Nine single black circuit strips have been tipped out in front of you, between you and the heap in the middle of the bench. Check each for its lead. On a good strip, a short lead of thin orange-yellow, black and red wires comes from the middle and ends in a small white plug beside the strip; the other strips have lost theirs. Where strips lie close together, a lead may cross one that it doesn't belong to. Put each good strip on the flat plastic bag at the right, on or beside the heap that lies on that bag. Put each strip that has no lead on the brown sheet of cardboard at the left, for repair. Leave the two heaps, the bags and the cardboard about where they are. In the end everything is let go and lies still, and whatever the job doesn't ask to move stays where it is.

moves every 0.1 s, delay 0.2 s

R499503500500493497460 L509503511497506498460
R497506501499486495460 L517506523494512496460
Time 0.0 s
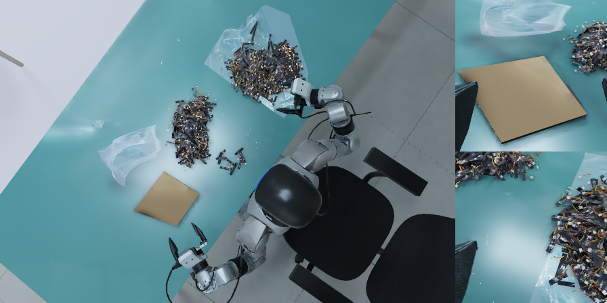C584 R543729323419556517523503597083e598722285 L460733212447525581583495556082e522742188

R496510502499477490460 L530510540488520494460
R495513503500471488469 L539512551484526493469e501483478
R495516503501467487482 L545515556482530493481e491479474
R496517503502466487494e492469530 L547516558483531493493
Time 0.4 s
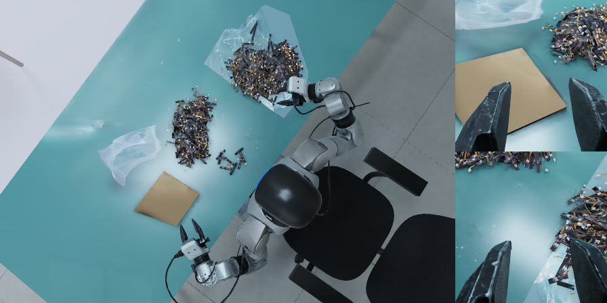C584 R541731324424565497498503600024e598717291 L468736223465539585592496540025e521737183

R497516503504465487500e488468530 L544518554483531495500
R496515502504465488500 L546519552484531494500
R495514502505466490500 L541517550486529497500
R497516503507466489500 L540519545484528498500
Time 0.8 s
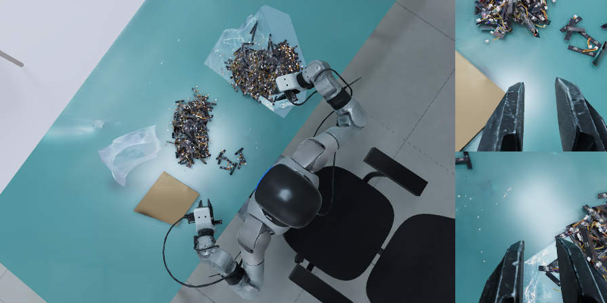C584 R539737325443577471457502590019e593707302 L482743241500563578600498502018e507720174

R499517503509466489500e474482522 L538522541483526500500
R499517504510466490500e473482520 L538530534479523499500
R500518503510466491500 L545542526472526499500
R499518503509466492500 L541547518468527505500
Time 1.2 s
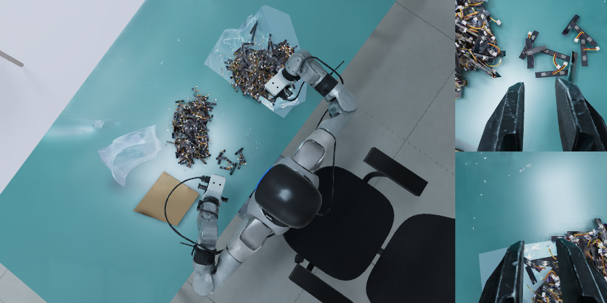C584 R537741327469587461423501564019e584702310 L494743263521571568593506465018e479710191

R501518504512466492500 L527540520474524512500
R503518504513466493500 L521534526481522514500e506490581
R502517504512468495500 L513528526487518513500e510482561
R499514505512469497500 L509523526492514512500
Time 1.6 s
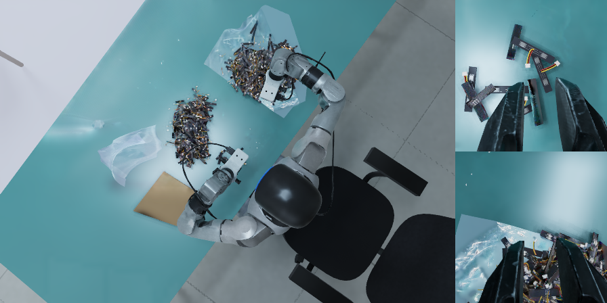C584 R535747328490593465404500527019e575700315 L511757271533589532574497433018e471717225

R498510506510474499500 L507515521496510508500
R498507506509479500500 L502508518498506506500
R497502506507486501500 L498501512501502503500
R496500504505490502500e495492502 L497497510e500487505
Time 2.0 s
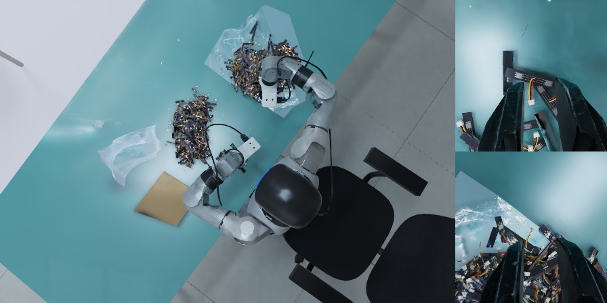C584 R535752329503597475400502494019e570701317 L515764277528594518563496423018e475713240

R495498503503495502500e496491502 L498494508503500501500e498487503
R498498502 L499494506
R499498501 L499495506
R497496502 L498494507
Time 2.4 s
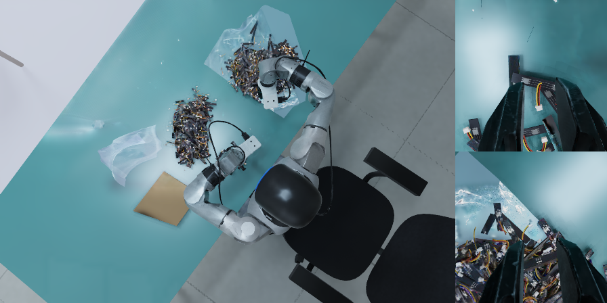C584 R535753329506598479401503485019e569700318 L514765277527595517562497422018e475711242

R496495502 L498494507
R496496502 L499495506
R497497501 L500497503
R498498501
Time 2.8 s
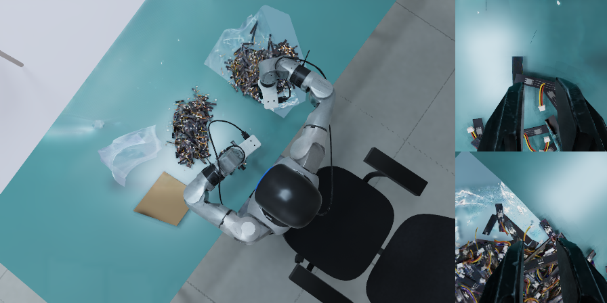C584 R534752330505598480401502485019e569700318 L514764279526595519563499422018e475710242

hold
hold
hold
hold
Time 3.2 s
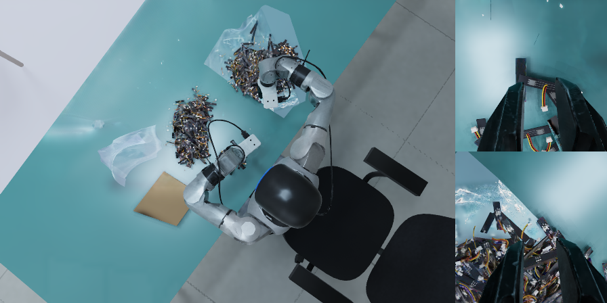C584 R534752330504598480401501485019e569700318 L514764279526595520563499422018e475710243

L499503503
L499506507
L498509509
L496510509
L497508507
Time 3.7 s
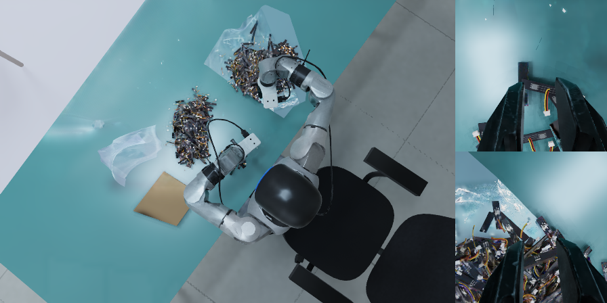C584 R534752330504598480401501485019e569700318 L514765281527594520563498423018e476710243

L497507505
L498511502
L498516501
L499516500
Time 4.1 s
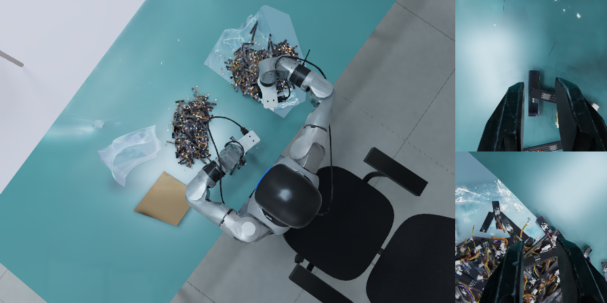C584 R534752330504598480401501485019e569700318 L513767283527594520563499423018e476711244

L499514499
L500510498
L500508498
L500505499
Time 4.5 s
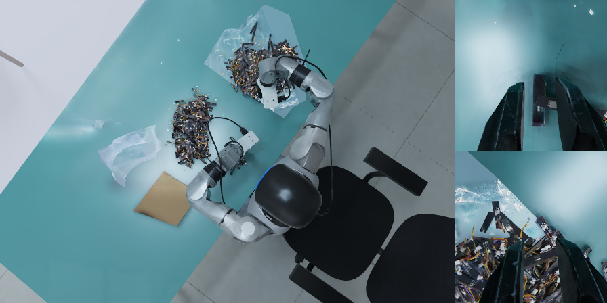C584 R534752330504598480401501485019e569700318 L513771283526594520564499423018e477712244

L500504499
L501503498
L501503498
L500503498
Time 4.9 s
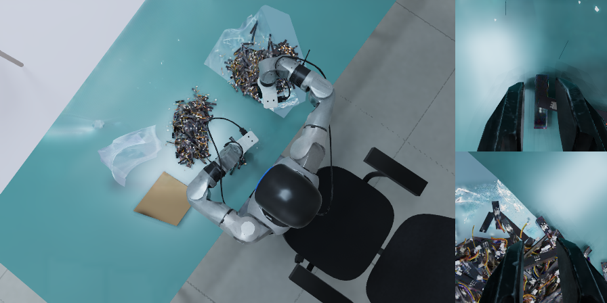C584 R534752330504598480401501485019e569700318 L513772283526594520564499423018e477713244

L500502498
L500502498
L500502498
L500502498
L500502498
L500502498
L500502498
L500501498
L500501498499499500495
L500502498499499500495
L500501498499499500495
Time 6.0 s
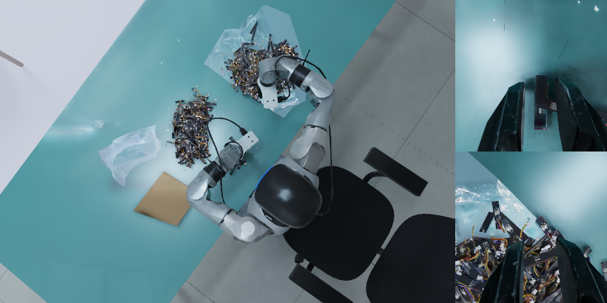C584 R534752330504598480401501485019e569700318 L513772284526594521564500423016e477713244

L500501498499500500495
L500501498499500500495
L500501498499500500495
L500501498499499500495
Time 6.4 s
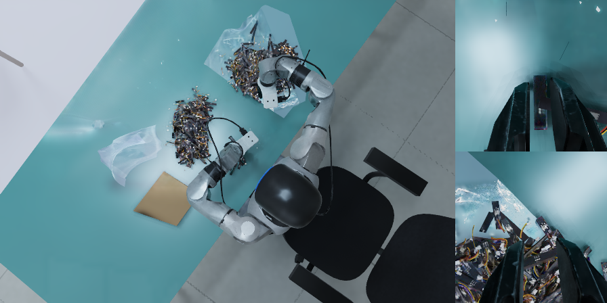C584 R534752330504598480401501485019e569700318 L513772284526594521564500423009e477713244

L500501498499499500495
L500501499499500500495
L500501499500500500495
L498499503499500500508
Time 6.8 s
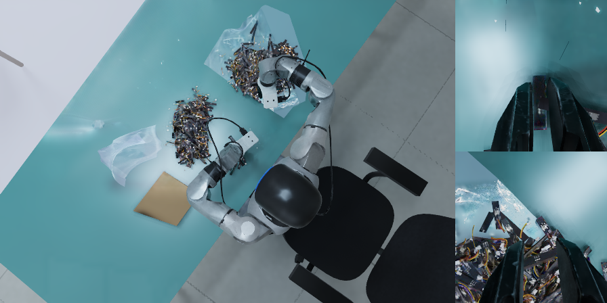C584 R534752330504598480401501485019e569700318 L513772284526594521564500423008e477713244

L496497506
L495490507
L496484508
L498481507
L500480507
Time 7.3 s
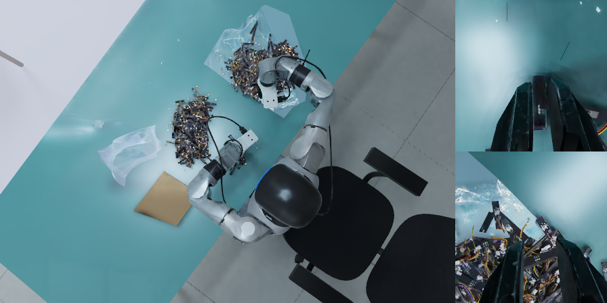C584 R534752330504598480401501485019e569700318 L512771284525595518563498423009e477711245

L501484505
L501486505
L500490505
L500492505
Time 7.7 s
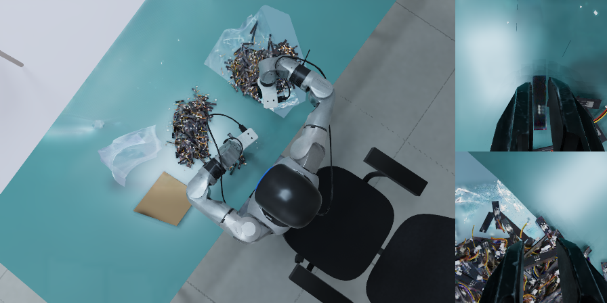C584 R534752330504598480401501485019e569700318 L512767285525595518563498423009e477709246

L500493505
L500493505503500500500
L500493505
L500493505
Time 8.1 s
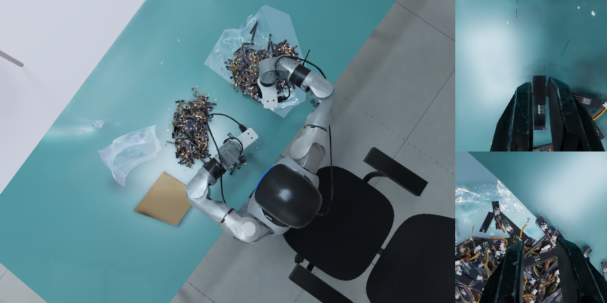C584 R534752330504598480401501485019e569700318 L512767285525595518563498423009e477709246

L500495504
L500497503
L500498502
hold
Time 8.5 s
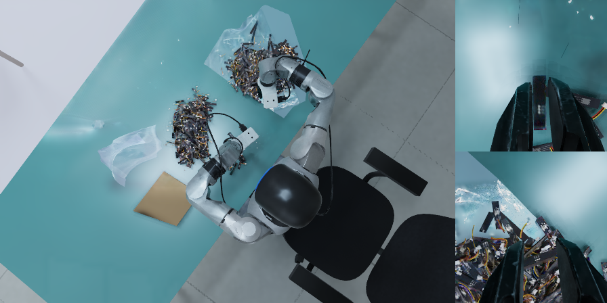C584 R534752330504598480401501485019e569700318 L512765285526595519563499423009e477708245

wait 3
R496502490 L489497490
R492503481 L478494481499501500500
R487505468 L464492466499503501500
R484507460 L458492456498505501500
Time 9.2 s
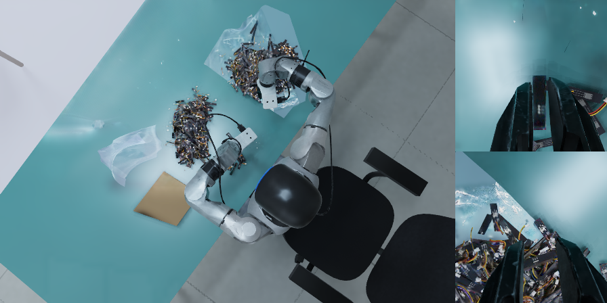C584 R532752327503598479401500485019e569700318 L507764283525595520565499424009e474706240

R482509455501497499500 L452496450498506502500
R482510454501495499500e490503503 L455499449498507501500
R481511454501491499500e483507504 L453503449498507502500e499493437
R484512454501489499500 L452504449498508502500e506498442
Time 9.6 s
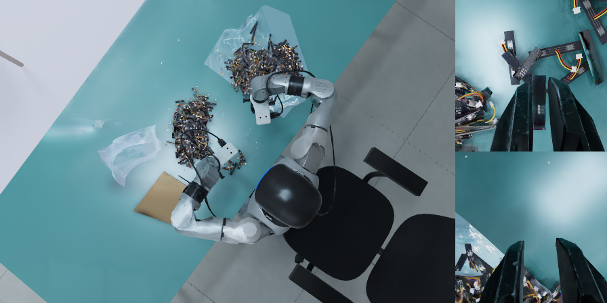C584 R525754312503598480402499482019e568701318 L489761267524595519564499423009e468699221

R486515453501488498500 L451505449498508502500
R485513455502488499500 L447504450498507503500
R485514460502489499500 L450506451497506502500
R487515464502490499500e464512496 L453507453497505502500
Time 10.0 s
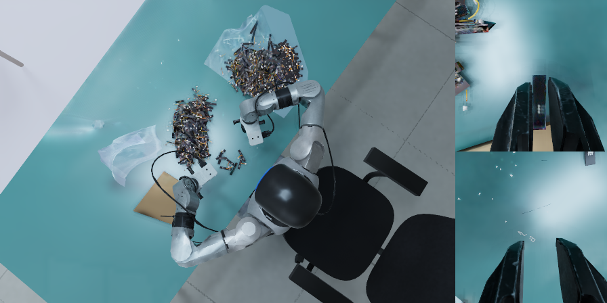C584 R517758295506598479405499468019e559706318 L471760250524596518560500420009e469697202

R490515473503493499500e469506495 L464516463497503501500
R493516477502495499500 L474523471
R498514484501497499500 L487523482
R497509490 L493519490
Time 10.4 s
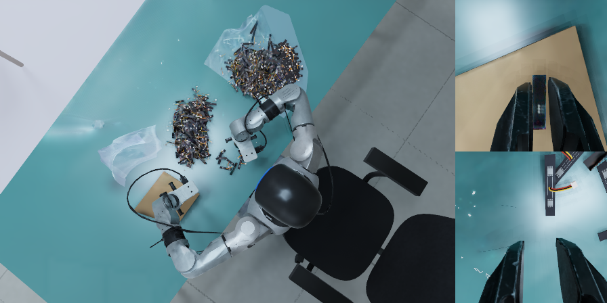C584 R513762283509598481409500459019e548710317 L458765238523596515556499417009e471698197

R498505497e492496499 L498512494
R499502498e494494500 L499508494e501507498
R502502499 L500505493e501506497
R503502498 L498503496
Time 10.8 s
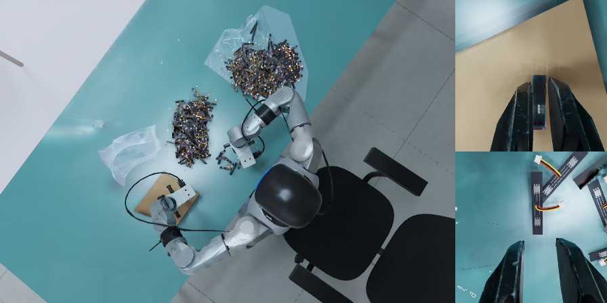C584 R511764282508598483409500458019e545711316 L456769237523596515555500417009e471700198

R502501498 L497501497
R502501498 L499502495
L500503496
L500502496
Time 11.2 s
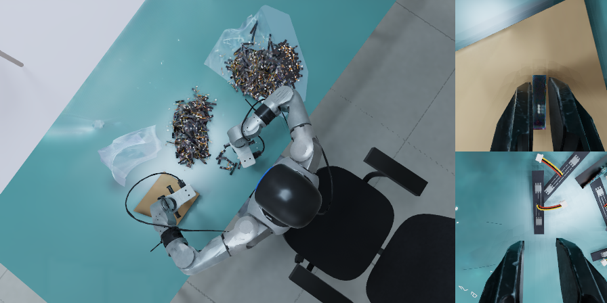C584 R512764281509598483409501458019e544711316 L456769237522596515555500417009e471701198

L500502497
hold
hold
hold
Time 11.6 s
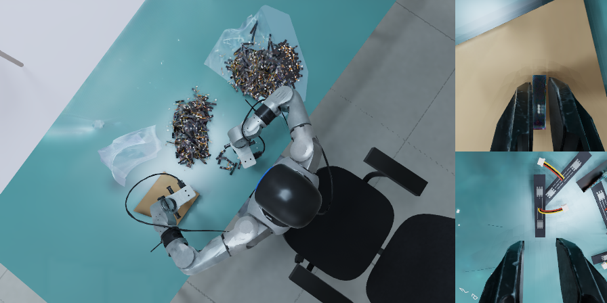C584 R512764281509598483409501458019e544711316 L456769236522596514556499417009e471702198

hold
R500506500500498500500 L500500500500501500514
R500512499 L500500500500501500509
R500515500 L500496500
R500515501 L501492501
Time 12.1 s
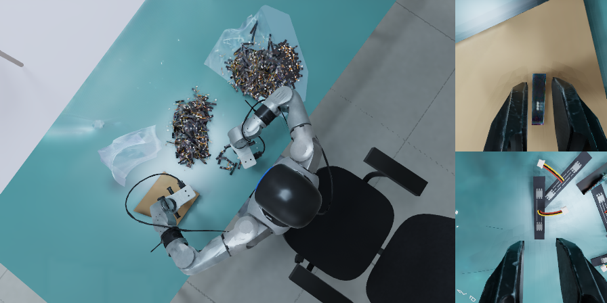C584 R512766280509598482410500456019e544711316 L456769236522597514556499417019e471701197

R500512502 L501483501
R500511502e496499499 L500477503
R500507501e496497500 L500477504
R501505501 L501480505
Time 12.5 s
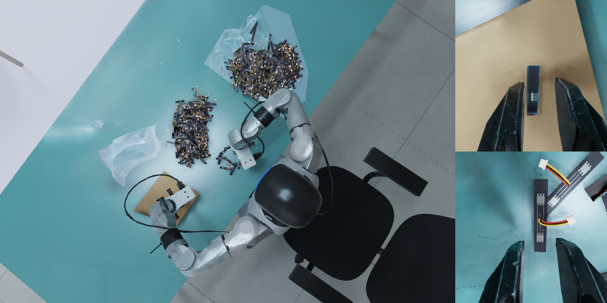C584 R512771280508598483410500456019e544713315 L455765234522597512556498417018e471700196

R501503500 L501487504
L501493505
L500496505
L500496505
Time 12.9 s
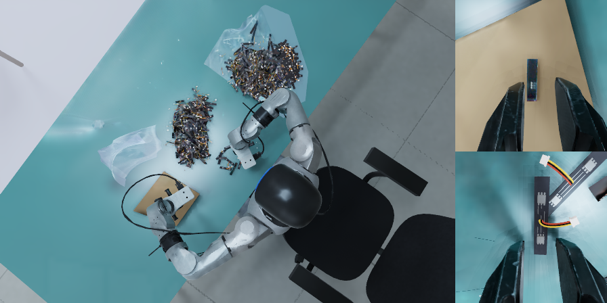C584 R512772281508598483411500455018e543713315 L455761234522597512555497417018e472698195

L500496504
L500496505
L499497503
L499499502
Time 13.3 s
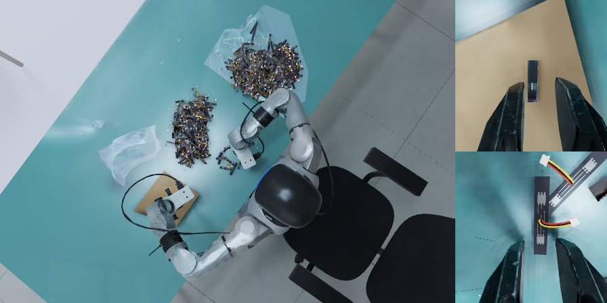C584 R512772281508598483411500455018e543713315 L456761235522597513555498417018e472698195

hold
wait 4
R500501501500500499495
R500501501500500499495
R501501501500501499495
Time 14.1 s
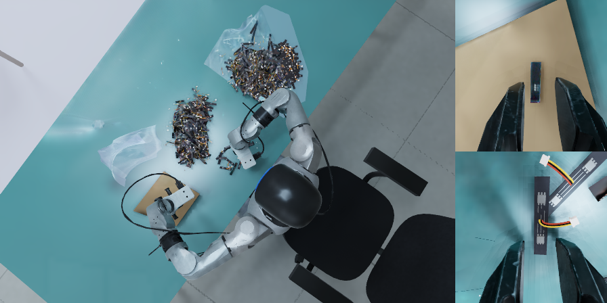C584 R512772280508598483411500455016e543713315 L456761236523596513555499417018e472698195

R501501501500501499495
R502501501500501499495
R502501501500500499495
R501501501500500499495
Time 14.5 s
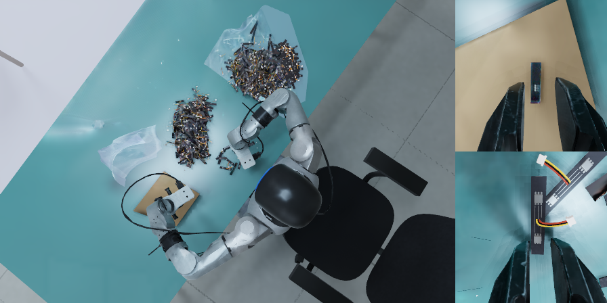C584 R511772280508598483411499455009e543712315 L456761236523596513555499417018e472698195

R501501501500500499495
R501501501500500499495
R502501500500500500495
R501496500501501500508
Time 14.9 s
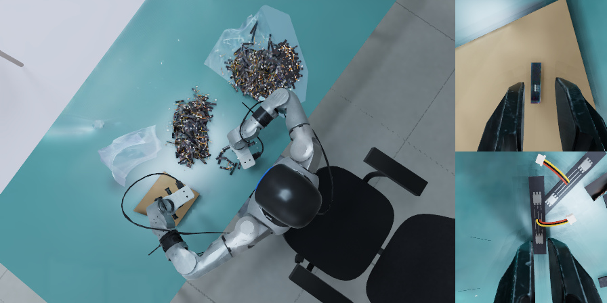C584 R511772280508598482411499455008e543712315 L456761236523596513555499417018e472698195

R501491501
R501482500
R499473498
R497479498
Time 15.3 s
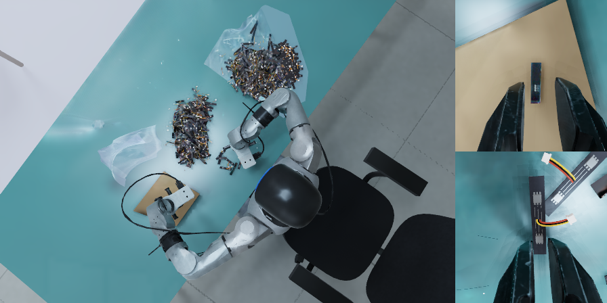C584 R512770281510598484410502456008e543711316 L456761236523596513555499417018e472698195

R498488497
R497495498
R497496499
R496496499
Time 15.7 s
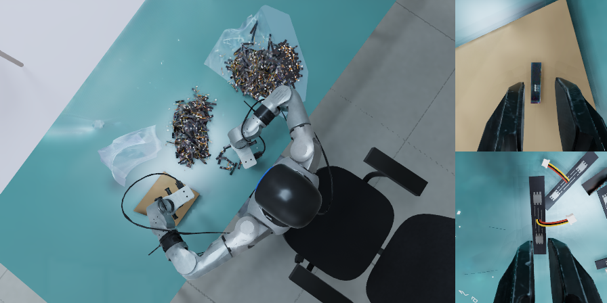C584 R513765281510598484410502456008e543709316 L456761236523596513555499417018e472698195

R496496499
R498497499
R499498499
hold
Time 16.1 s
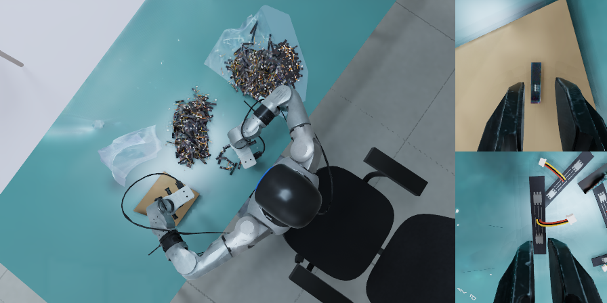C584 R512765281509598483410501456008e543709316 L456761236523596513555499417018e472698195

hold
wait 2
R505496513501500501500 L509500505501498499500
R511492526503500501500 L518501509501495498500
R519487544505499502500 L532501516502492497500
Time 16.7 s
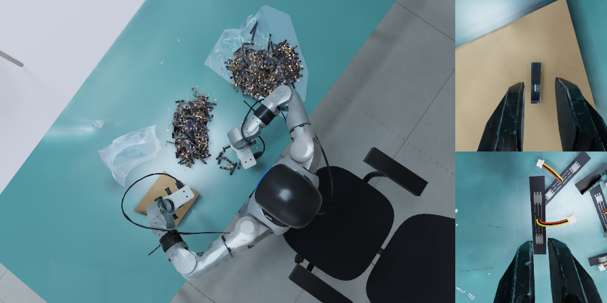C584 R512764282508598484410500456008e546707317 L456761236523597513556498417018e472697195

R524485552505498503500 L539502519502489497500
R527487559505498504500 L544502521503488497500
R527491559505498504500 L545502521503487496500
R527494562506497504500 L545501521503486496500
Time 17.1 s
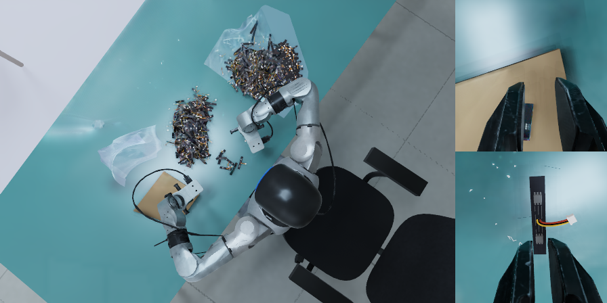C584 R520759301505600492410501457008e558699319 L468761242524595519565499424018e472697195

R528495564507498503500 L545500521503485496500
R529496566507499503500 L546500520503485496500
R530496568507500503500 L546501519503485496500e492520518
R531497566507500502500 L544505516502486496500e492527522
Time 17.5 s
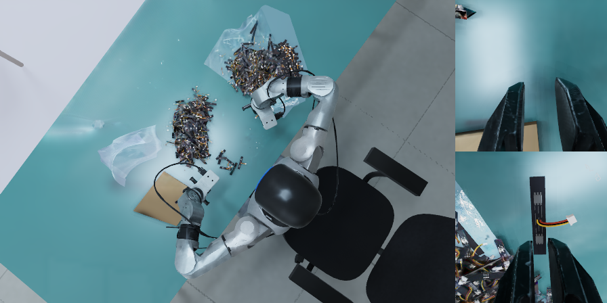C584 R529756323500600500411500455008e568692317 L484761251524593529578500437018e471700198

R531497563507501502500 L539505515502488498500
R527508549506501501500 L529506512502490500500
R522517536504502500500e493517504 L524508507501492499500
R515519521503502499500e495516503 L516508503500495499500
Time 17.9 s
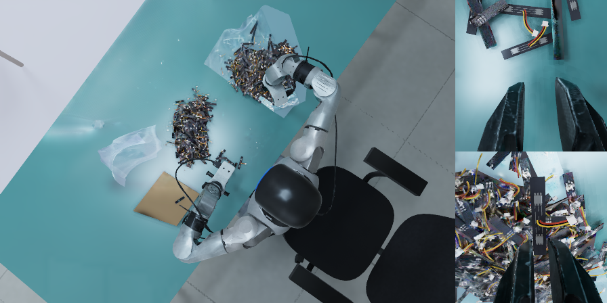C584 R537756344494600508412499453008e569692317 L498763258523590537586499449018e469707206

R509514513502502499500 L511506501500497499500
R505505508 L505504499
R506504505 L504503497
R507501504501502499500 L503502497
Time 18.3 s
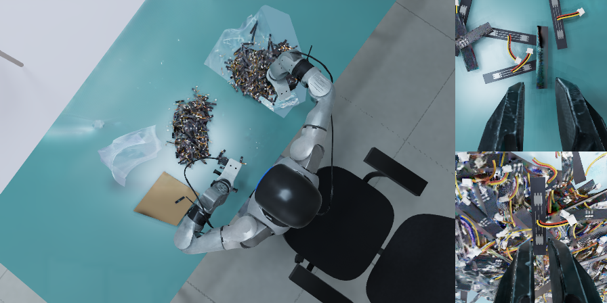C584 R539762348494599508412498453008e567696318 L502765260521590539589499454018e469712210

R507501504501503499500 L504502497
R506501503 L504502497
R506501503 L504502497
R504500503 L503502497
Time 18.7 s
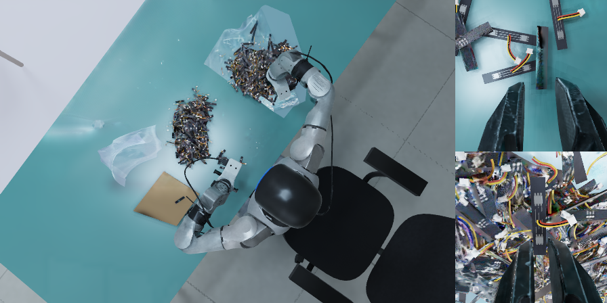C584 R540762348494599509412499453008e567697318 L502765260521590539589499454018e469712210

R503500502 L503501498
R503501501 L502500499
hold
hold
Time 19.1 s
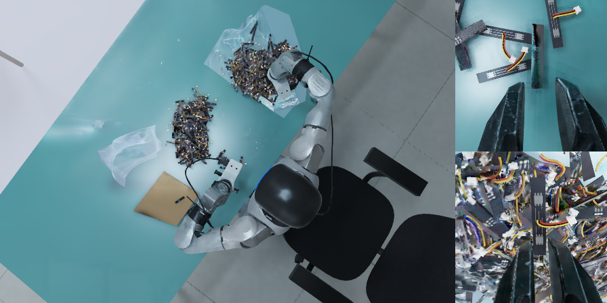C584 R540762349494599510411500455008e567697318 L503765259522590539589498454018e469713210

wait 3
R500500500500500499514 L499505499
R500500500500500499510 L498509499500502501500
R499496500500499500505 L497513500
R498492499 L497514501
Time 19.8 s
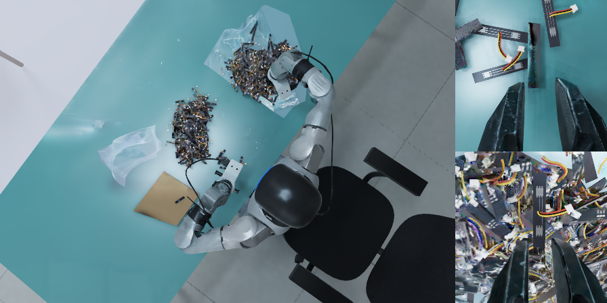C584 R541762349496599510411501455018e567696318 L503767259522590538588498453018e469713210

R498484499 L498512501
R498477499 L497510501
R497478498 L497507501
R498482498 L498505501
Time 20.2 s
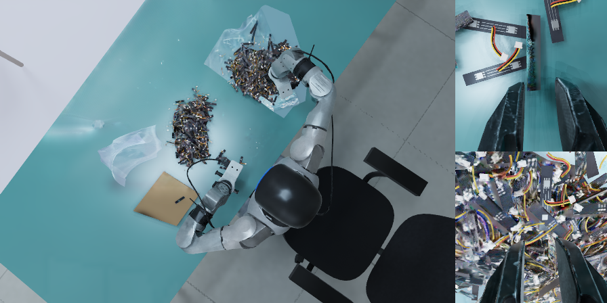C584 R541757349496599511411501455018e568695318 L503771258522590538588498452018e470715209

R498490498 L499503501
R497495499 L499501501
R497498500
R497498500
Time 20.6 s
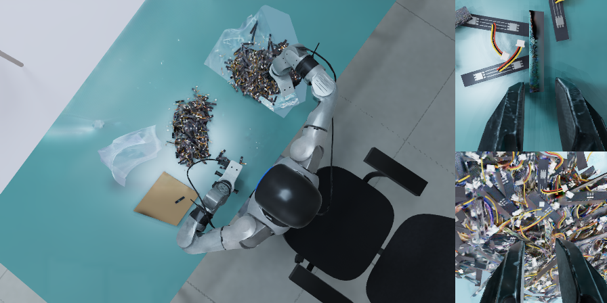C584 R541753349496599510411501454018e568693318 L503772259522590538588499452018e470716209

R497498500
R497498500
R497499500
R498499500
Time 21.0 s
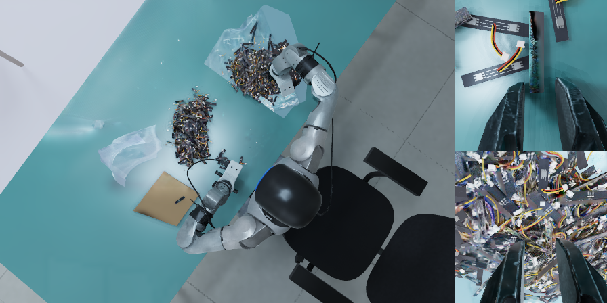C584 R541753349496599510411501454018e568693318 L503772259522590538588499452018e470716209

hold
hold
L499501500500500500495
L499501500500500500495
L500500500500500500495
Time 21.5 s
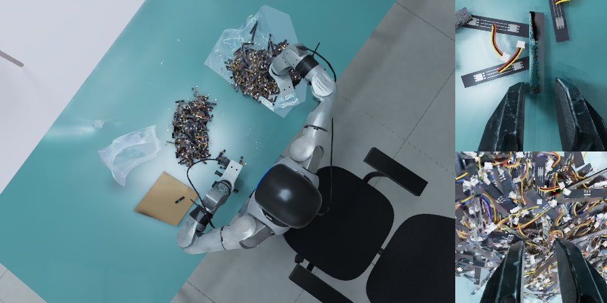C584 R541753349495599510411500454018e568693318 L503772259522590538588499452016e470716209

L501500499500500500495
L501501499499500499495
L501500499499500499495
L501500499500500500495
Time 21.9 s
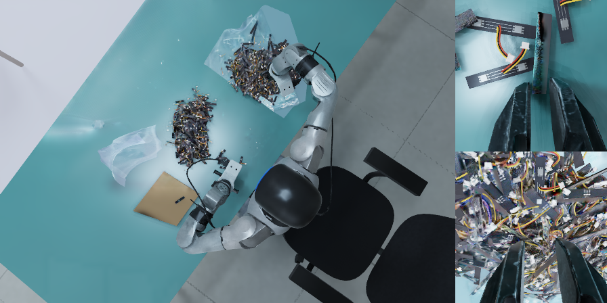C584 R541753349495599510411500454018e568693318 L502772259521590539588500453010e470716209

L501500499500500500495
L500495499500500500508
L501490499
L501481500
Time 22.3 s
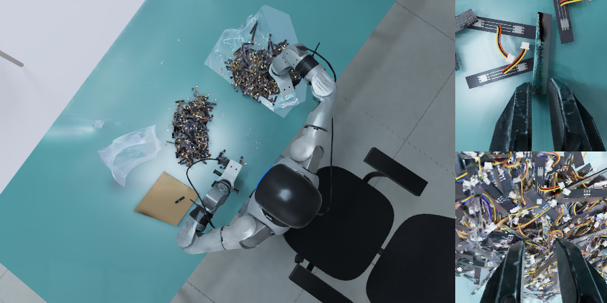C584 R541753349495599510411500454018e568693318 L502772259521590538588499453010e470715209

L500473503
L500480502
L501490501
L500496502
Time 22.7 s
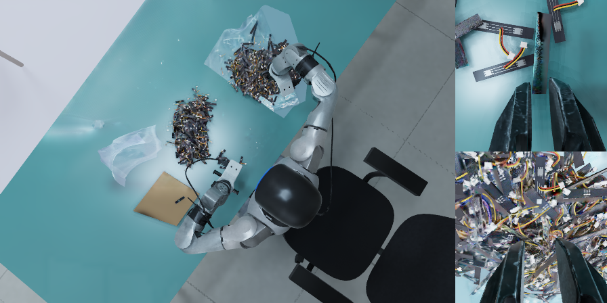C584 R541753349495599510411500454018e568693318 L502766259522590537588498452010e469713209

L499496502
L499497502
L499497503
L499498503
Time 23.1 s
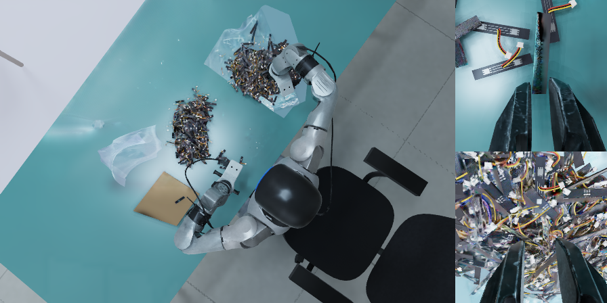C584 R541753349495599510411500454018e568693318 L503765258522590537588498452010e469712209

L500498502
L500499501
hold
hold
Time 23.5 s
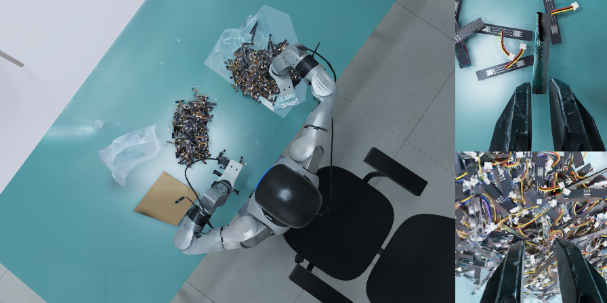C584 R541753349495599510411500454018e568692318 L503765259522590538588499452010e469712209

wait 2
R495502486 L486497494497503502500
R490503471 L472493487495506503500
R480505448 L449491478491511507500
R473507434 L437491472489515508500
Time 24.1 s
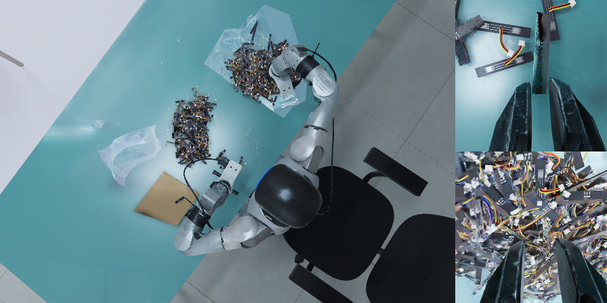C584 R540753345496599511411501455018e570692317 L499763257522591535587498450010e469708206

R472509424495507499500 L429496468488517510500
R473509423491514497500 L426502465487518511500
R477509425486524495500 L425505463487519511500
R480509427482530494500 L424505462487518512500
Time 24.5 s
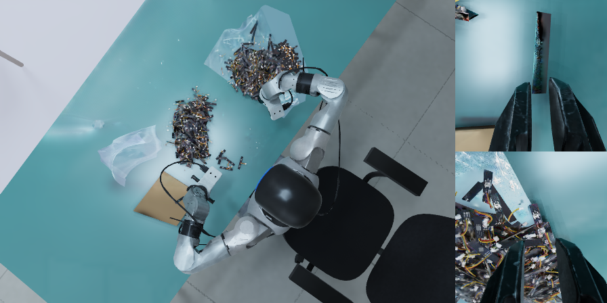C584 R530755322496600507409500460018e572692316 L476760247518596520577499436010e471699198

R481508430480534495500e476536507 L427504463488517513500
R482508432480534496500e473541503 L430503466489515513500e497510506
R480508437483532499500 L446511474492512510500e495515509
R480508443486529500500 L458517482495508508500
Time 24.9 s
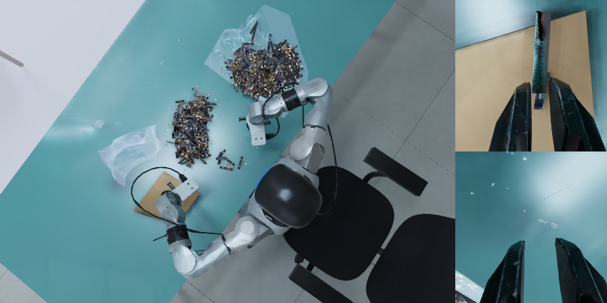C584 R522759296500599483400500496018e563703318 L451762236508600505561499421010e471699197

R485512454490522501500 L475516491498503505500
R490513463493516500500 L486515494499500503500
R495511476496510500500 L493508496
R496508483498506501500 L495504497
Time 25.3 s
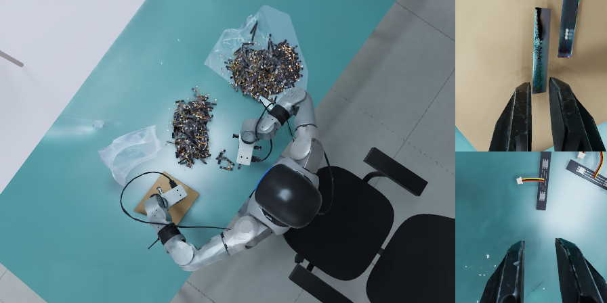C584 R515763276493594468403502525018e553717315 L442769232503600500554499416009e470703200

R498504492 L496501497
R499501495 L497501497
R501500498 L497501497
R501499497 L497501497
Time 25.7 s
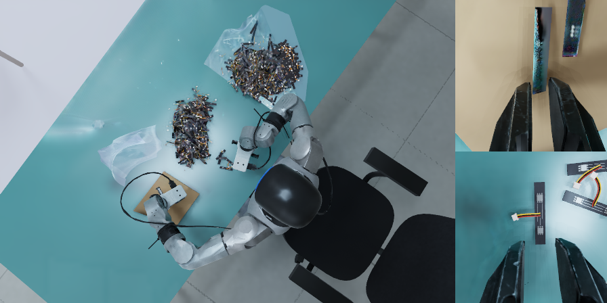C584 R514765274492594468405502530018e550721313 L442769232503600500554499416009e470704200

R501499496 L497500497
R501499496 L499500498
R501500497
hold
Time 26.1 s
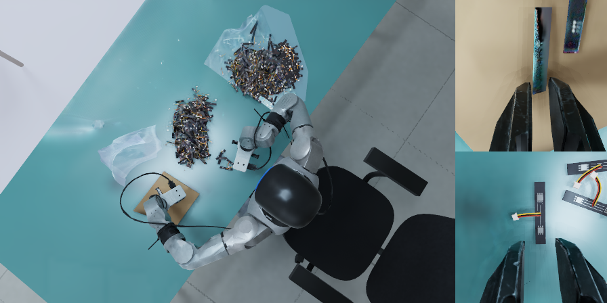C584 R514765274491594468405501530018e550721313 L441769232502600500555499417009e470704200

hold
hold
hold
hold
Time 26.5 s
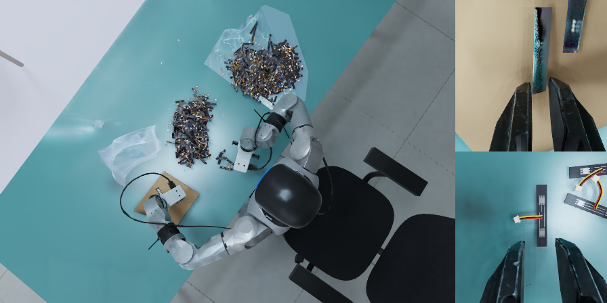C584 R514765273491594467404501529018e550721313 L441769232502600500555499417009e470704200

R499505500 L500500500500500500514
R498510500500498500500 L500500500500500500509
R498513501 L499496500
R498514501 L500492500
R499512501 L500484501
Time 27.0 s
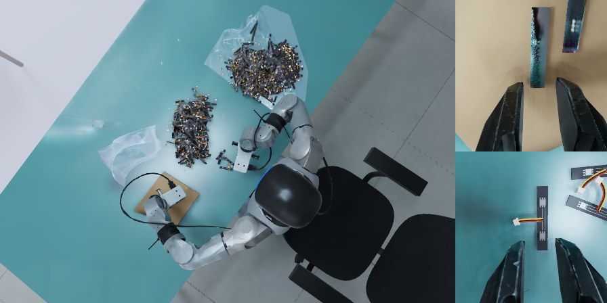C584 R514767273491594467404501528018e551722313 L441769232502600500555499417019e470703200

R499511501 L499477502
R500507501 L499477504
R500505501 L500480505
R500502500 L501488506
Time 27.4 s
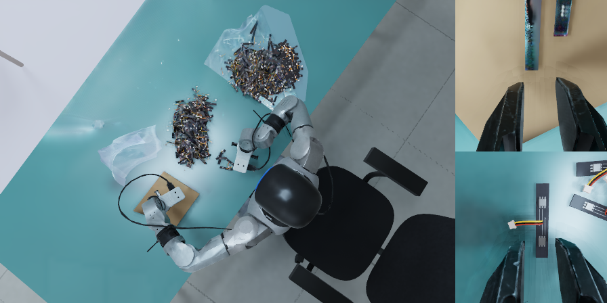C584 R514771273492594467404501527018e552723312 L440764230501600498555498417019e470701199

L500493505
L500496505
L499496505
L499496505
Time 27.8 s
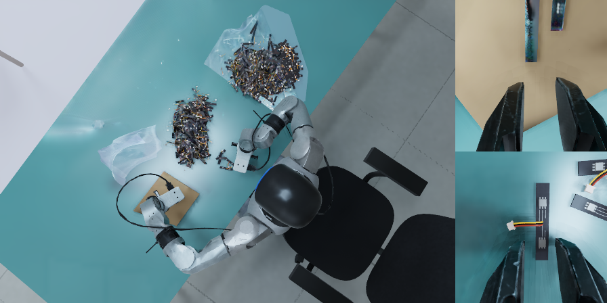C584 R513771273491594467404501527018e552723312 L441762230501600498555498416019e470700198

L499496505
L500497504
L500499502
hold
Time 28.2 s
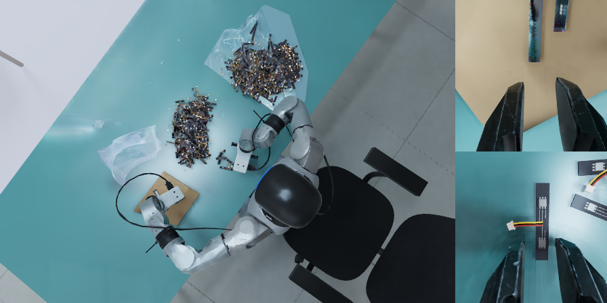C584 R513771273491594467404501527018e552723312 L441761231501600499555499416019e470700198

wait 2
R500501501500500500495
R500501500500500500495
R501501500500500499495
R501501500500500499495
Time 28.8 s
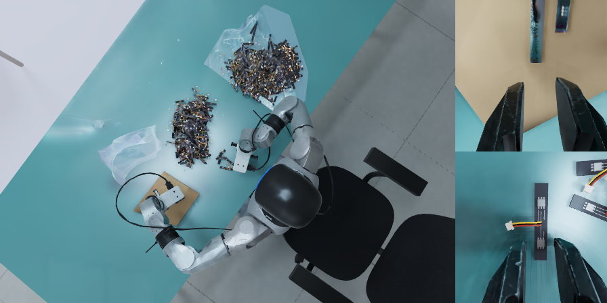C584 R513771273491594467404500527014e552723312 L441761231501600500555499416019e470700199

R502501500500500499495
R502501500500500499495
R502501500500501499495
R502500500500501499495
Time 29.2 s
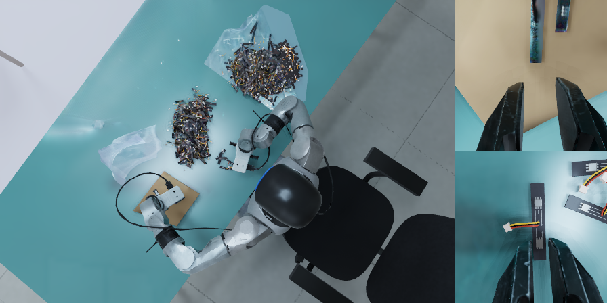C584 R512771273490594467404499527008e551723312 L441761231501600500555499416019e470700199

R502500500500500499495
R502500500500500499495
R502495500500500499508
R502491500
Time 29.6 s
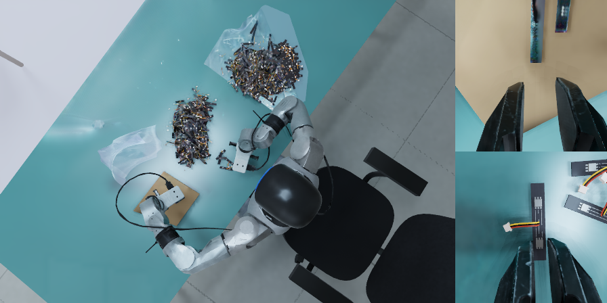C584 R512771273490594468404499527007e551723312 L441761231501600500555499416019e470700199

R501481499
R497473499
R496478500
R497488500
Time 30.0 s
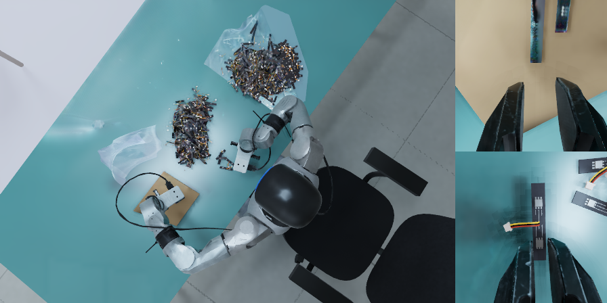C584 R514767273493595468404502528008e551722312 L441761231501600500555499416019e470700199

R496495500
R495496500
R496496500
R496496500
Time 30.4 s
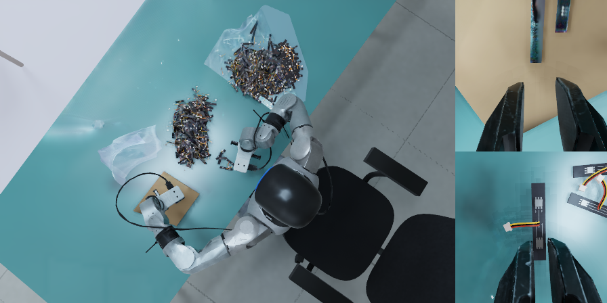C584 R514765273493594468404502528008e550721313 L441761231501600500555499416019e470700199

R497497500
R498498500
hold
hold
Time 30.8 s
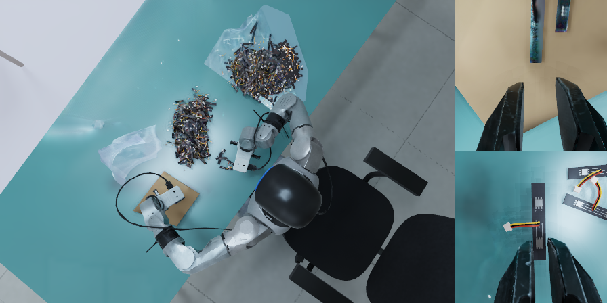C584 R513764273492594468404501528008e550720314 L441761231501600500555499416019e470700199

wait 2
R505497513502500499500 L508500507
R510493525504500499500 L517501514
R518488543507500498500 L531501525
R523485551508499498500 L539501531
R526486557509498497500 L544501535500502500500
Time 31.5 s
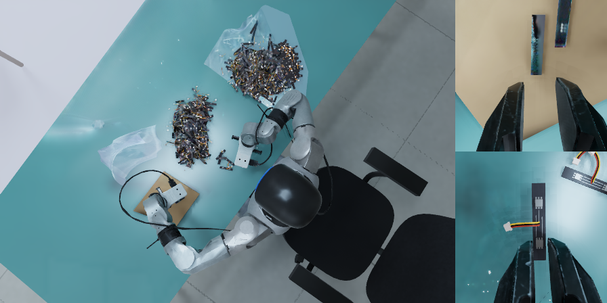C584 R517762282493596473404501529008e557714316 L446761235502600499555498417019e470700199

R524489557508498498500 L545502536501504499500
R524492559509498498500 L544501535502509497500
R523494561509498498500 L544501534503514496500
R523494563510499498500 L544500534503519495500
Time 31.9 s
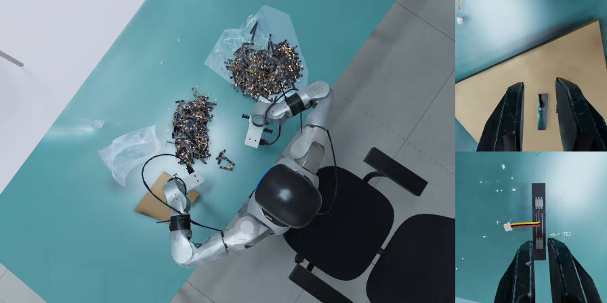C584 R528758304498599486404502528008e570701317 L462762248504600500550498414019e468702205

R524495565510500498500 L544500535503521494500
R527495567511500498500 L544500535502522494500
R528495569511500498500 L544500533502522493500
R529496566511501497500 L540503531501519494500
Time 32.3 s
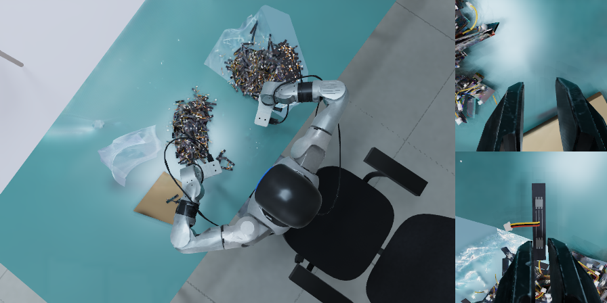C584 R536757325500600497404501527008e576693315 L478762261511599503528499404019e467705216

R529498562511501496500 L536507528500516495500
R523508548508501497500e497519504 L528509523500511497500
R519516536506502497500e495522504 L522509518500508498500
R512515522505503499500 L514507512500505499500
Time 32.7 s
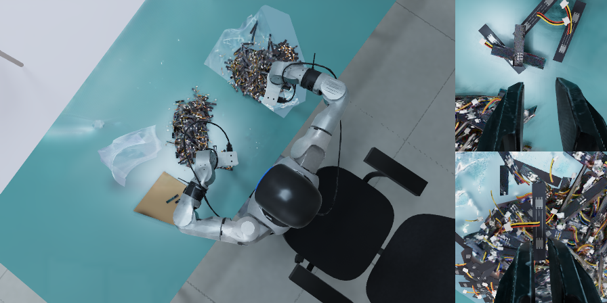C584 R543757345503600509403500525008e576695315 L492763272520598501507499400019e469708227

R509509515504503499500 L510505508500504500500
R506505508502502500500 L505503504
R506502505 L503502502
R506499505 L501501501
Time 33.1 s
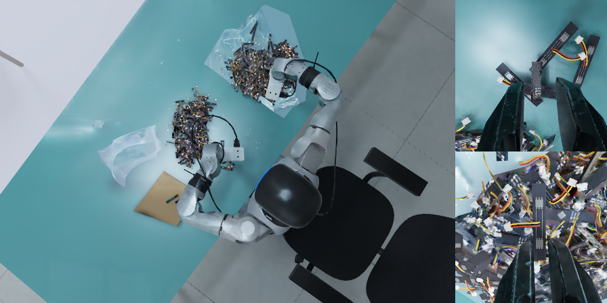C584 R545762349503599511403500525008e575699316 L496765275521598499503498400019e470710233

R505499504 L501501501
R505499504501502499500 L501501501
R505499504501502499500
R504499503
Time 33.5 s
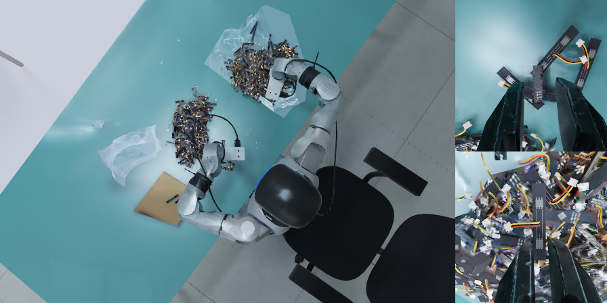C584 R545762350503599512403500525008e575700316 L497765275521598499503498400019e471710233

R504499502
R502500501
hold
hold
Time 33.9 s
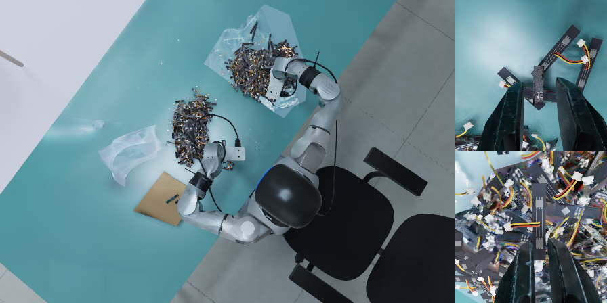C584 R546762350504599512403500526008e575700316 L497765275521598499502498400019e471711233

hold
hold
R500500500500501500514 L500504500500499500500
R500500500500500500510 L499508499
R500496500500500500505 L499512499
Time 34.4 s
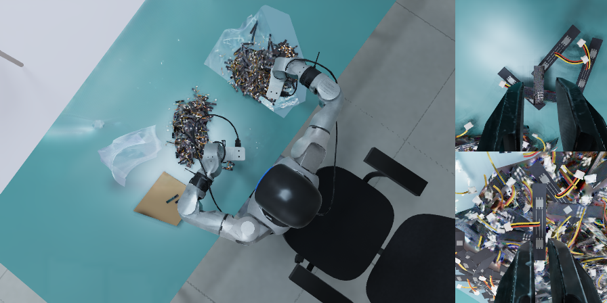C584 R547762351504599512404500527012e575699316 L497765275521598499502499400019e471711233

R500492500 L500514498
R500484500 L500513498
R497478499 L501512498
R495478499 L501509499
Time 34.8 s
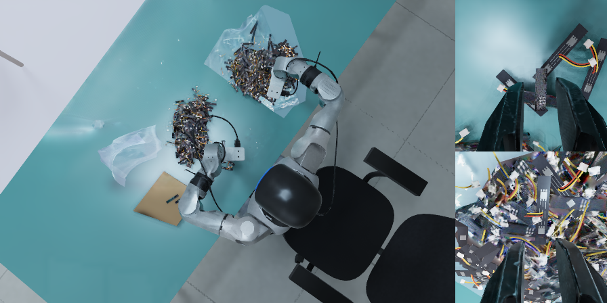C584 R548760351505599513404502527018e575698315 L496769275520598500503499400019e471712233

R495481499 L501506499
R496489498 L500504498
R496494499 L501503498
R497497500 L501502498
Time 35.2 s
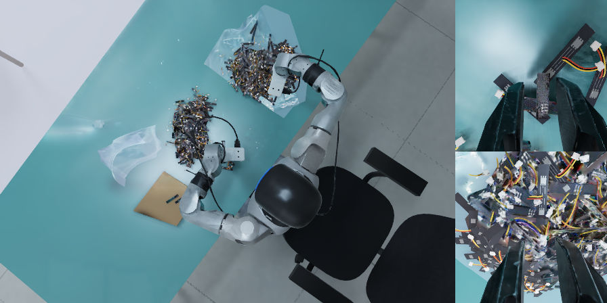C584 R547754351505599513404501527018e576695315 L496771275520598500503499400019e471713233

R497497500 L501502498
R497497500 L501502498
R497497500 L501501498
R498498500
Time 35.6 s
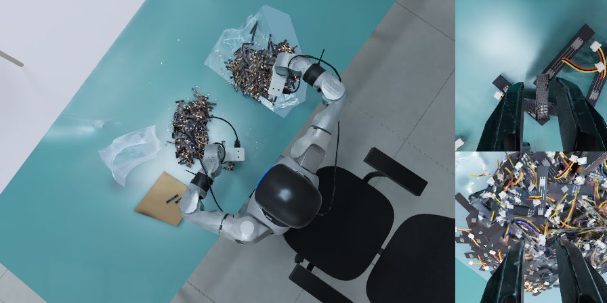C584 R547754351505599512404501527018e576695315 L496771275520598499503499400019e472714233

R498499500
hold
hold
hold
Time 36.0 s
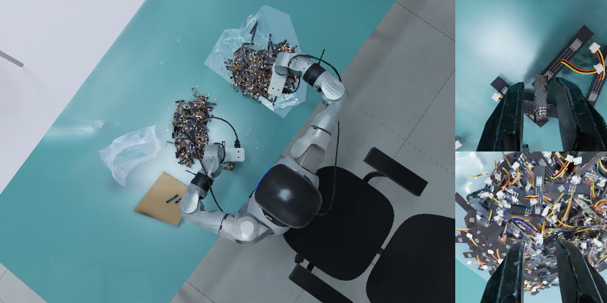C584 R546753351504599513404500527018e576695315 L496772275521598499503499400019e472714233

hold
L500500500500499500495
L500500500500499500495
L500500500500499500495
L500500501500500500495
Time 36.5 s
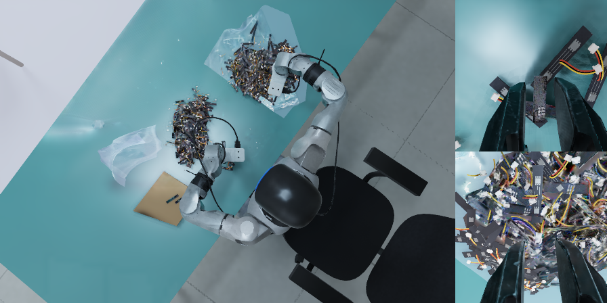C584 R546753351504599513404500527018e576695315 L497772275521598499503498400014e472714233

L500500501500500500495
L500500500500500500495
L500500500500500500508
L500495500
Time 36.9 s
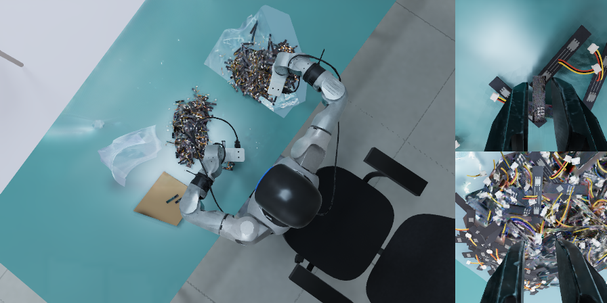C584 R546753351504599513404500526018e576695315 L496772275521598499504498400013e471714233

L500490500
L500481501
L500473502
L501480501
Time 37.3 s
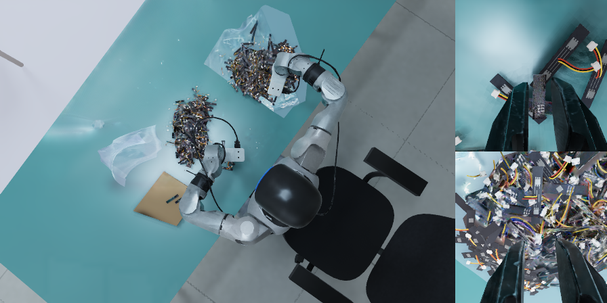C584 R546753351504599513404500526018e576695315 L496769275520598500504499400011e471713233

L501490501
L501496501
L500497501
L499497501
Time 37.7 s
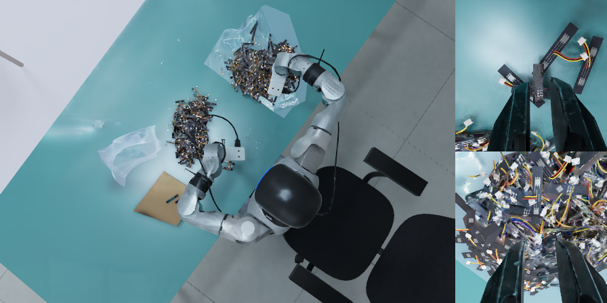C584 R546753351504599513404500526018e576695315 L496765275520598500503499400011e470710233

L500497501
L500498501
hold
hold
hold
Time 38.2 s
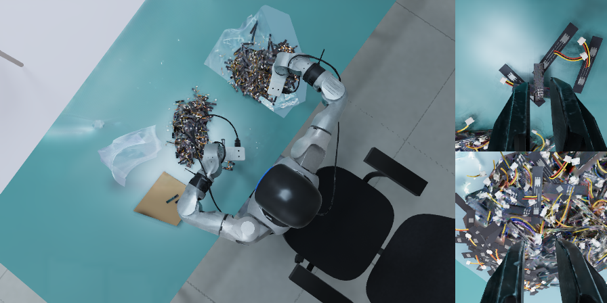C584 R546753351504599513404500526018e576695315 L496764275520598500504499400011e470710233

L498505500500499500514
L497510499500499500506
L497515498
L498518498
L498516499
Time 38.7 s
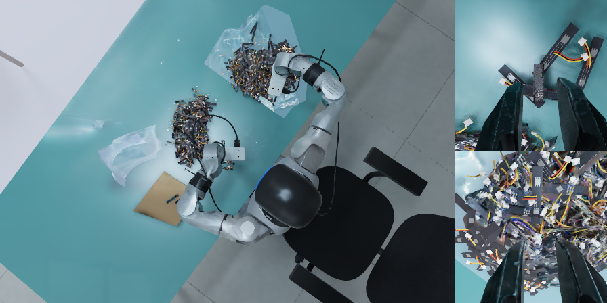C584 R546753351504599513404500526018e576695315 L496766275521598500504499400018e471711233

L499513499
L499510499
L500508499
L500506499
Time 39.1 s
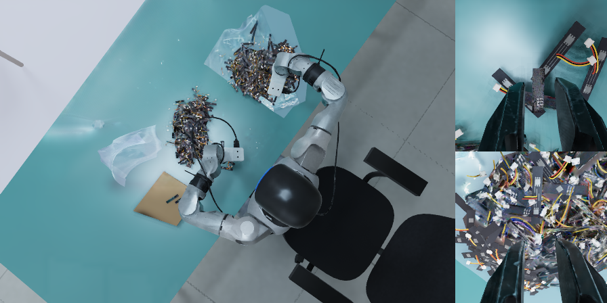C584 R546753351504599513404500526018e576695315 L496770275521598500505499400017e471713232

L500505498
L500504498
L501504498
L500504498
L500503499
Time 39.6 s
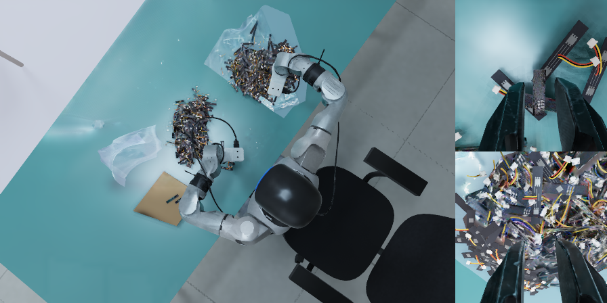C584 R546753351504599513404500526018e576695315 L496771275521598500505499400017e471713232

hold
hold
hold
L501500500500500500495
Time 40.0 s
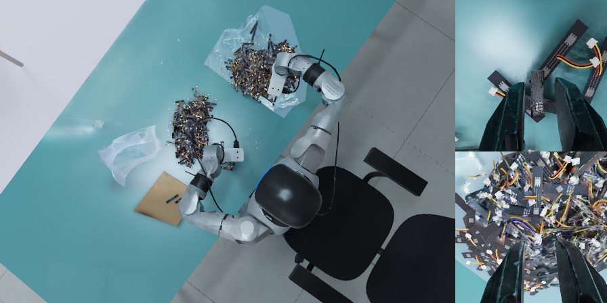C584 R546753351504599513404500526018e576695315 L496771274521598499505498400017e471714232

L500500500500500500495
L500500500500500500495
L500500500500500500495
L500500500500500500495
L500500500500500500495
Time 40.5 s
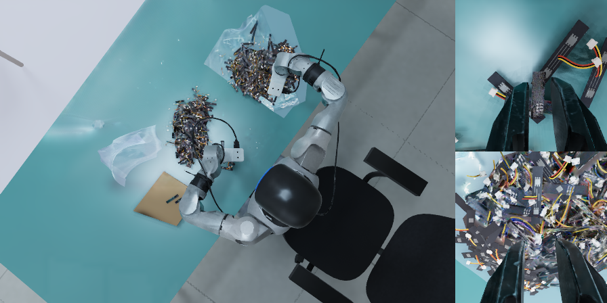C584 R546753351504599513404500526018e576695315 L496771274521598499504498400010e471714233

L500500500500500500495
L500500500500500500495
L500500500500500500495
L500500500500500500508
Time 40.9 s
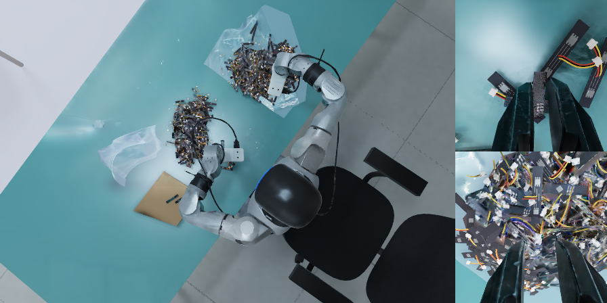C584 R546753351504599513404500526018e576695315 L496771274521598499504498400008e471714233

L500495500
L500490500
L500480500
L500473501
L501479501
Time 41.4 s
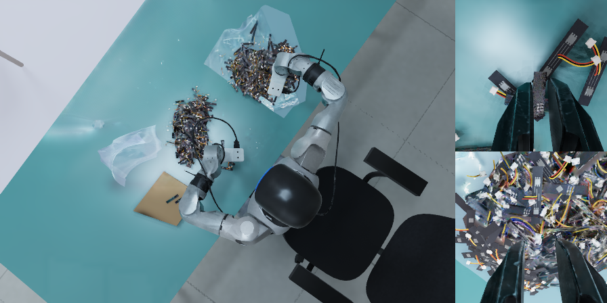C584 R546753351504599513404500526018e576695315 L495769274519598500504499400008e471713232

L501489501
L500495501
L500496501
L500496501
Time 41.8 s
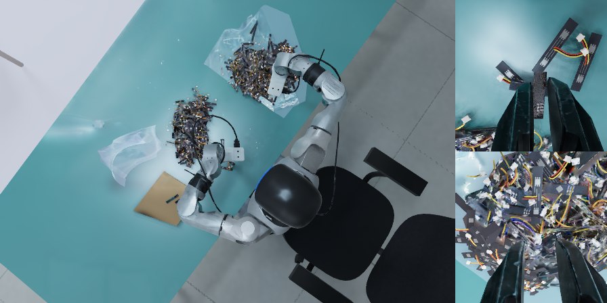C584 R546753351504599513404500526018e576695315 L496765274520598500504499400008e470710232

L499497501
L499498501
hold
hold
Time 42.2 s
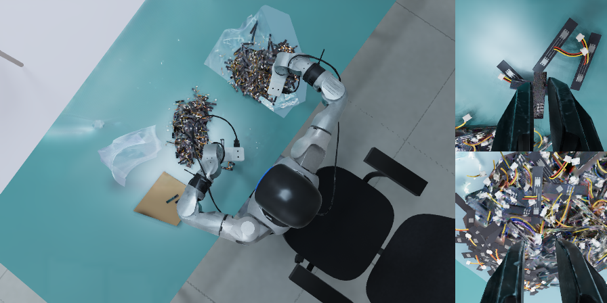C584 R546753351504599513404500526018e576695315 L495764275520598500504499400008e470710231

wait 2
R493501488 L491497491
R485502476 L482494481500500501500
R472503456 L470492466500500502500
R464504444 L466491457500502502500
R461504437499497500500 L461495452500503502500
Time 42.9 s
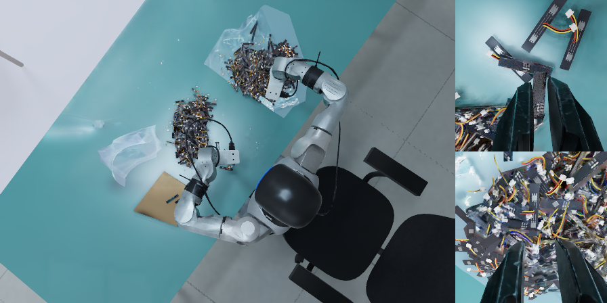C584 R542754344504599513404501526018e576695315 L488762269518598501507500400008e468707224

R461504437499494500500 L462499452500504502500
R466505442498482500500 L461502452500504502500
R471506447496472500500 L458503452500503503500
R474506452495466499500 L457504452500503503500
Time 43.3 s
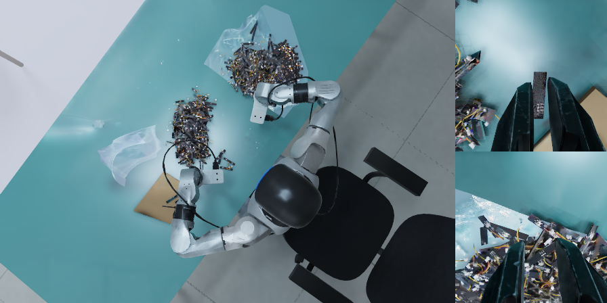C584 R527756321501600510401500517018e571700316 L473760251515599500507499400008e468702206

R474507453494463498500 L456505451499502503500
R475507453494462497500 L458507452499502503500
R476507454494462497500e459507501 L461509453
R477508455495463496500e454503498 L472517462498500501500
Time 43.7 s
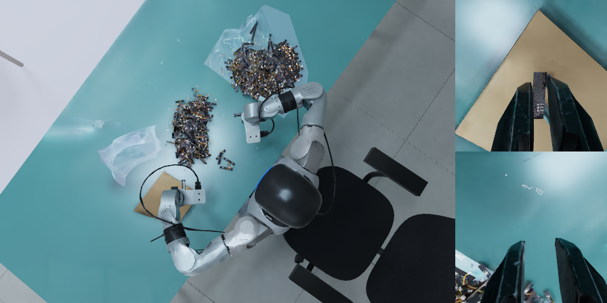C584 R516757304498600502403499475018e560708318 L456761235509600501504501400008e471700197

R480510454494463494500 L481524471
R480514451494466492500 L492524483
R478514454496468493500 L496520489
R480514461498475494500 L500512492
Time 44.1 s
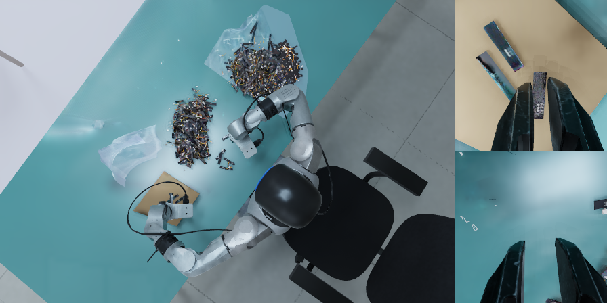C584 R505759287502600495424498435018e544711315 L448766227507600501503501400008e471701197

R484514468499481495500e461495479 L501508493
R489511479499488497500e473489486 L502505493
R494508486499492497500 L502505493
R500506491499496498500 L502505493
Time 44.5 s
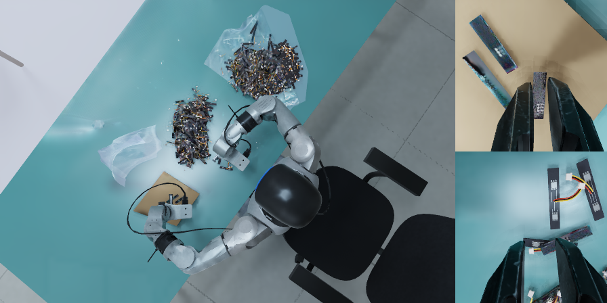C584 R498763275507600494443500418018e530712309 L447768226507600501503501400008e471702198

R500502494499497499500 L503505493
R501499496 L502503495
R501499497 L501502497
R501499496
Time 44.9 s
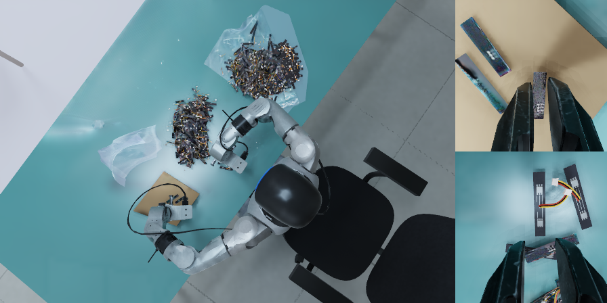C584 R497765274510599494444501417018e527711307 L448769225508600500504500400008e471703198

R500499496
R500499497
R500499498
hold
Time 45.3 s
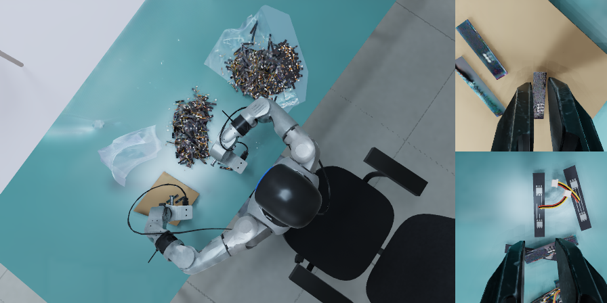C584 R498765273510599494446501416018e526711307 L448769225508600500504499400008e471703197

hold
R501505499500498500500 L500500500500500500514
R502510500500496500500 L500500500500500500510
R502514501500497500500 L500496500
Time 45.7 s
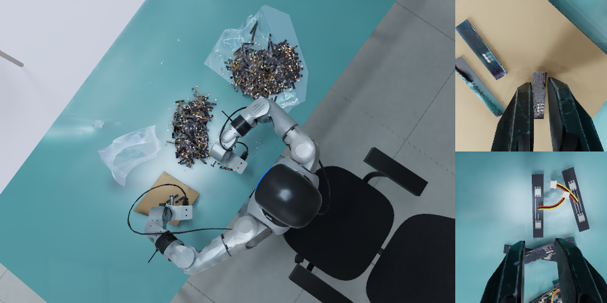C584 R498765273510599494447500415018e526711307 L448769225508600500504499400013e471703197

R501516502e497498498 L500492500
R500514501e496497498 L500484501
R501512502 L501477504
R501508501 L502477505
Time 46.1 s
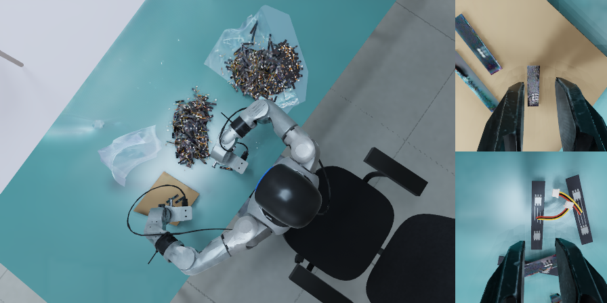C584 R498770273510599494450500414018e526711306 L447767223508600499505498400018e471702197

R500506502 L502481505
R500504502 L502488506
R500503501 L501493506
R500502501 L501497505
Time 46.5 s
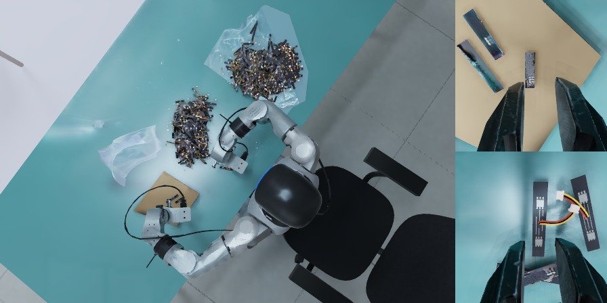C584 R498771273511599494449500414018e525711306 L447761223508600498505498400018e472699196

R500502501 L500497505
R501502501 L500497505
L500497505
L500497505
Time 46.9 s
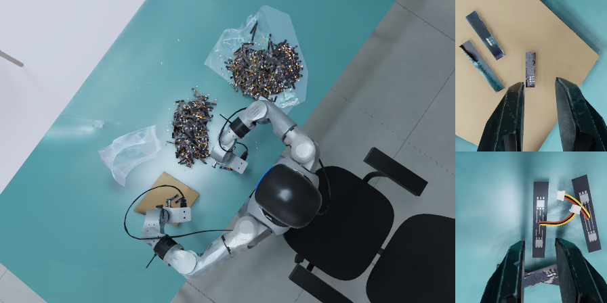C584 R498772273511599494449500414018e525711305 L447761223508600499505498400018e472699195

L500498503
hold
hold
hold
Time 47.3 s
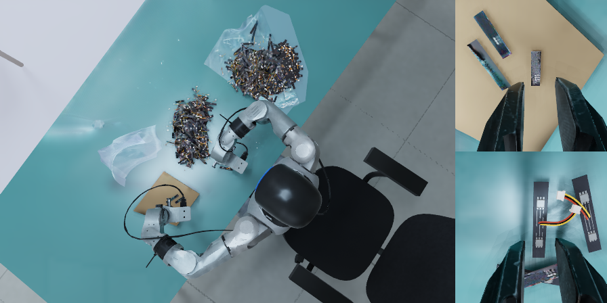C584 R498772273510599494449500414018e525711305 L447760225508600500505500400018e472699196

R501501500500500500495
R501501500500500500495
R501501501501500500495
R501501501501500500495
R501501501500500500495
R501501501500500499495
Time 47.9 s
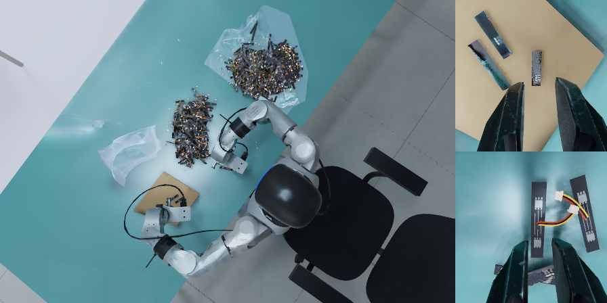C584 R498772273510599494449500414011e525711306 L447760225508600500505500400018e472699196

R501501501500500499495
R501501501500500499495
R501501501501500500495
R501501501501500500495
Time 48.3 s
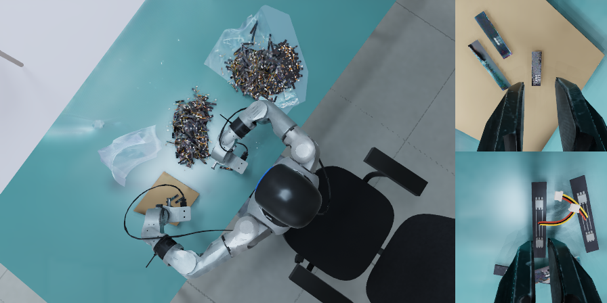C584 R498772273510599493450499414007e525711306 L447760225508600500505500400018e472699196

R500496501501501500508
R501491500
R500481501
R498472499
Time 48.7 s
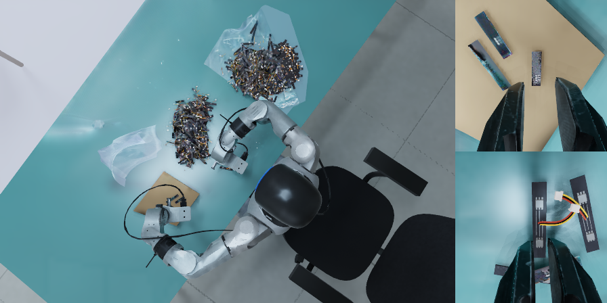C584 R499771273511599495449501414007e525710306 L447760225508600500505500400018e472699196

R496477497
R497488496e497489501
R497494497e497492500
R498496499
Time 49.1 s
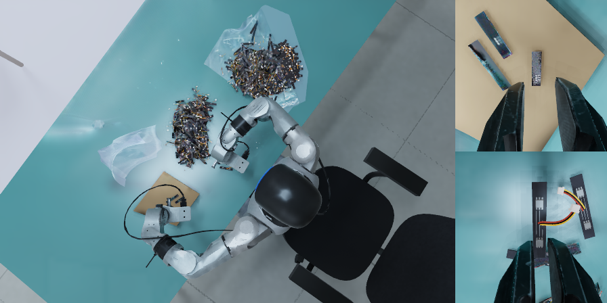C584 R499765274511599495449502414007e525708307 L447760225508600500505500400018e472699196

R499497499
R498497499
R498497499
R498497500
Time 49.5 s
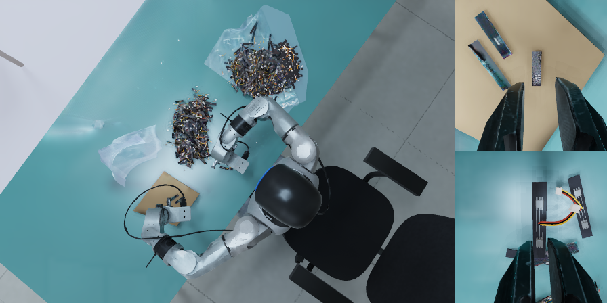C584 R499765273511599495449501414007e525707307 L447760225508600500505500400018e472699196

R499498500
hold
hold
hold
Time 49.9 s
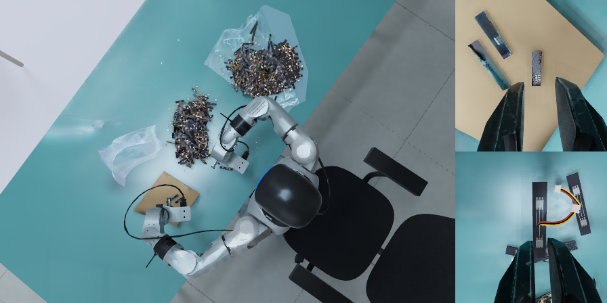C584 R498765273510599495449501414007e527706309 L447760225508600500505500400018e472699195

R507496512500502501500 L510501511
R514493525501505502500 L520501522
R526489542502508503500 L535502538500503501500
R534487550502509503500 L544503547500506501500
R538488556502510504500 L542502545500518501500
R538490554502509504500 L534501537500528501500
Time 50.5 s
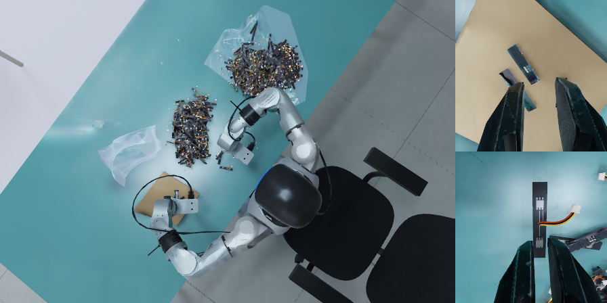C584 R506761289506600497438502421007e538701315 L458761236508600500500499400018e471699197

R538494556503508504500 L523501526500535503500
R538496558503509503500 L519501521501537503500
R539498560503510503500 L518501518501538503500
R539498562503511503500 L517501518500539502500
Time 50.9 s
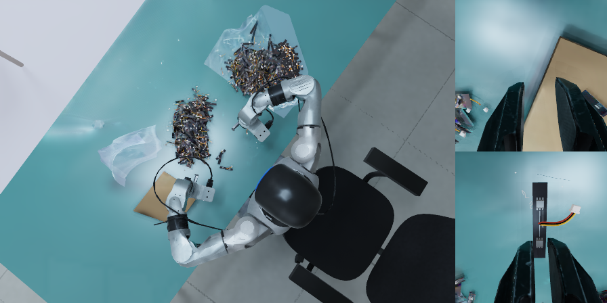C584 R520757309500600500428500430007e558693319 L469761248507600498463501407018e468701205

R541498564504511502500 L516501517500538503500
R542497565504511501500 L515502516500537502500e498508526
R542498563505512501500 L516502516501537502500
R542499560505512500500 L515500519502538502500
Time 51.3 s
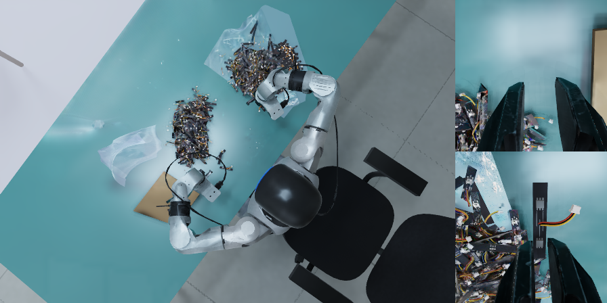C584 R532755331495600504420498441007e568690317 L476761254504600497425501434018e467703215

R535509547504510499500e498513503 L515501519502538502500
R529519536503508498500e495518504 L516502520501537502500
R518519521502505499500 L517505520501535502500
R510512514503503499500 L516506521501533502500
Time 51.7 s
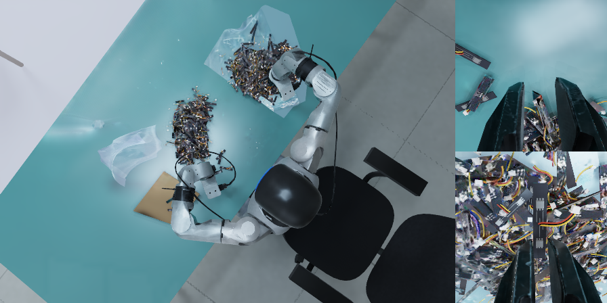C584 R542759347494600507414498449007e569691317 L483762262502600498403502476018e468706225

R510508507502503498500 L514507519502527501500
R509505504501502497500 L511508517501522501500
R509503504501502497500 L507507512501515501500
R510502503501502497500 L504505508500510501500
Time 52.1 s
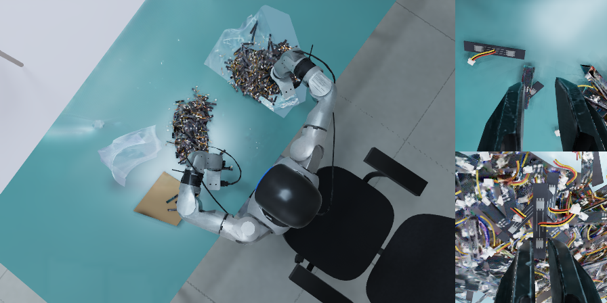C584 R543761349493599509413498450007e567695318 L490764269502600500401502511018e471709235

R510502503501502497500 L501503503500505501500e502496505
R509502502 L501502502e500494503
R508502502 L500502500
R507502501 L501502499
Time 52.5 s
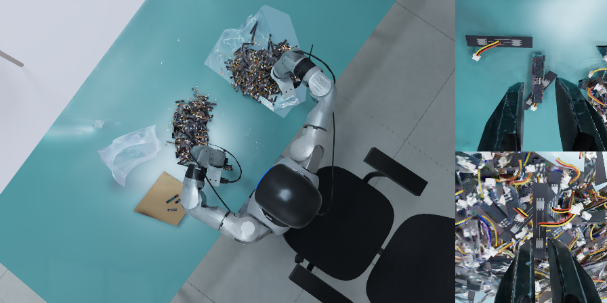C584 R543761350493599509413498451007e567695318 L491765271502600500402502520018e473710239

R505501501 L500501500
R502500501
hold
hold
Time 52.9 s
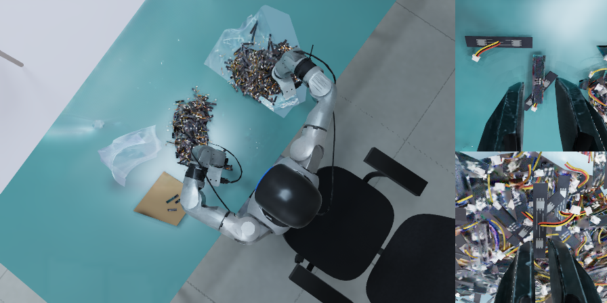C584 R545762350495599509412500452007e568695318 L491765271502600500402501519018e473709239

hold
hold
R499500500500500501514 L501505500
R499500500500500501511 L501511499
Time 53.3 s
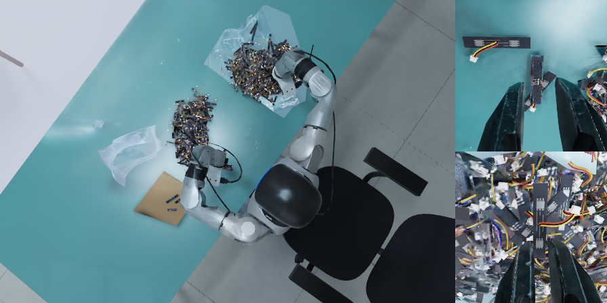C584 R545762350495599509412500452007e568695318 L491765271501600500402501520018e473710239

R500496500500500500505 L501514499
R500492499 L500514500e500503499
R500484499 L499511501e500498500
R499479498 L498511500
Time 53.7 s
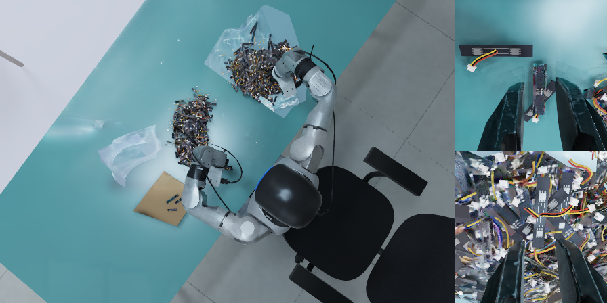C584 R545760351496599511412501452018e568694318 L492769271501600500402501521018e474712239

R498480498 L499508499
R497484497 L500506499
R498491498 L501504499e499495501
R498495499 L501503499e499494501
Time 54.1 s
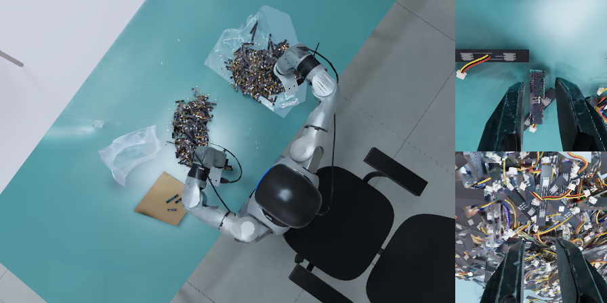C584 R545754351496599510412501452018e568691317 L491771271500600500402500520018e474711239

R498498499 L500502499
R498498500 L500502498
R497499500
R497499500
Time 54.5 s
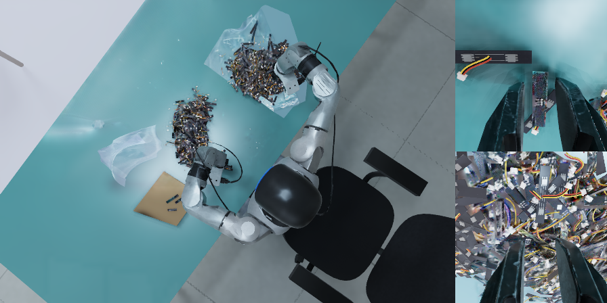C584 R546753350496599510412501452018e569691317 L491772271501600500402501521018e473710239

R498499500
hold
hold
L500501499499500500495
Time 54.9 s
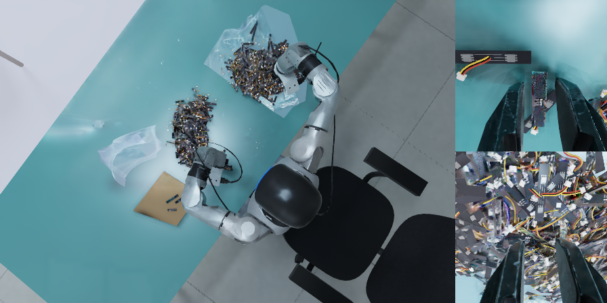C584 R545753350496599510412501452018e569691317 L491772271501600501402501520018e473710239

L500500499500499500495
L500501499499500500495
L501500499499500500495
L501500499499500500495
L501500499500500499495
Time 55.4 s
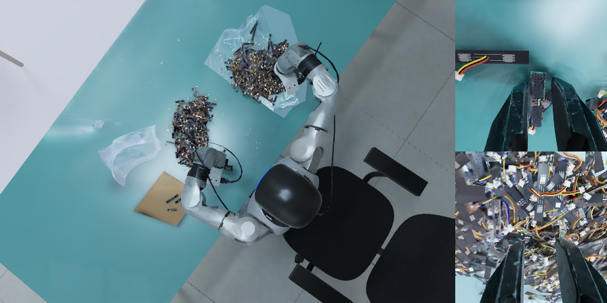C584 R545753350496599510412501452018e569691317 L491772271500600501402500520011e473710239

L501500500500500499495
L501500500500500500495
L500501500500500500495
L501495500500500500508
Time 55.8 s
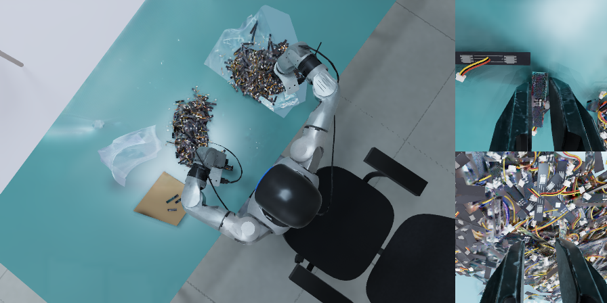C584 R545753350495599510412501452018e569691317 L491772271501600500402501520009e473710239

L501490500
L501481500
L499473502
L500480502e498478501
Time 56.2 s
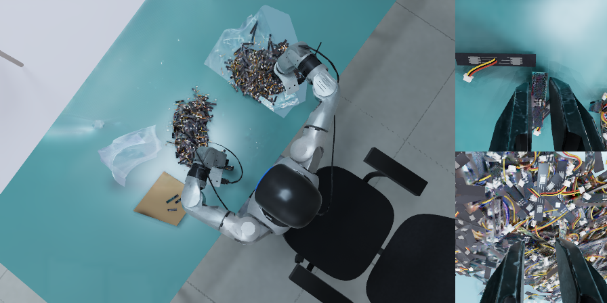C584 R545753350495599510412501452018e569691317 L492770270501600499402502519010e473708239

L501490501e499486501
L501497501
L500497502
L499496503
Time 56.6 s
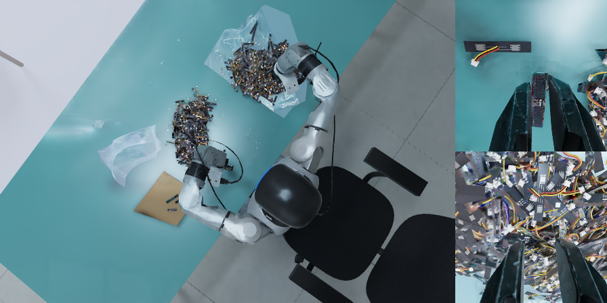C584 R545753350495599510412501452018e569691317 L491766270501600499402501520010e472704240

L499496503
L499497503
L500498502
hold
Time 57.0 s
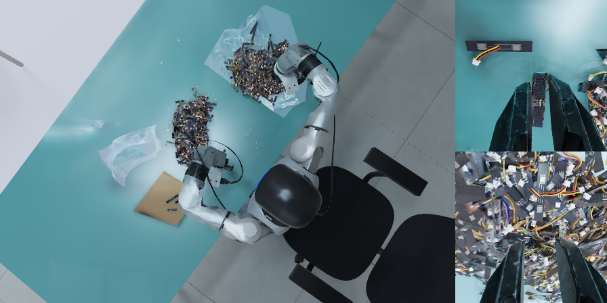C584 R545753350495599510412501452018e569691317 L491765270501600499402501520010e472703239

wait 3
R492501486 L492497495500493500500
R484502473 L483494489500485500500
R471504451 L472492480500474500500
R461506437 L467492475500468499500
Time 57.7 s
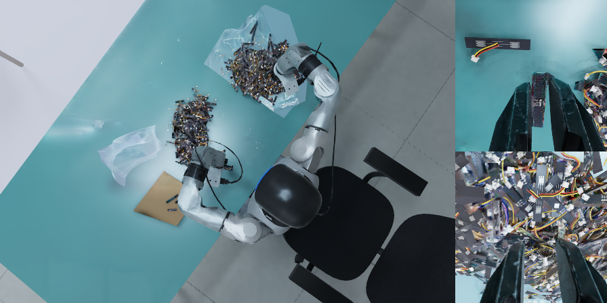C584 R544753347496599511412502452018e570690316 L488763269501600500401501511010e471702236

R460508427498498501500 L464495473500464499500
R460508425497496500500 L464498473499463499500
R462508427496486498500 L464501473499463499500
R462507428495477497500 L462503472499462498500
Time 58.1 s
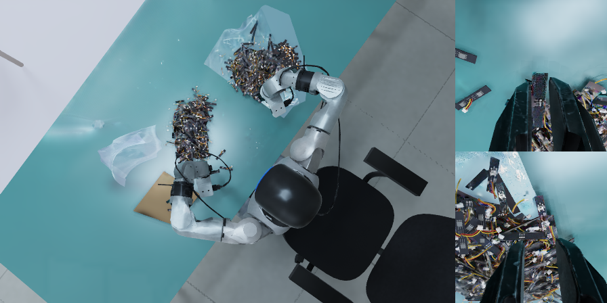C584 R530755325495599510414501449018e570691316 L474761260500600501405500469010e467698223

R464507431495471495500e454538509 L460504472499461499500
R466507432496469494500e443538502 L460504472499461499500
R464505434496468495500 L462505473499463499500
R464504437498468495500 L464506473499465499500
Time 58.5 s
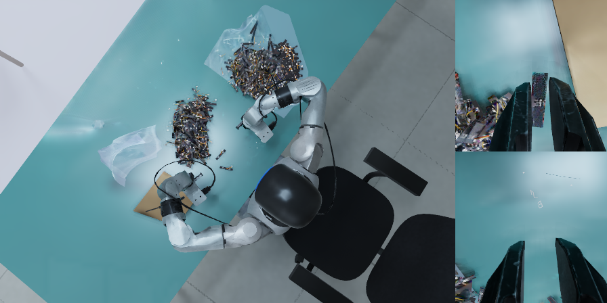C584 R515758298498600501436499423018e554701318 L460761251500600501429501429010e467697214

R470510441499473493500 L471515478499472499500e501513492
R473513446500477493500 L477522482499478500500e500517497
R478514458500484495500e453499467 L485520491500488501500
R482514466500488496500e463494469 L490515496500495502500
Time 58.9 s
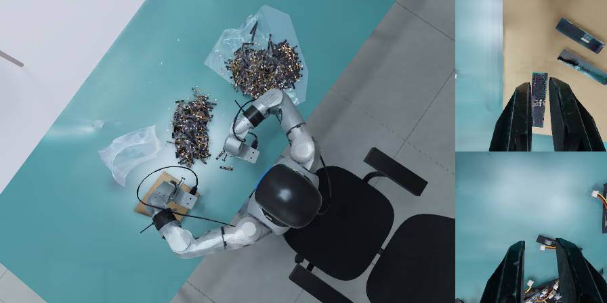C584 R501761275503600498467499405018e532708311 L450766242502600499459500409010e467700210

R489511478500493497500 L496510498
R494509483499495498500 L497506497
R497503492 L498502498
R498500495e495495495 L499502498
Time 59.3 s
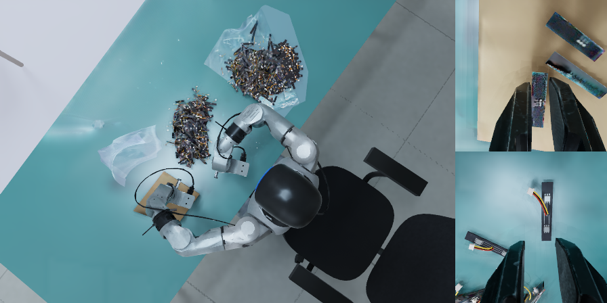C584 R496765266507600499478500403018e520708302 L448769242500600500462500407010e467702210

R499499497e496494498 L500502498
R501499496 L500502498
R501500496 L500502498
R501499496 L499501498
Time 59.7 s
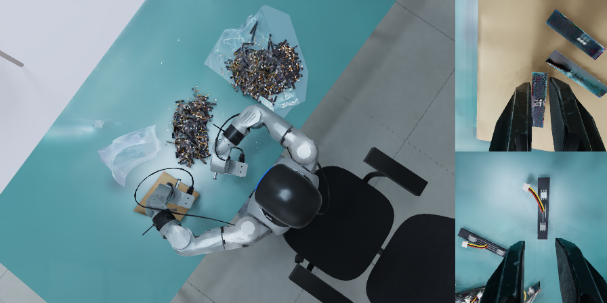C584 R495765266507600499479501402018e519707301 L448769242500600500462500407010e467703210

R501499497
R501499498
hold
hold
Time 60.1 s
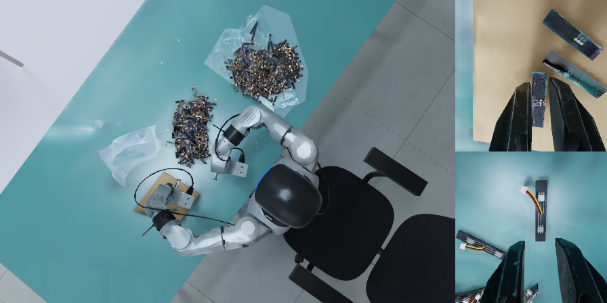C584 R496765265507600499479500402018e519707300 L447769242500600500463500407010e467703210

hold
R500505500 L500501500500500500514
R501510500 L500500500500500500508
R500514500 L500496500
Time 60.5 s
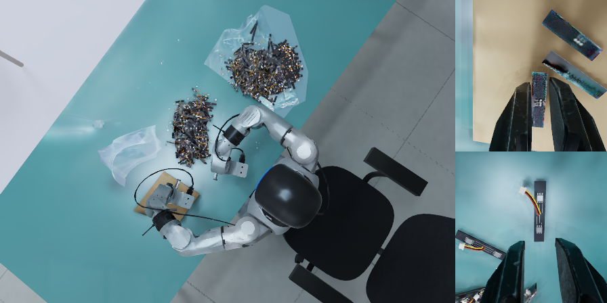C584 R496765265507600498480500402018e519708300 L447769242500600499463499407014e467703210

R500516501 L500492500
R499514502 L500483501
R500512502 L500477502
R500508502 L502478502
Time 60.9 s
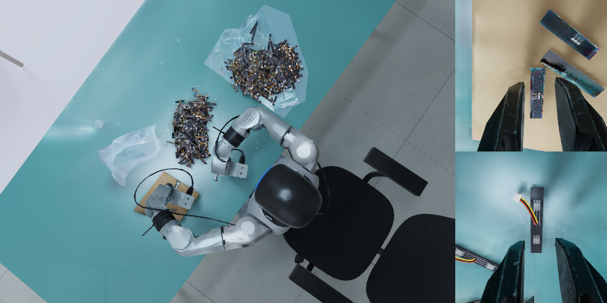C584 R496770264507600498480499402018e519710299 L447767241500600499463499407018e467702210

R500506501e498499498 L503482501
R500504501e498498498 L502489501
R500502501 L502495500
hold
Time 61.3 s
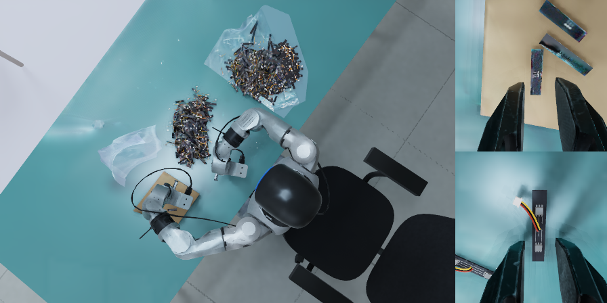C584 R496772265506600499480500402018e519710299 L447761242500600500463500407018e467699209

hold
hold
R500501501501500500495
R500501501501500500495
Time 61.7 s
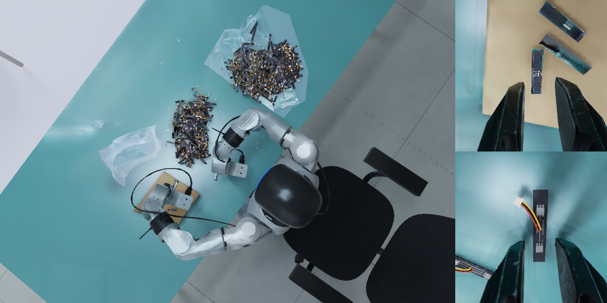C584 R496772265506600499480500402018e518710299 L447761242500600500463500407018e467699209

R500501501501500500495
R500501501500500500495
R501501501500500500495
R501501501500500500495
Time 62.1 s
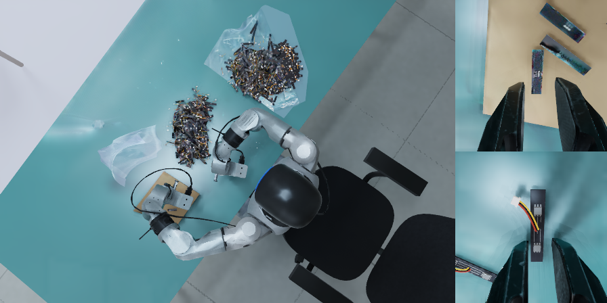C584 R496772264506600498480499402011e518710299 L447761242500600500463500407018e467698209

R501501501501500500495
R501501501500500499495
R501501501500500499495
R501500501500500499495
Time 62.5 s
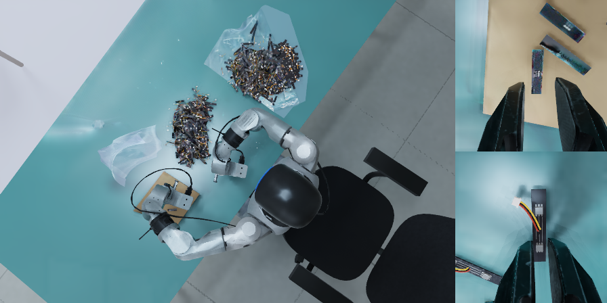C584 R496772264506600498480499402007e518710299 L447760242500600500463500407018e467698209

R501495500500500500508
R501490500
R500481499
R499473496
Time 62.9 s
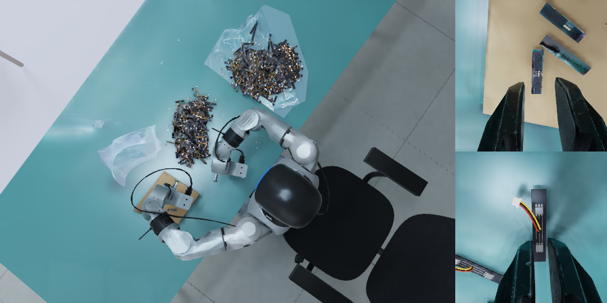C584 R496771266507600500479501402008e518709299 L447760242500600500463500407018e467698209

R498479495
R499488495
R498495496
R498495496
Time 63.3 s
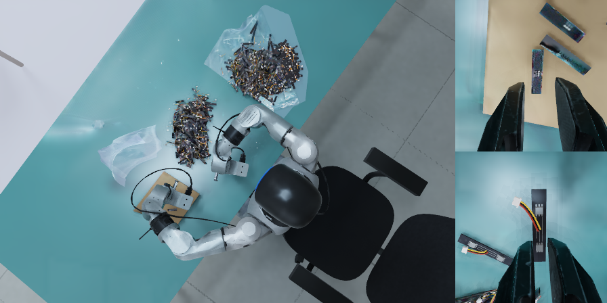C584 R496766266507600500479501402008e519706301 L447760242500600500463500407018e467698209

R497496497
R497495497
R498497497
R499498498
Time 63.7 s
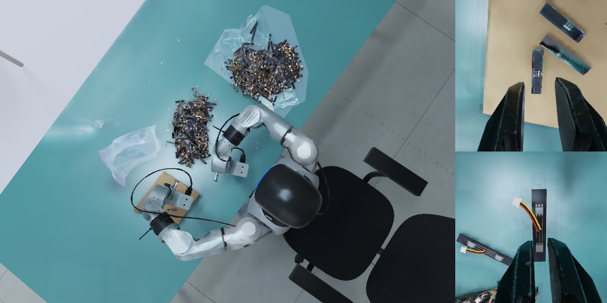C584 R496765265507600499480500402008e519706301 L447760242500600500463500407018e467698209

hold
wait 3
R507497512501504500500
R515494524501507501500
R526490542501512502500
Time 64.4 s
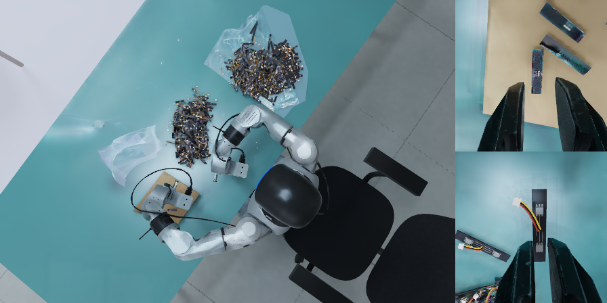C584 R496764266506600499478500402008e522705303 L447760242500600500463500407018e467698209

R534487550500514503500
R538488555501515504500
R539490553501514504500
R538493554501514504500
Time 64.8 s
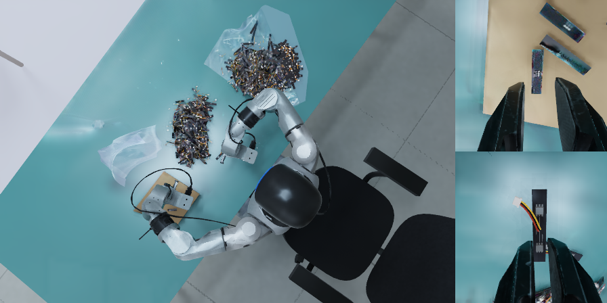C584 R507760285503600500459501409008e537700314 L447760242500600500463500407018e467698209

R538495556501514504500
R538497556502514504500
R538498558502514503500
R538498560502515502500
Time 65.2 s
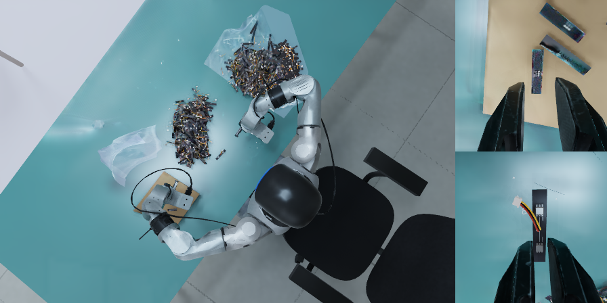C584 R521757306497600502441500419008e559693319 L447760242500600500463500407018e467698209

R540499562502516501500
R542499564503517501500
R543498565504518501500
R543499563504518500500
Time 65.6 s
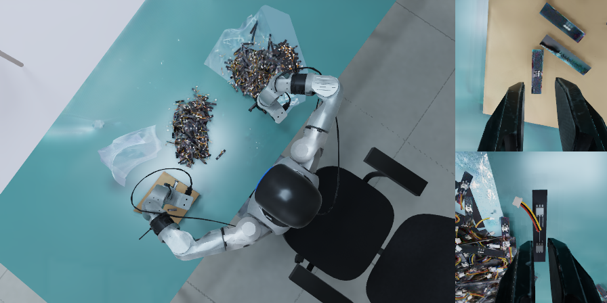C584 R533755327493600505426498432008e570688316 L447760242500600500463500407018e467698209

R542500560504518500500
R536510547503514499500
R530519535502511498500e494518505
R523520520502507496500e497517504
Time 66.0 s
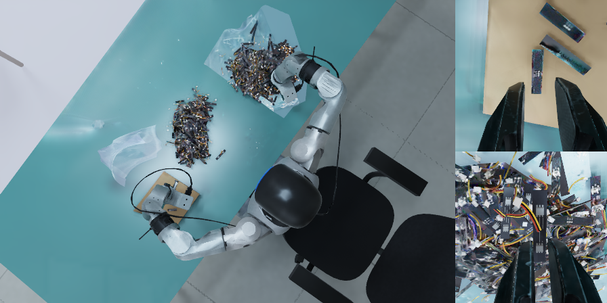C584 R543755347490599510415497447008e571689316 L447760242500600500463500407018e467698209

R514514513503504498500
R507504508503502499500
R509503505
R510501504501502497500
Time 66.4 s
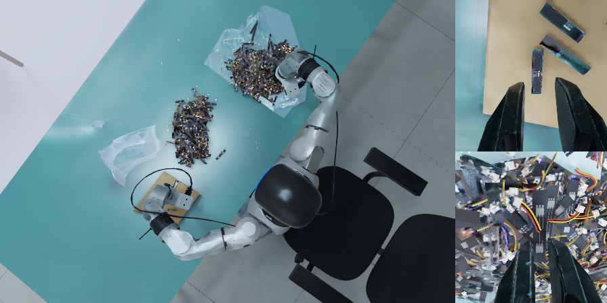C584 R546762350492599510413498451008e570693317 L447760242500600500463500407018e467698209

R510501504501502497500
R511501503501502497500
R510501503501502497500
R509501502
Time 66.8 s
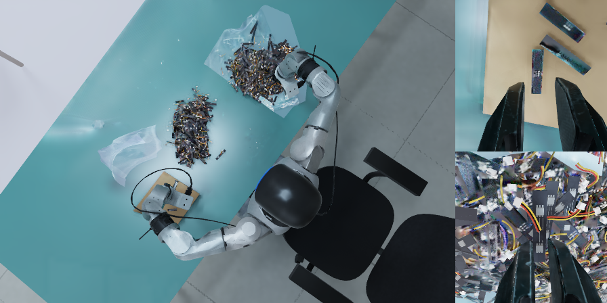C584 R547762351492599511413498451008e570693317 L447760242500600500463500407018e467698209

R507501502
R505501501
R503501500
hold
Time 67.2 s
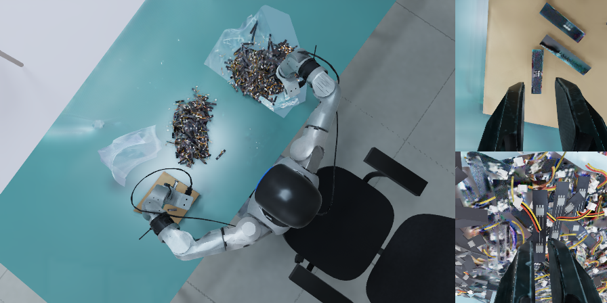C584 R548762351494599512412500452008e570693317 L447760242500600500463500407018e467698209

hold
hold
hold
R500500500500499500514
R500500500500500501510
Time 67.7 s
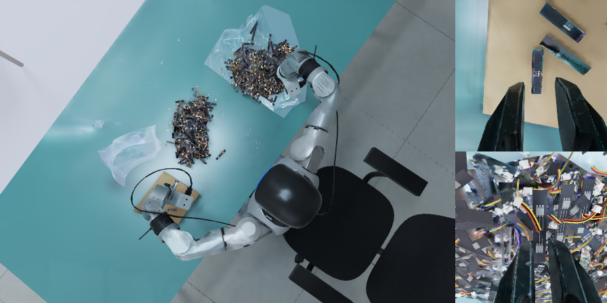C584 R549762351494599512412500452008e570693317 L447760242500600500463500407018e467698209

R500500500500500500505
hold
hold
hold
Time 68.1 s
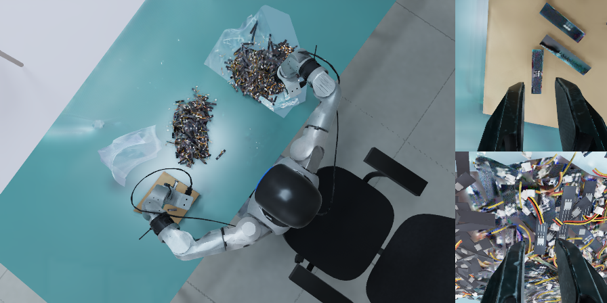C584 R549762351494599512412501452018e570693317 L447760242500600500463500407018e467698209

R497487498499501501500
R495473495
R482475475496509499500
R467486456492516498500
R455497441488521499500
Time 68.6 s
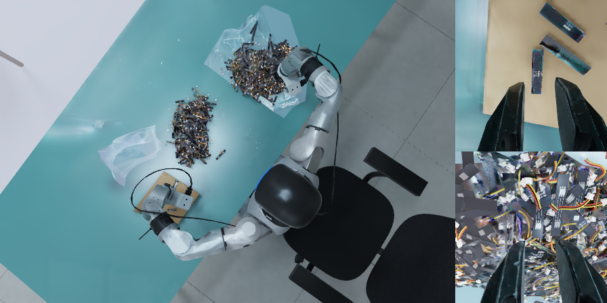C584 R549755350497599513410504456018e571691316 L447760242500600500463500407018e467698209

R454501438488524499500
R456504438487526499500
R456505438487527499500
R457505440487529499500
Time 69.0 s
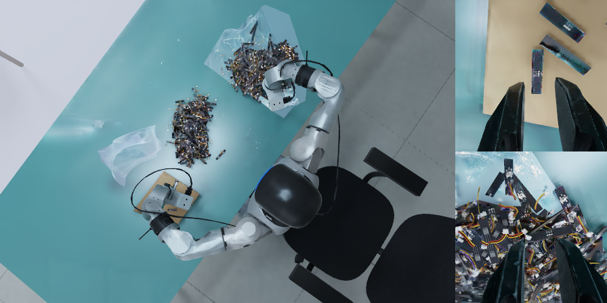C584 R532755330500600501402500480018e570691317 L447760242500600500463500407018e467698209

R458504441487530500500e475525507
R458504442487531501500e471530505
R456502445488531503500
R455500447489531505500
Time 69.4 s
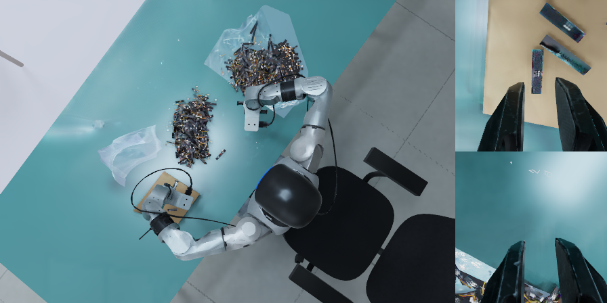C584 R518759309499599485401502515018e561699319 L447760242500600500463500407018e467698209

R457501447489531505500
R460504451491529505500
R463506457492527505500
R470508467494522505500
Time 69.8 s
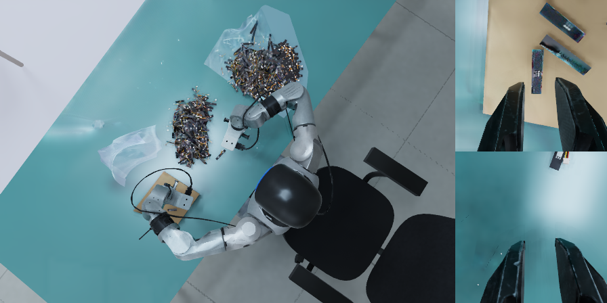C584 R502761289487595473412502548018e548711316 L447760242500600500463500407018e467698209

R474507475496518505500
R481504485498512504500
R485501489499508504500
R490498497500504504500
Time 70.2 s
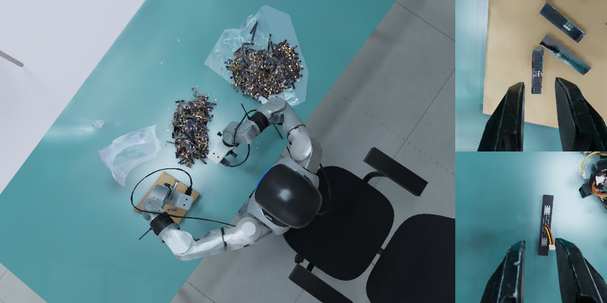C584 R494765277478593470425504566018e539722309 L447760242500600500463500407018e467698209

R494496497500501503500
R496496499
R496496498
R495495497
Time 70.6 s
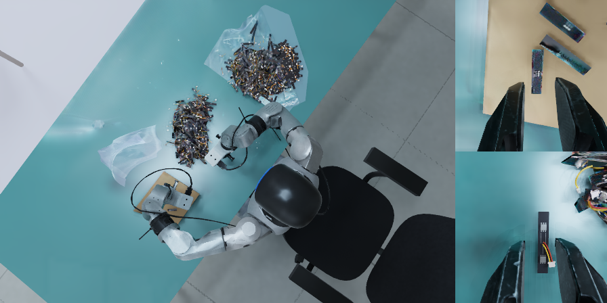C584 R493766277476593472427503569018e537724307 L447760242500600500463500407018e467698209

R495495497
R496496497
R497497498
R498498499
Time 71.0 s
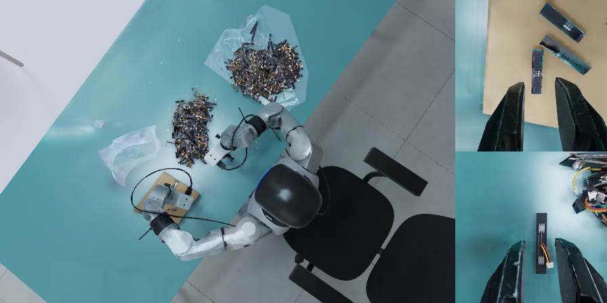C584 R492766276475593471427502569018e537724307 L447760242500600500463500407018e467698209

R499498499
hold
hold
hold
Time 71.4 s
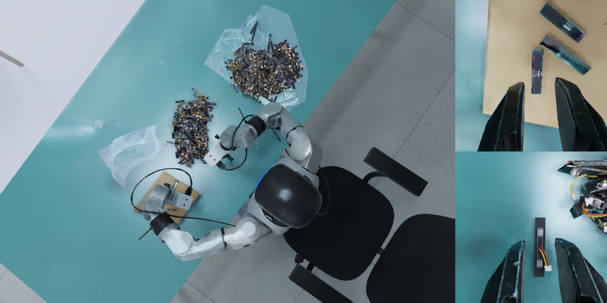C584 R491765276474592471427501568018e537724307 L447760242500600500463500407018e467698209

hold
R500505500
R499510500
R499514500
R501517500
R502515500
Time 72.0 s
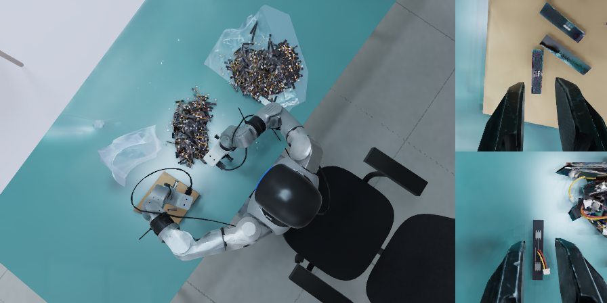C584 R491767276474592471427501568018e537725306 L447760242500600500463500407018e467698209

R502513500
R501509500
R501507500
R502505499
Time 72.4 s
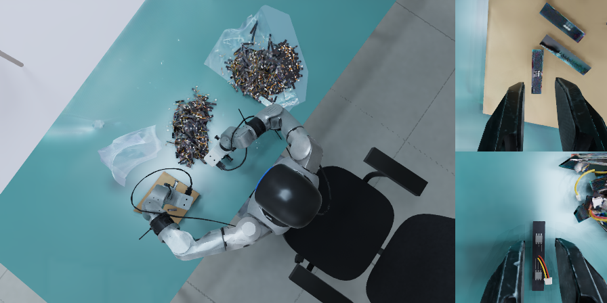C584 R491771276474592471427501568018e538726306 L447760242500600500463500407018e467698209

R503504499
R503503499
R502502499
R502502499
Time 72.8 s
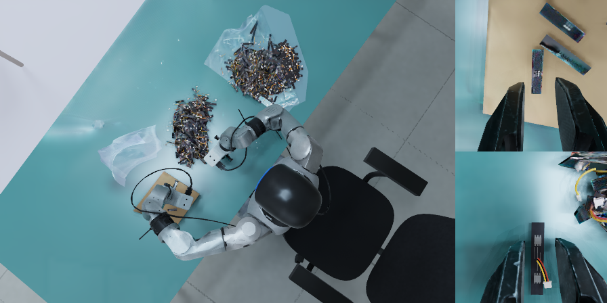C584 R491771276474592471427501568018e539726306 L447760242500600500463500407018e467698209

R502502499
R502502500
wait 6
R501501500500501499495
R501501500500501499495
R501501500500500499495
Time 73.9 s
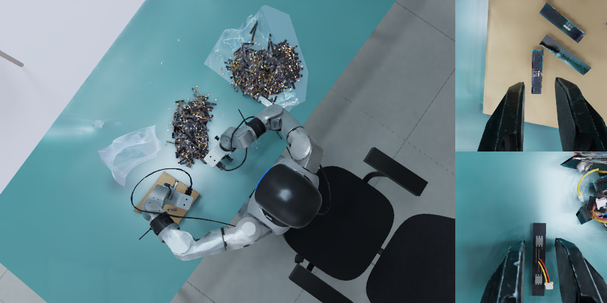C584 R491772276473592471427500568016e539726306 L447760242500600500463500407018e467698209

R501501500500500499495
R501501500500500499495
R502501500499500499495
R502501500499500499495
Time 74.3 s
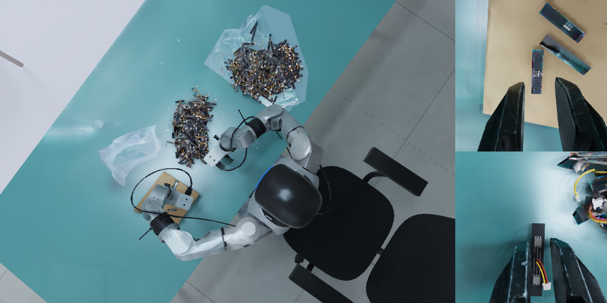C584 R490772276473592472427499568009e539726306 L447760242500600500463500407018e467698209

R502501499500500499495
R502501500500500499495
R501501500500500499495
R501495499499500500508
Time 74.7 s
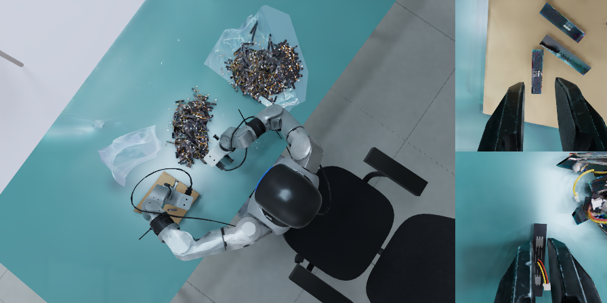C584 R490772276473592472427499568007e539726306 L447760242500600500463500407018e467698209

R501491500
R501481499
R497472500
R493475500500500503500
R494485500500500503500
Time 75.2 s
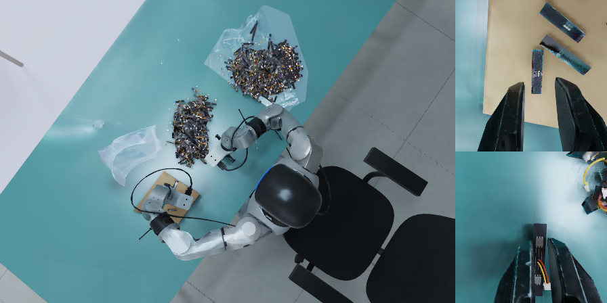C584 R492768276476593472427502569008e538725306 L447760242500600500463500407018e467698209

R494492500500500503500
R493493499500499504500
R493493500500499504500
R493493500500499504500
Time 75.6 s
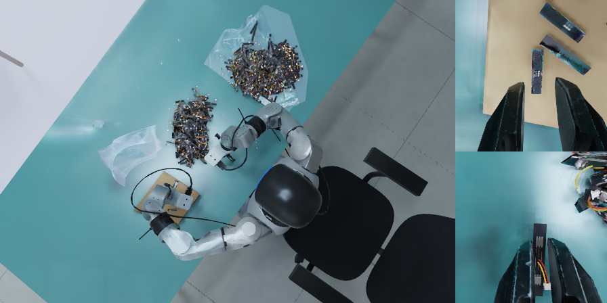C584 R493766276477593472428503569008e537724307 L447760242500600500463500407018e467698209

R494494500500499503500
R497497500
R498499500
hold
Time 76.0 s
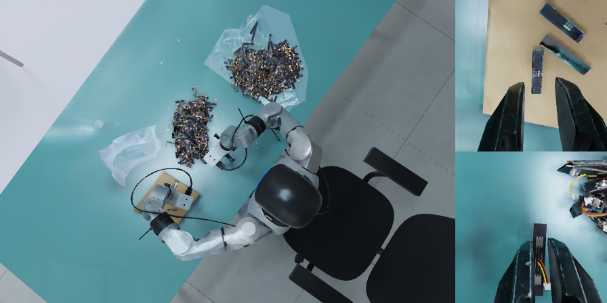C584 R491765276474592472427501568008e537723307 L447760242500600500463500407018e467698209

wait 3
R508497512502498498500
R515493524504496497500
R528489539506492494500
R535487544506489493500
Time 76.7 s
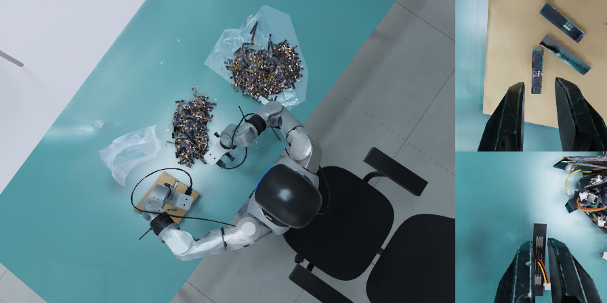C584 R493763281475593475427499568008e540720310 L447760242500600500463500407018e467698209

R540489549508487492500
R540492548507486492500
R539495551508486493500
R538496554509486493500
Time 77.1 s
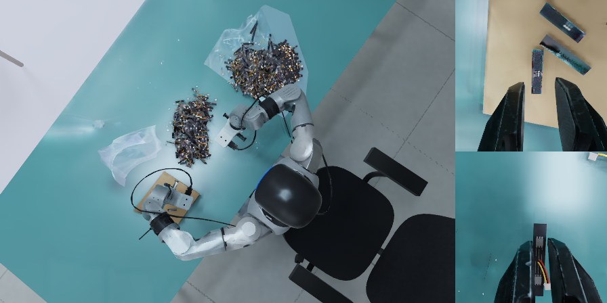C584 R506759300487597482419500559008e552707318 L447760242500600500463500407018e467698209

R539497556510487493500
R540498557510487493500
R540498559511488494500
R540498560511488494500
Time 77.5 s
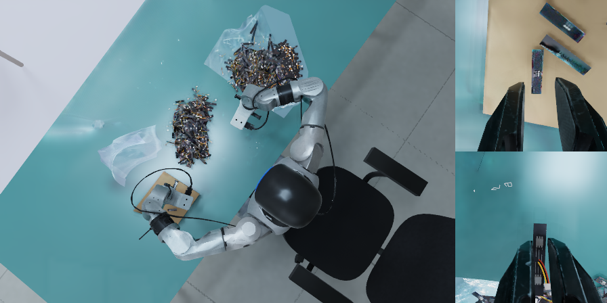C584 R520756320496600492411500546008e564697319 L447760242500600500463500407018e467698209

R539499558511489494500
R538500555510490495500
R531509543508493496500
R525517532506496497500
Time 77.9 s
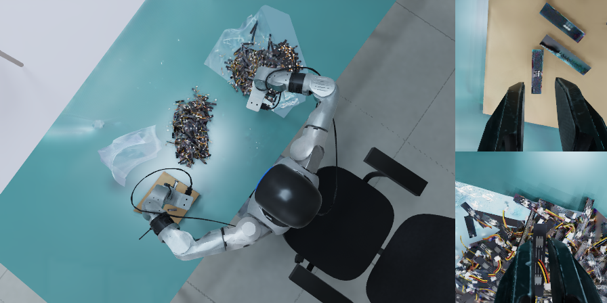C584 R532756339502600505405500532008e569694317 L447760242500600500463500407018e467698209

R516519518504499498500
R511516510e501512500
R507509505e502509500
R503501506
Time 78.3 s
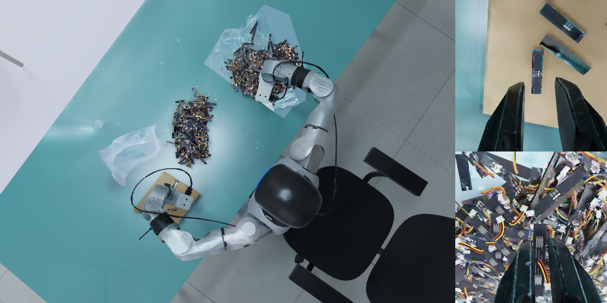C584 R537762346503599509404501527008e569696317 L447760242500600500463500407018e467698209

R502496507
R504499505
R504499504
R505499504
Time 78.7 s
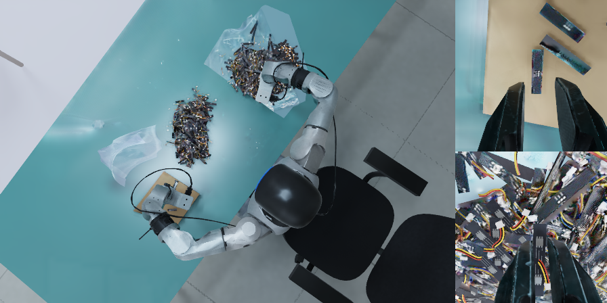C584 R537763346503599510404500527008e570698317 L447760242500600500463500407018e467698209

R504499503
R503500502
R502500501
hold
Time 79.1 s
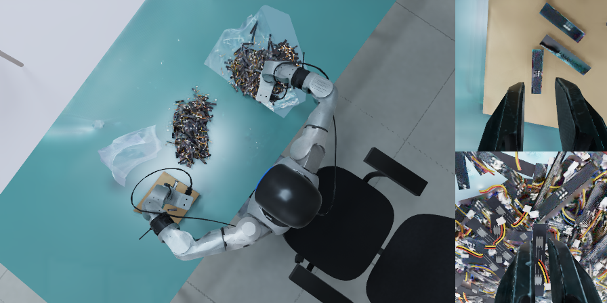C584 R537763347503599511404500528008e570698317 L447760242500600500463500407018e467698209

hold
R500500500500500500514
R500500500500500500510
R500500500500500500505
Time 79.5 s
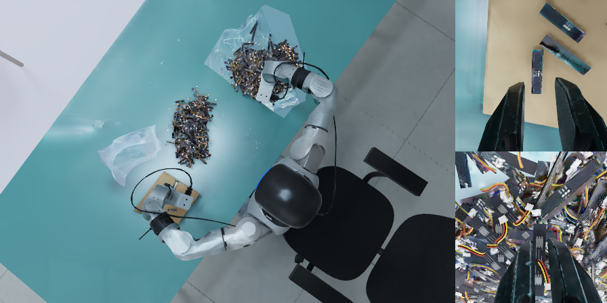C584 R538763347503599511404500528012e570698317 L447760242500600500463500407018e467698209

hold
hold
hold
R500487500
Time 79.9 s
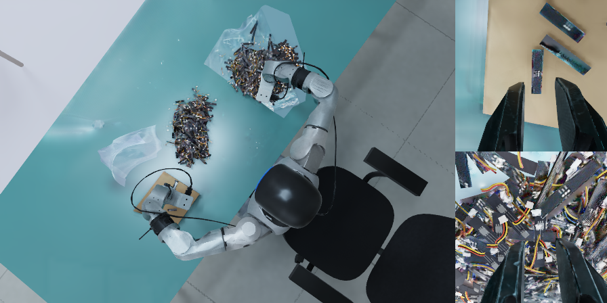C584 R538763347503599511404500528018e570697317 L447760242500600500463500407018e467698209

R500473500
R498465498
R496466496
R497475496
R496483497
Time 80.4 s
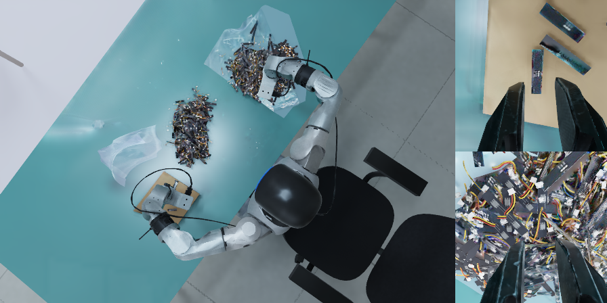C584 R539752348504599512404501529018e572693316 L447760242500600500463500407018e467698209

R497491498
R497496498
R498498499
R498499499
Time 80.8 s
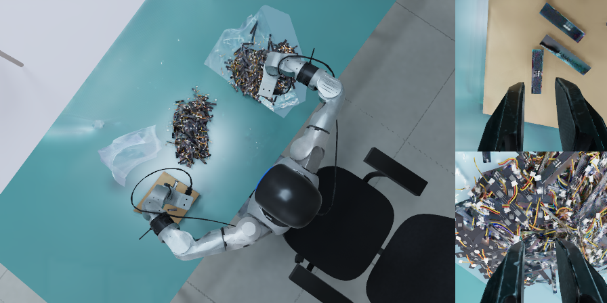C584 R538748348504599511404501528018e572691316 L447760242500600500463500407018e467698209

R498499499
R497499499
R498499499
hold
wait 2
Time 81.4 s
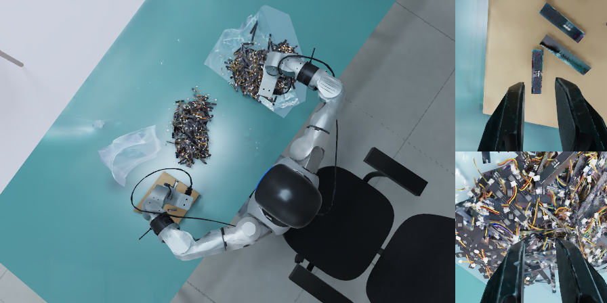C584 R538748347504599511404500528018e572691316 L447760242500600500463500407018e467698209

hold
hold
hold
hold
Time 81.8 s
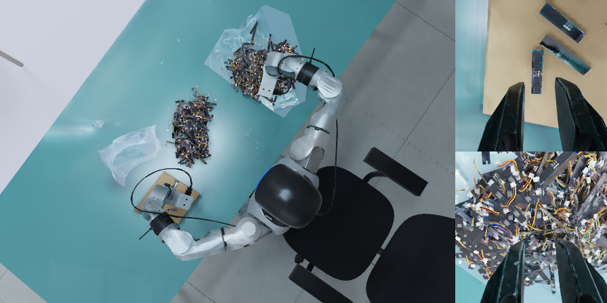C584 R538748347504599511404500528018e572691316 L447760242500600500463500407018e467698209

hold
hold
hold
hold
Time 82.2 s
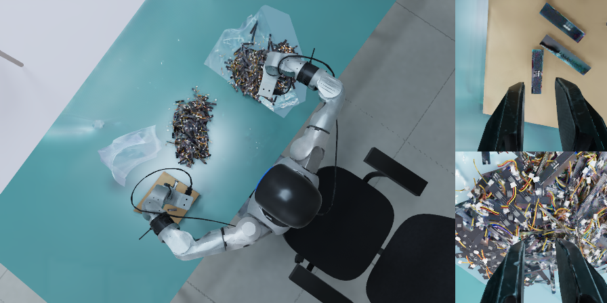C584 R538748347504599511404500528018e572691316 L447760242500600500463500407018e467698209

hold
hold
hold
hold
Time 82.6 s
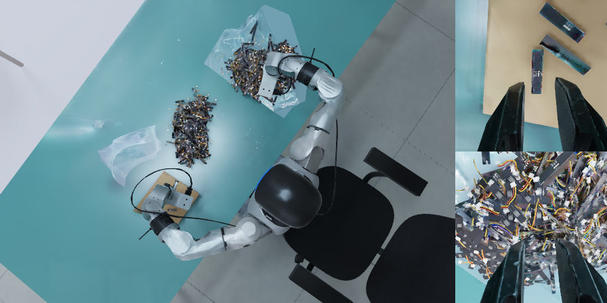C584 R538747347504599511404500528018e572691316 L447760242500600500463500407018e467698209

done
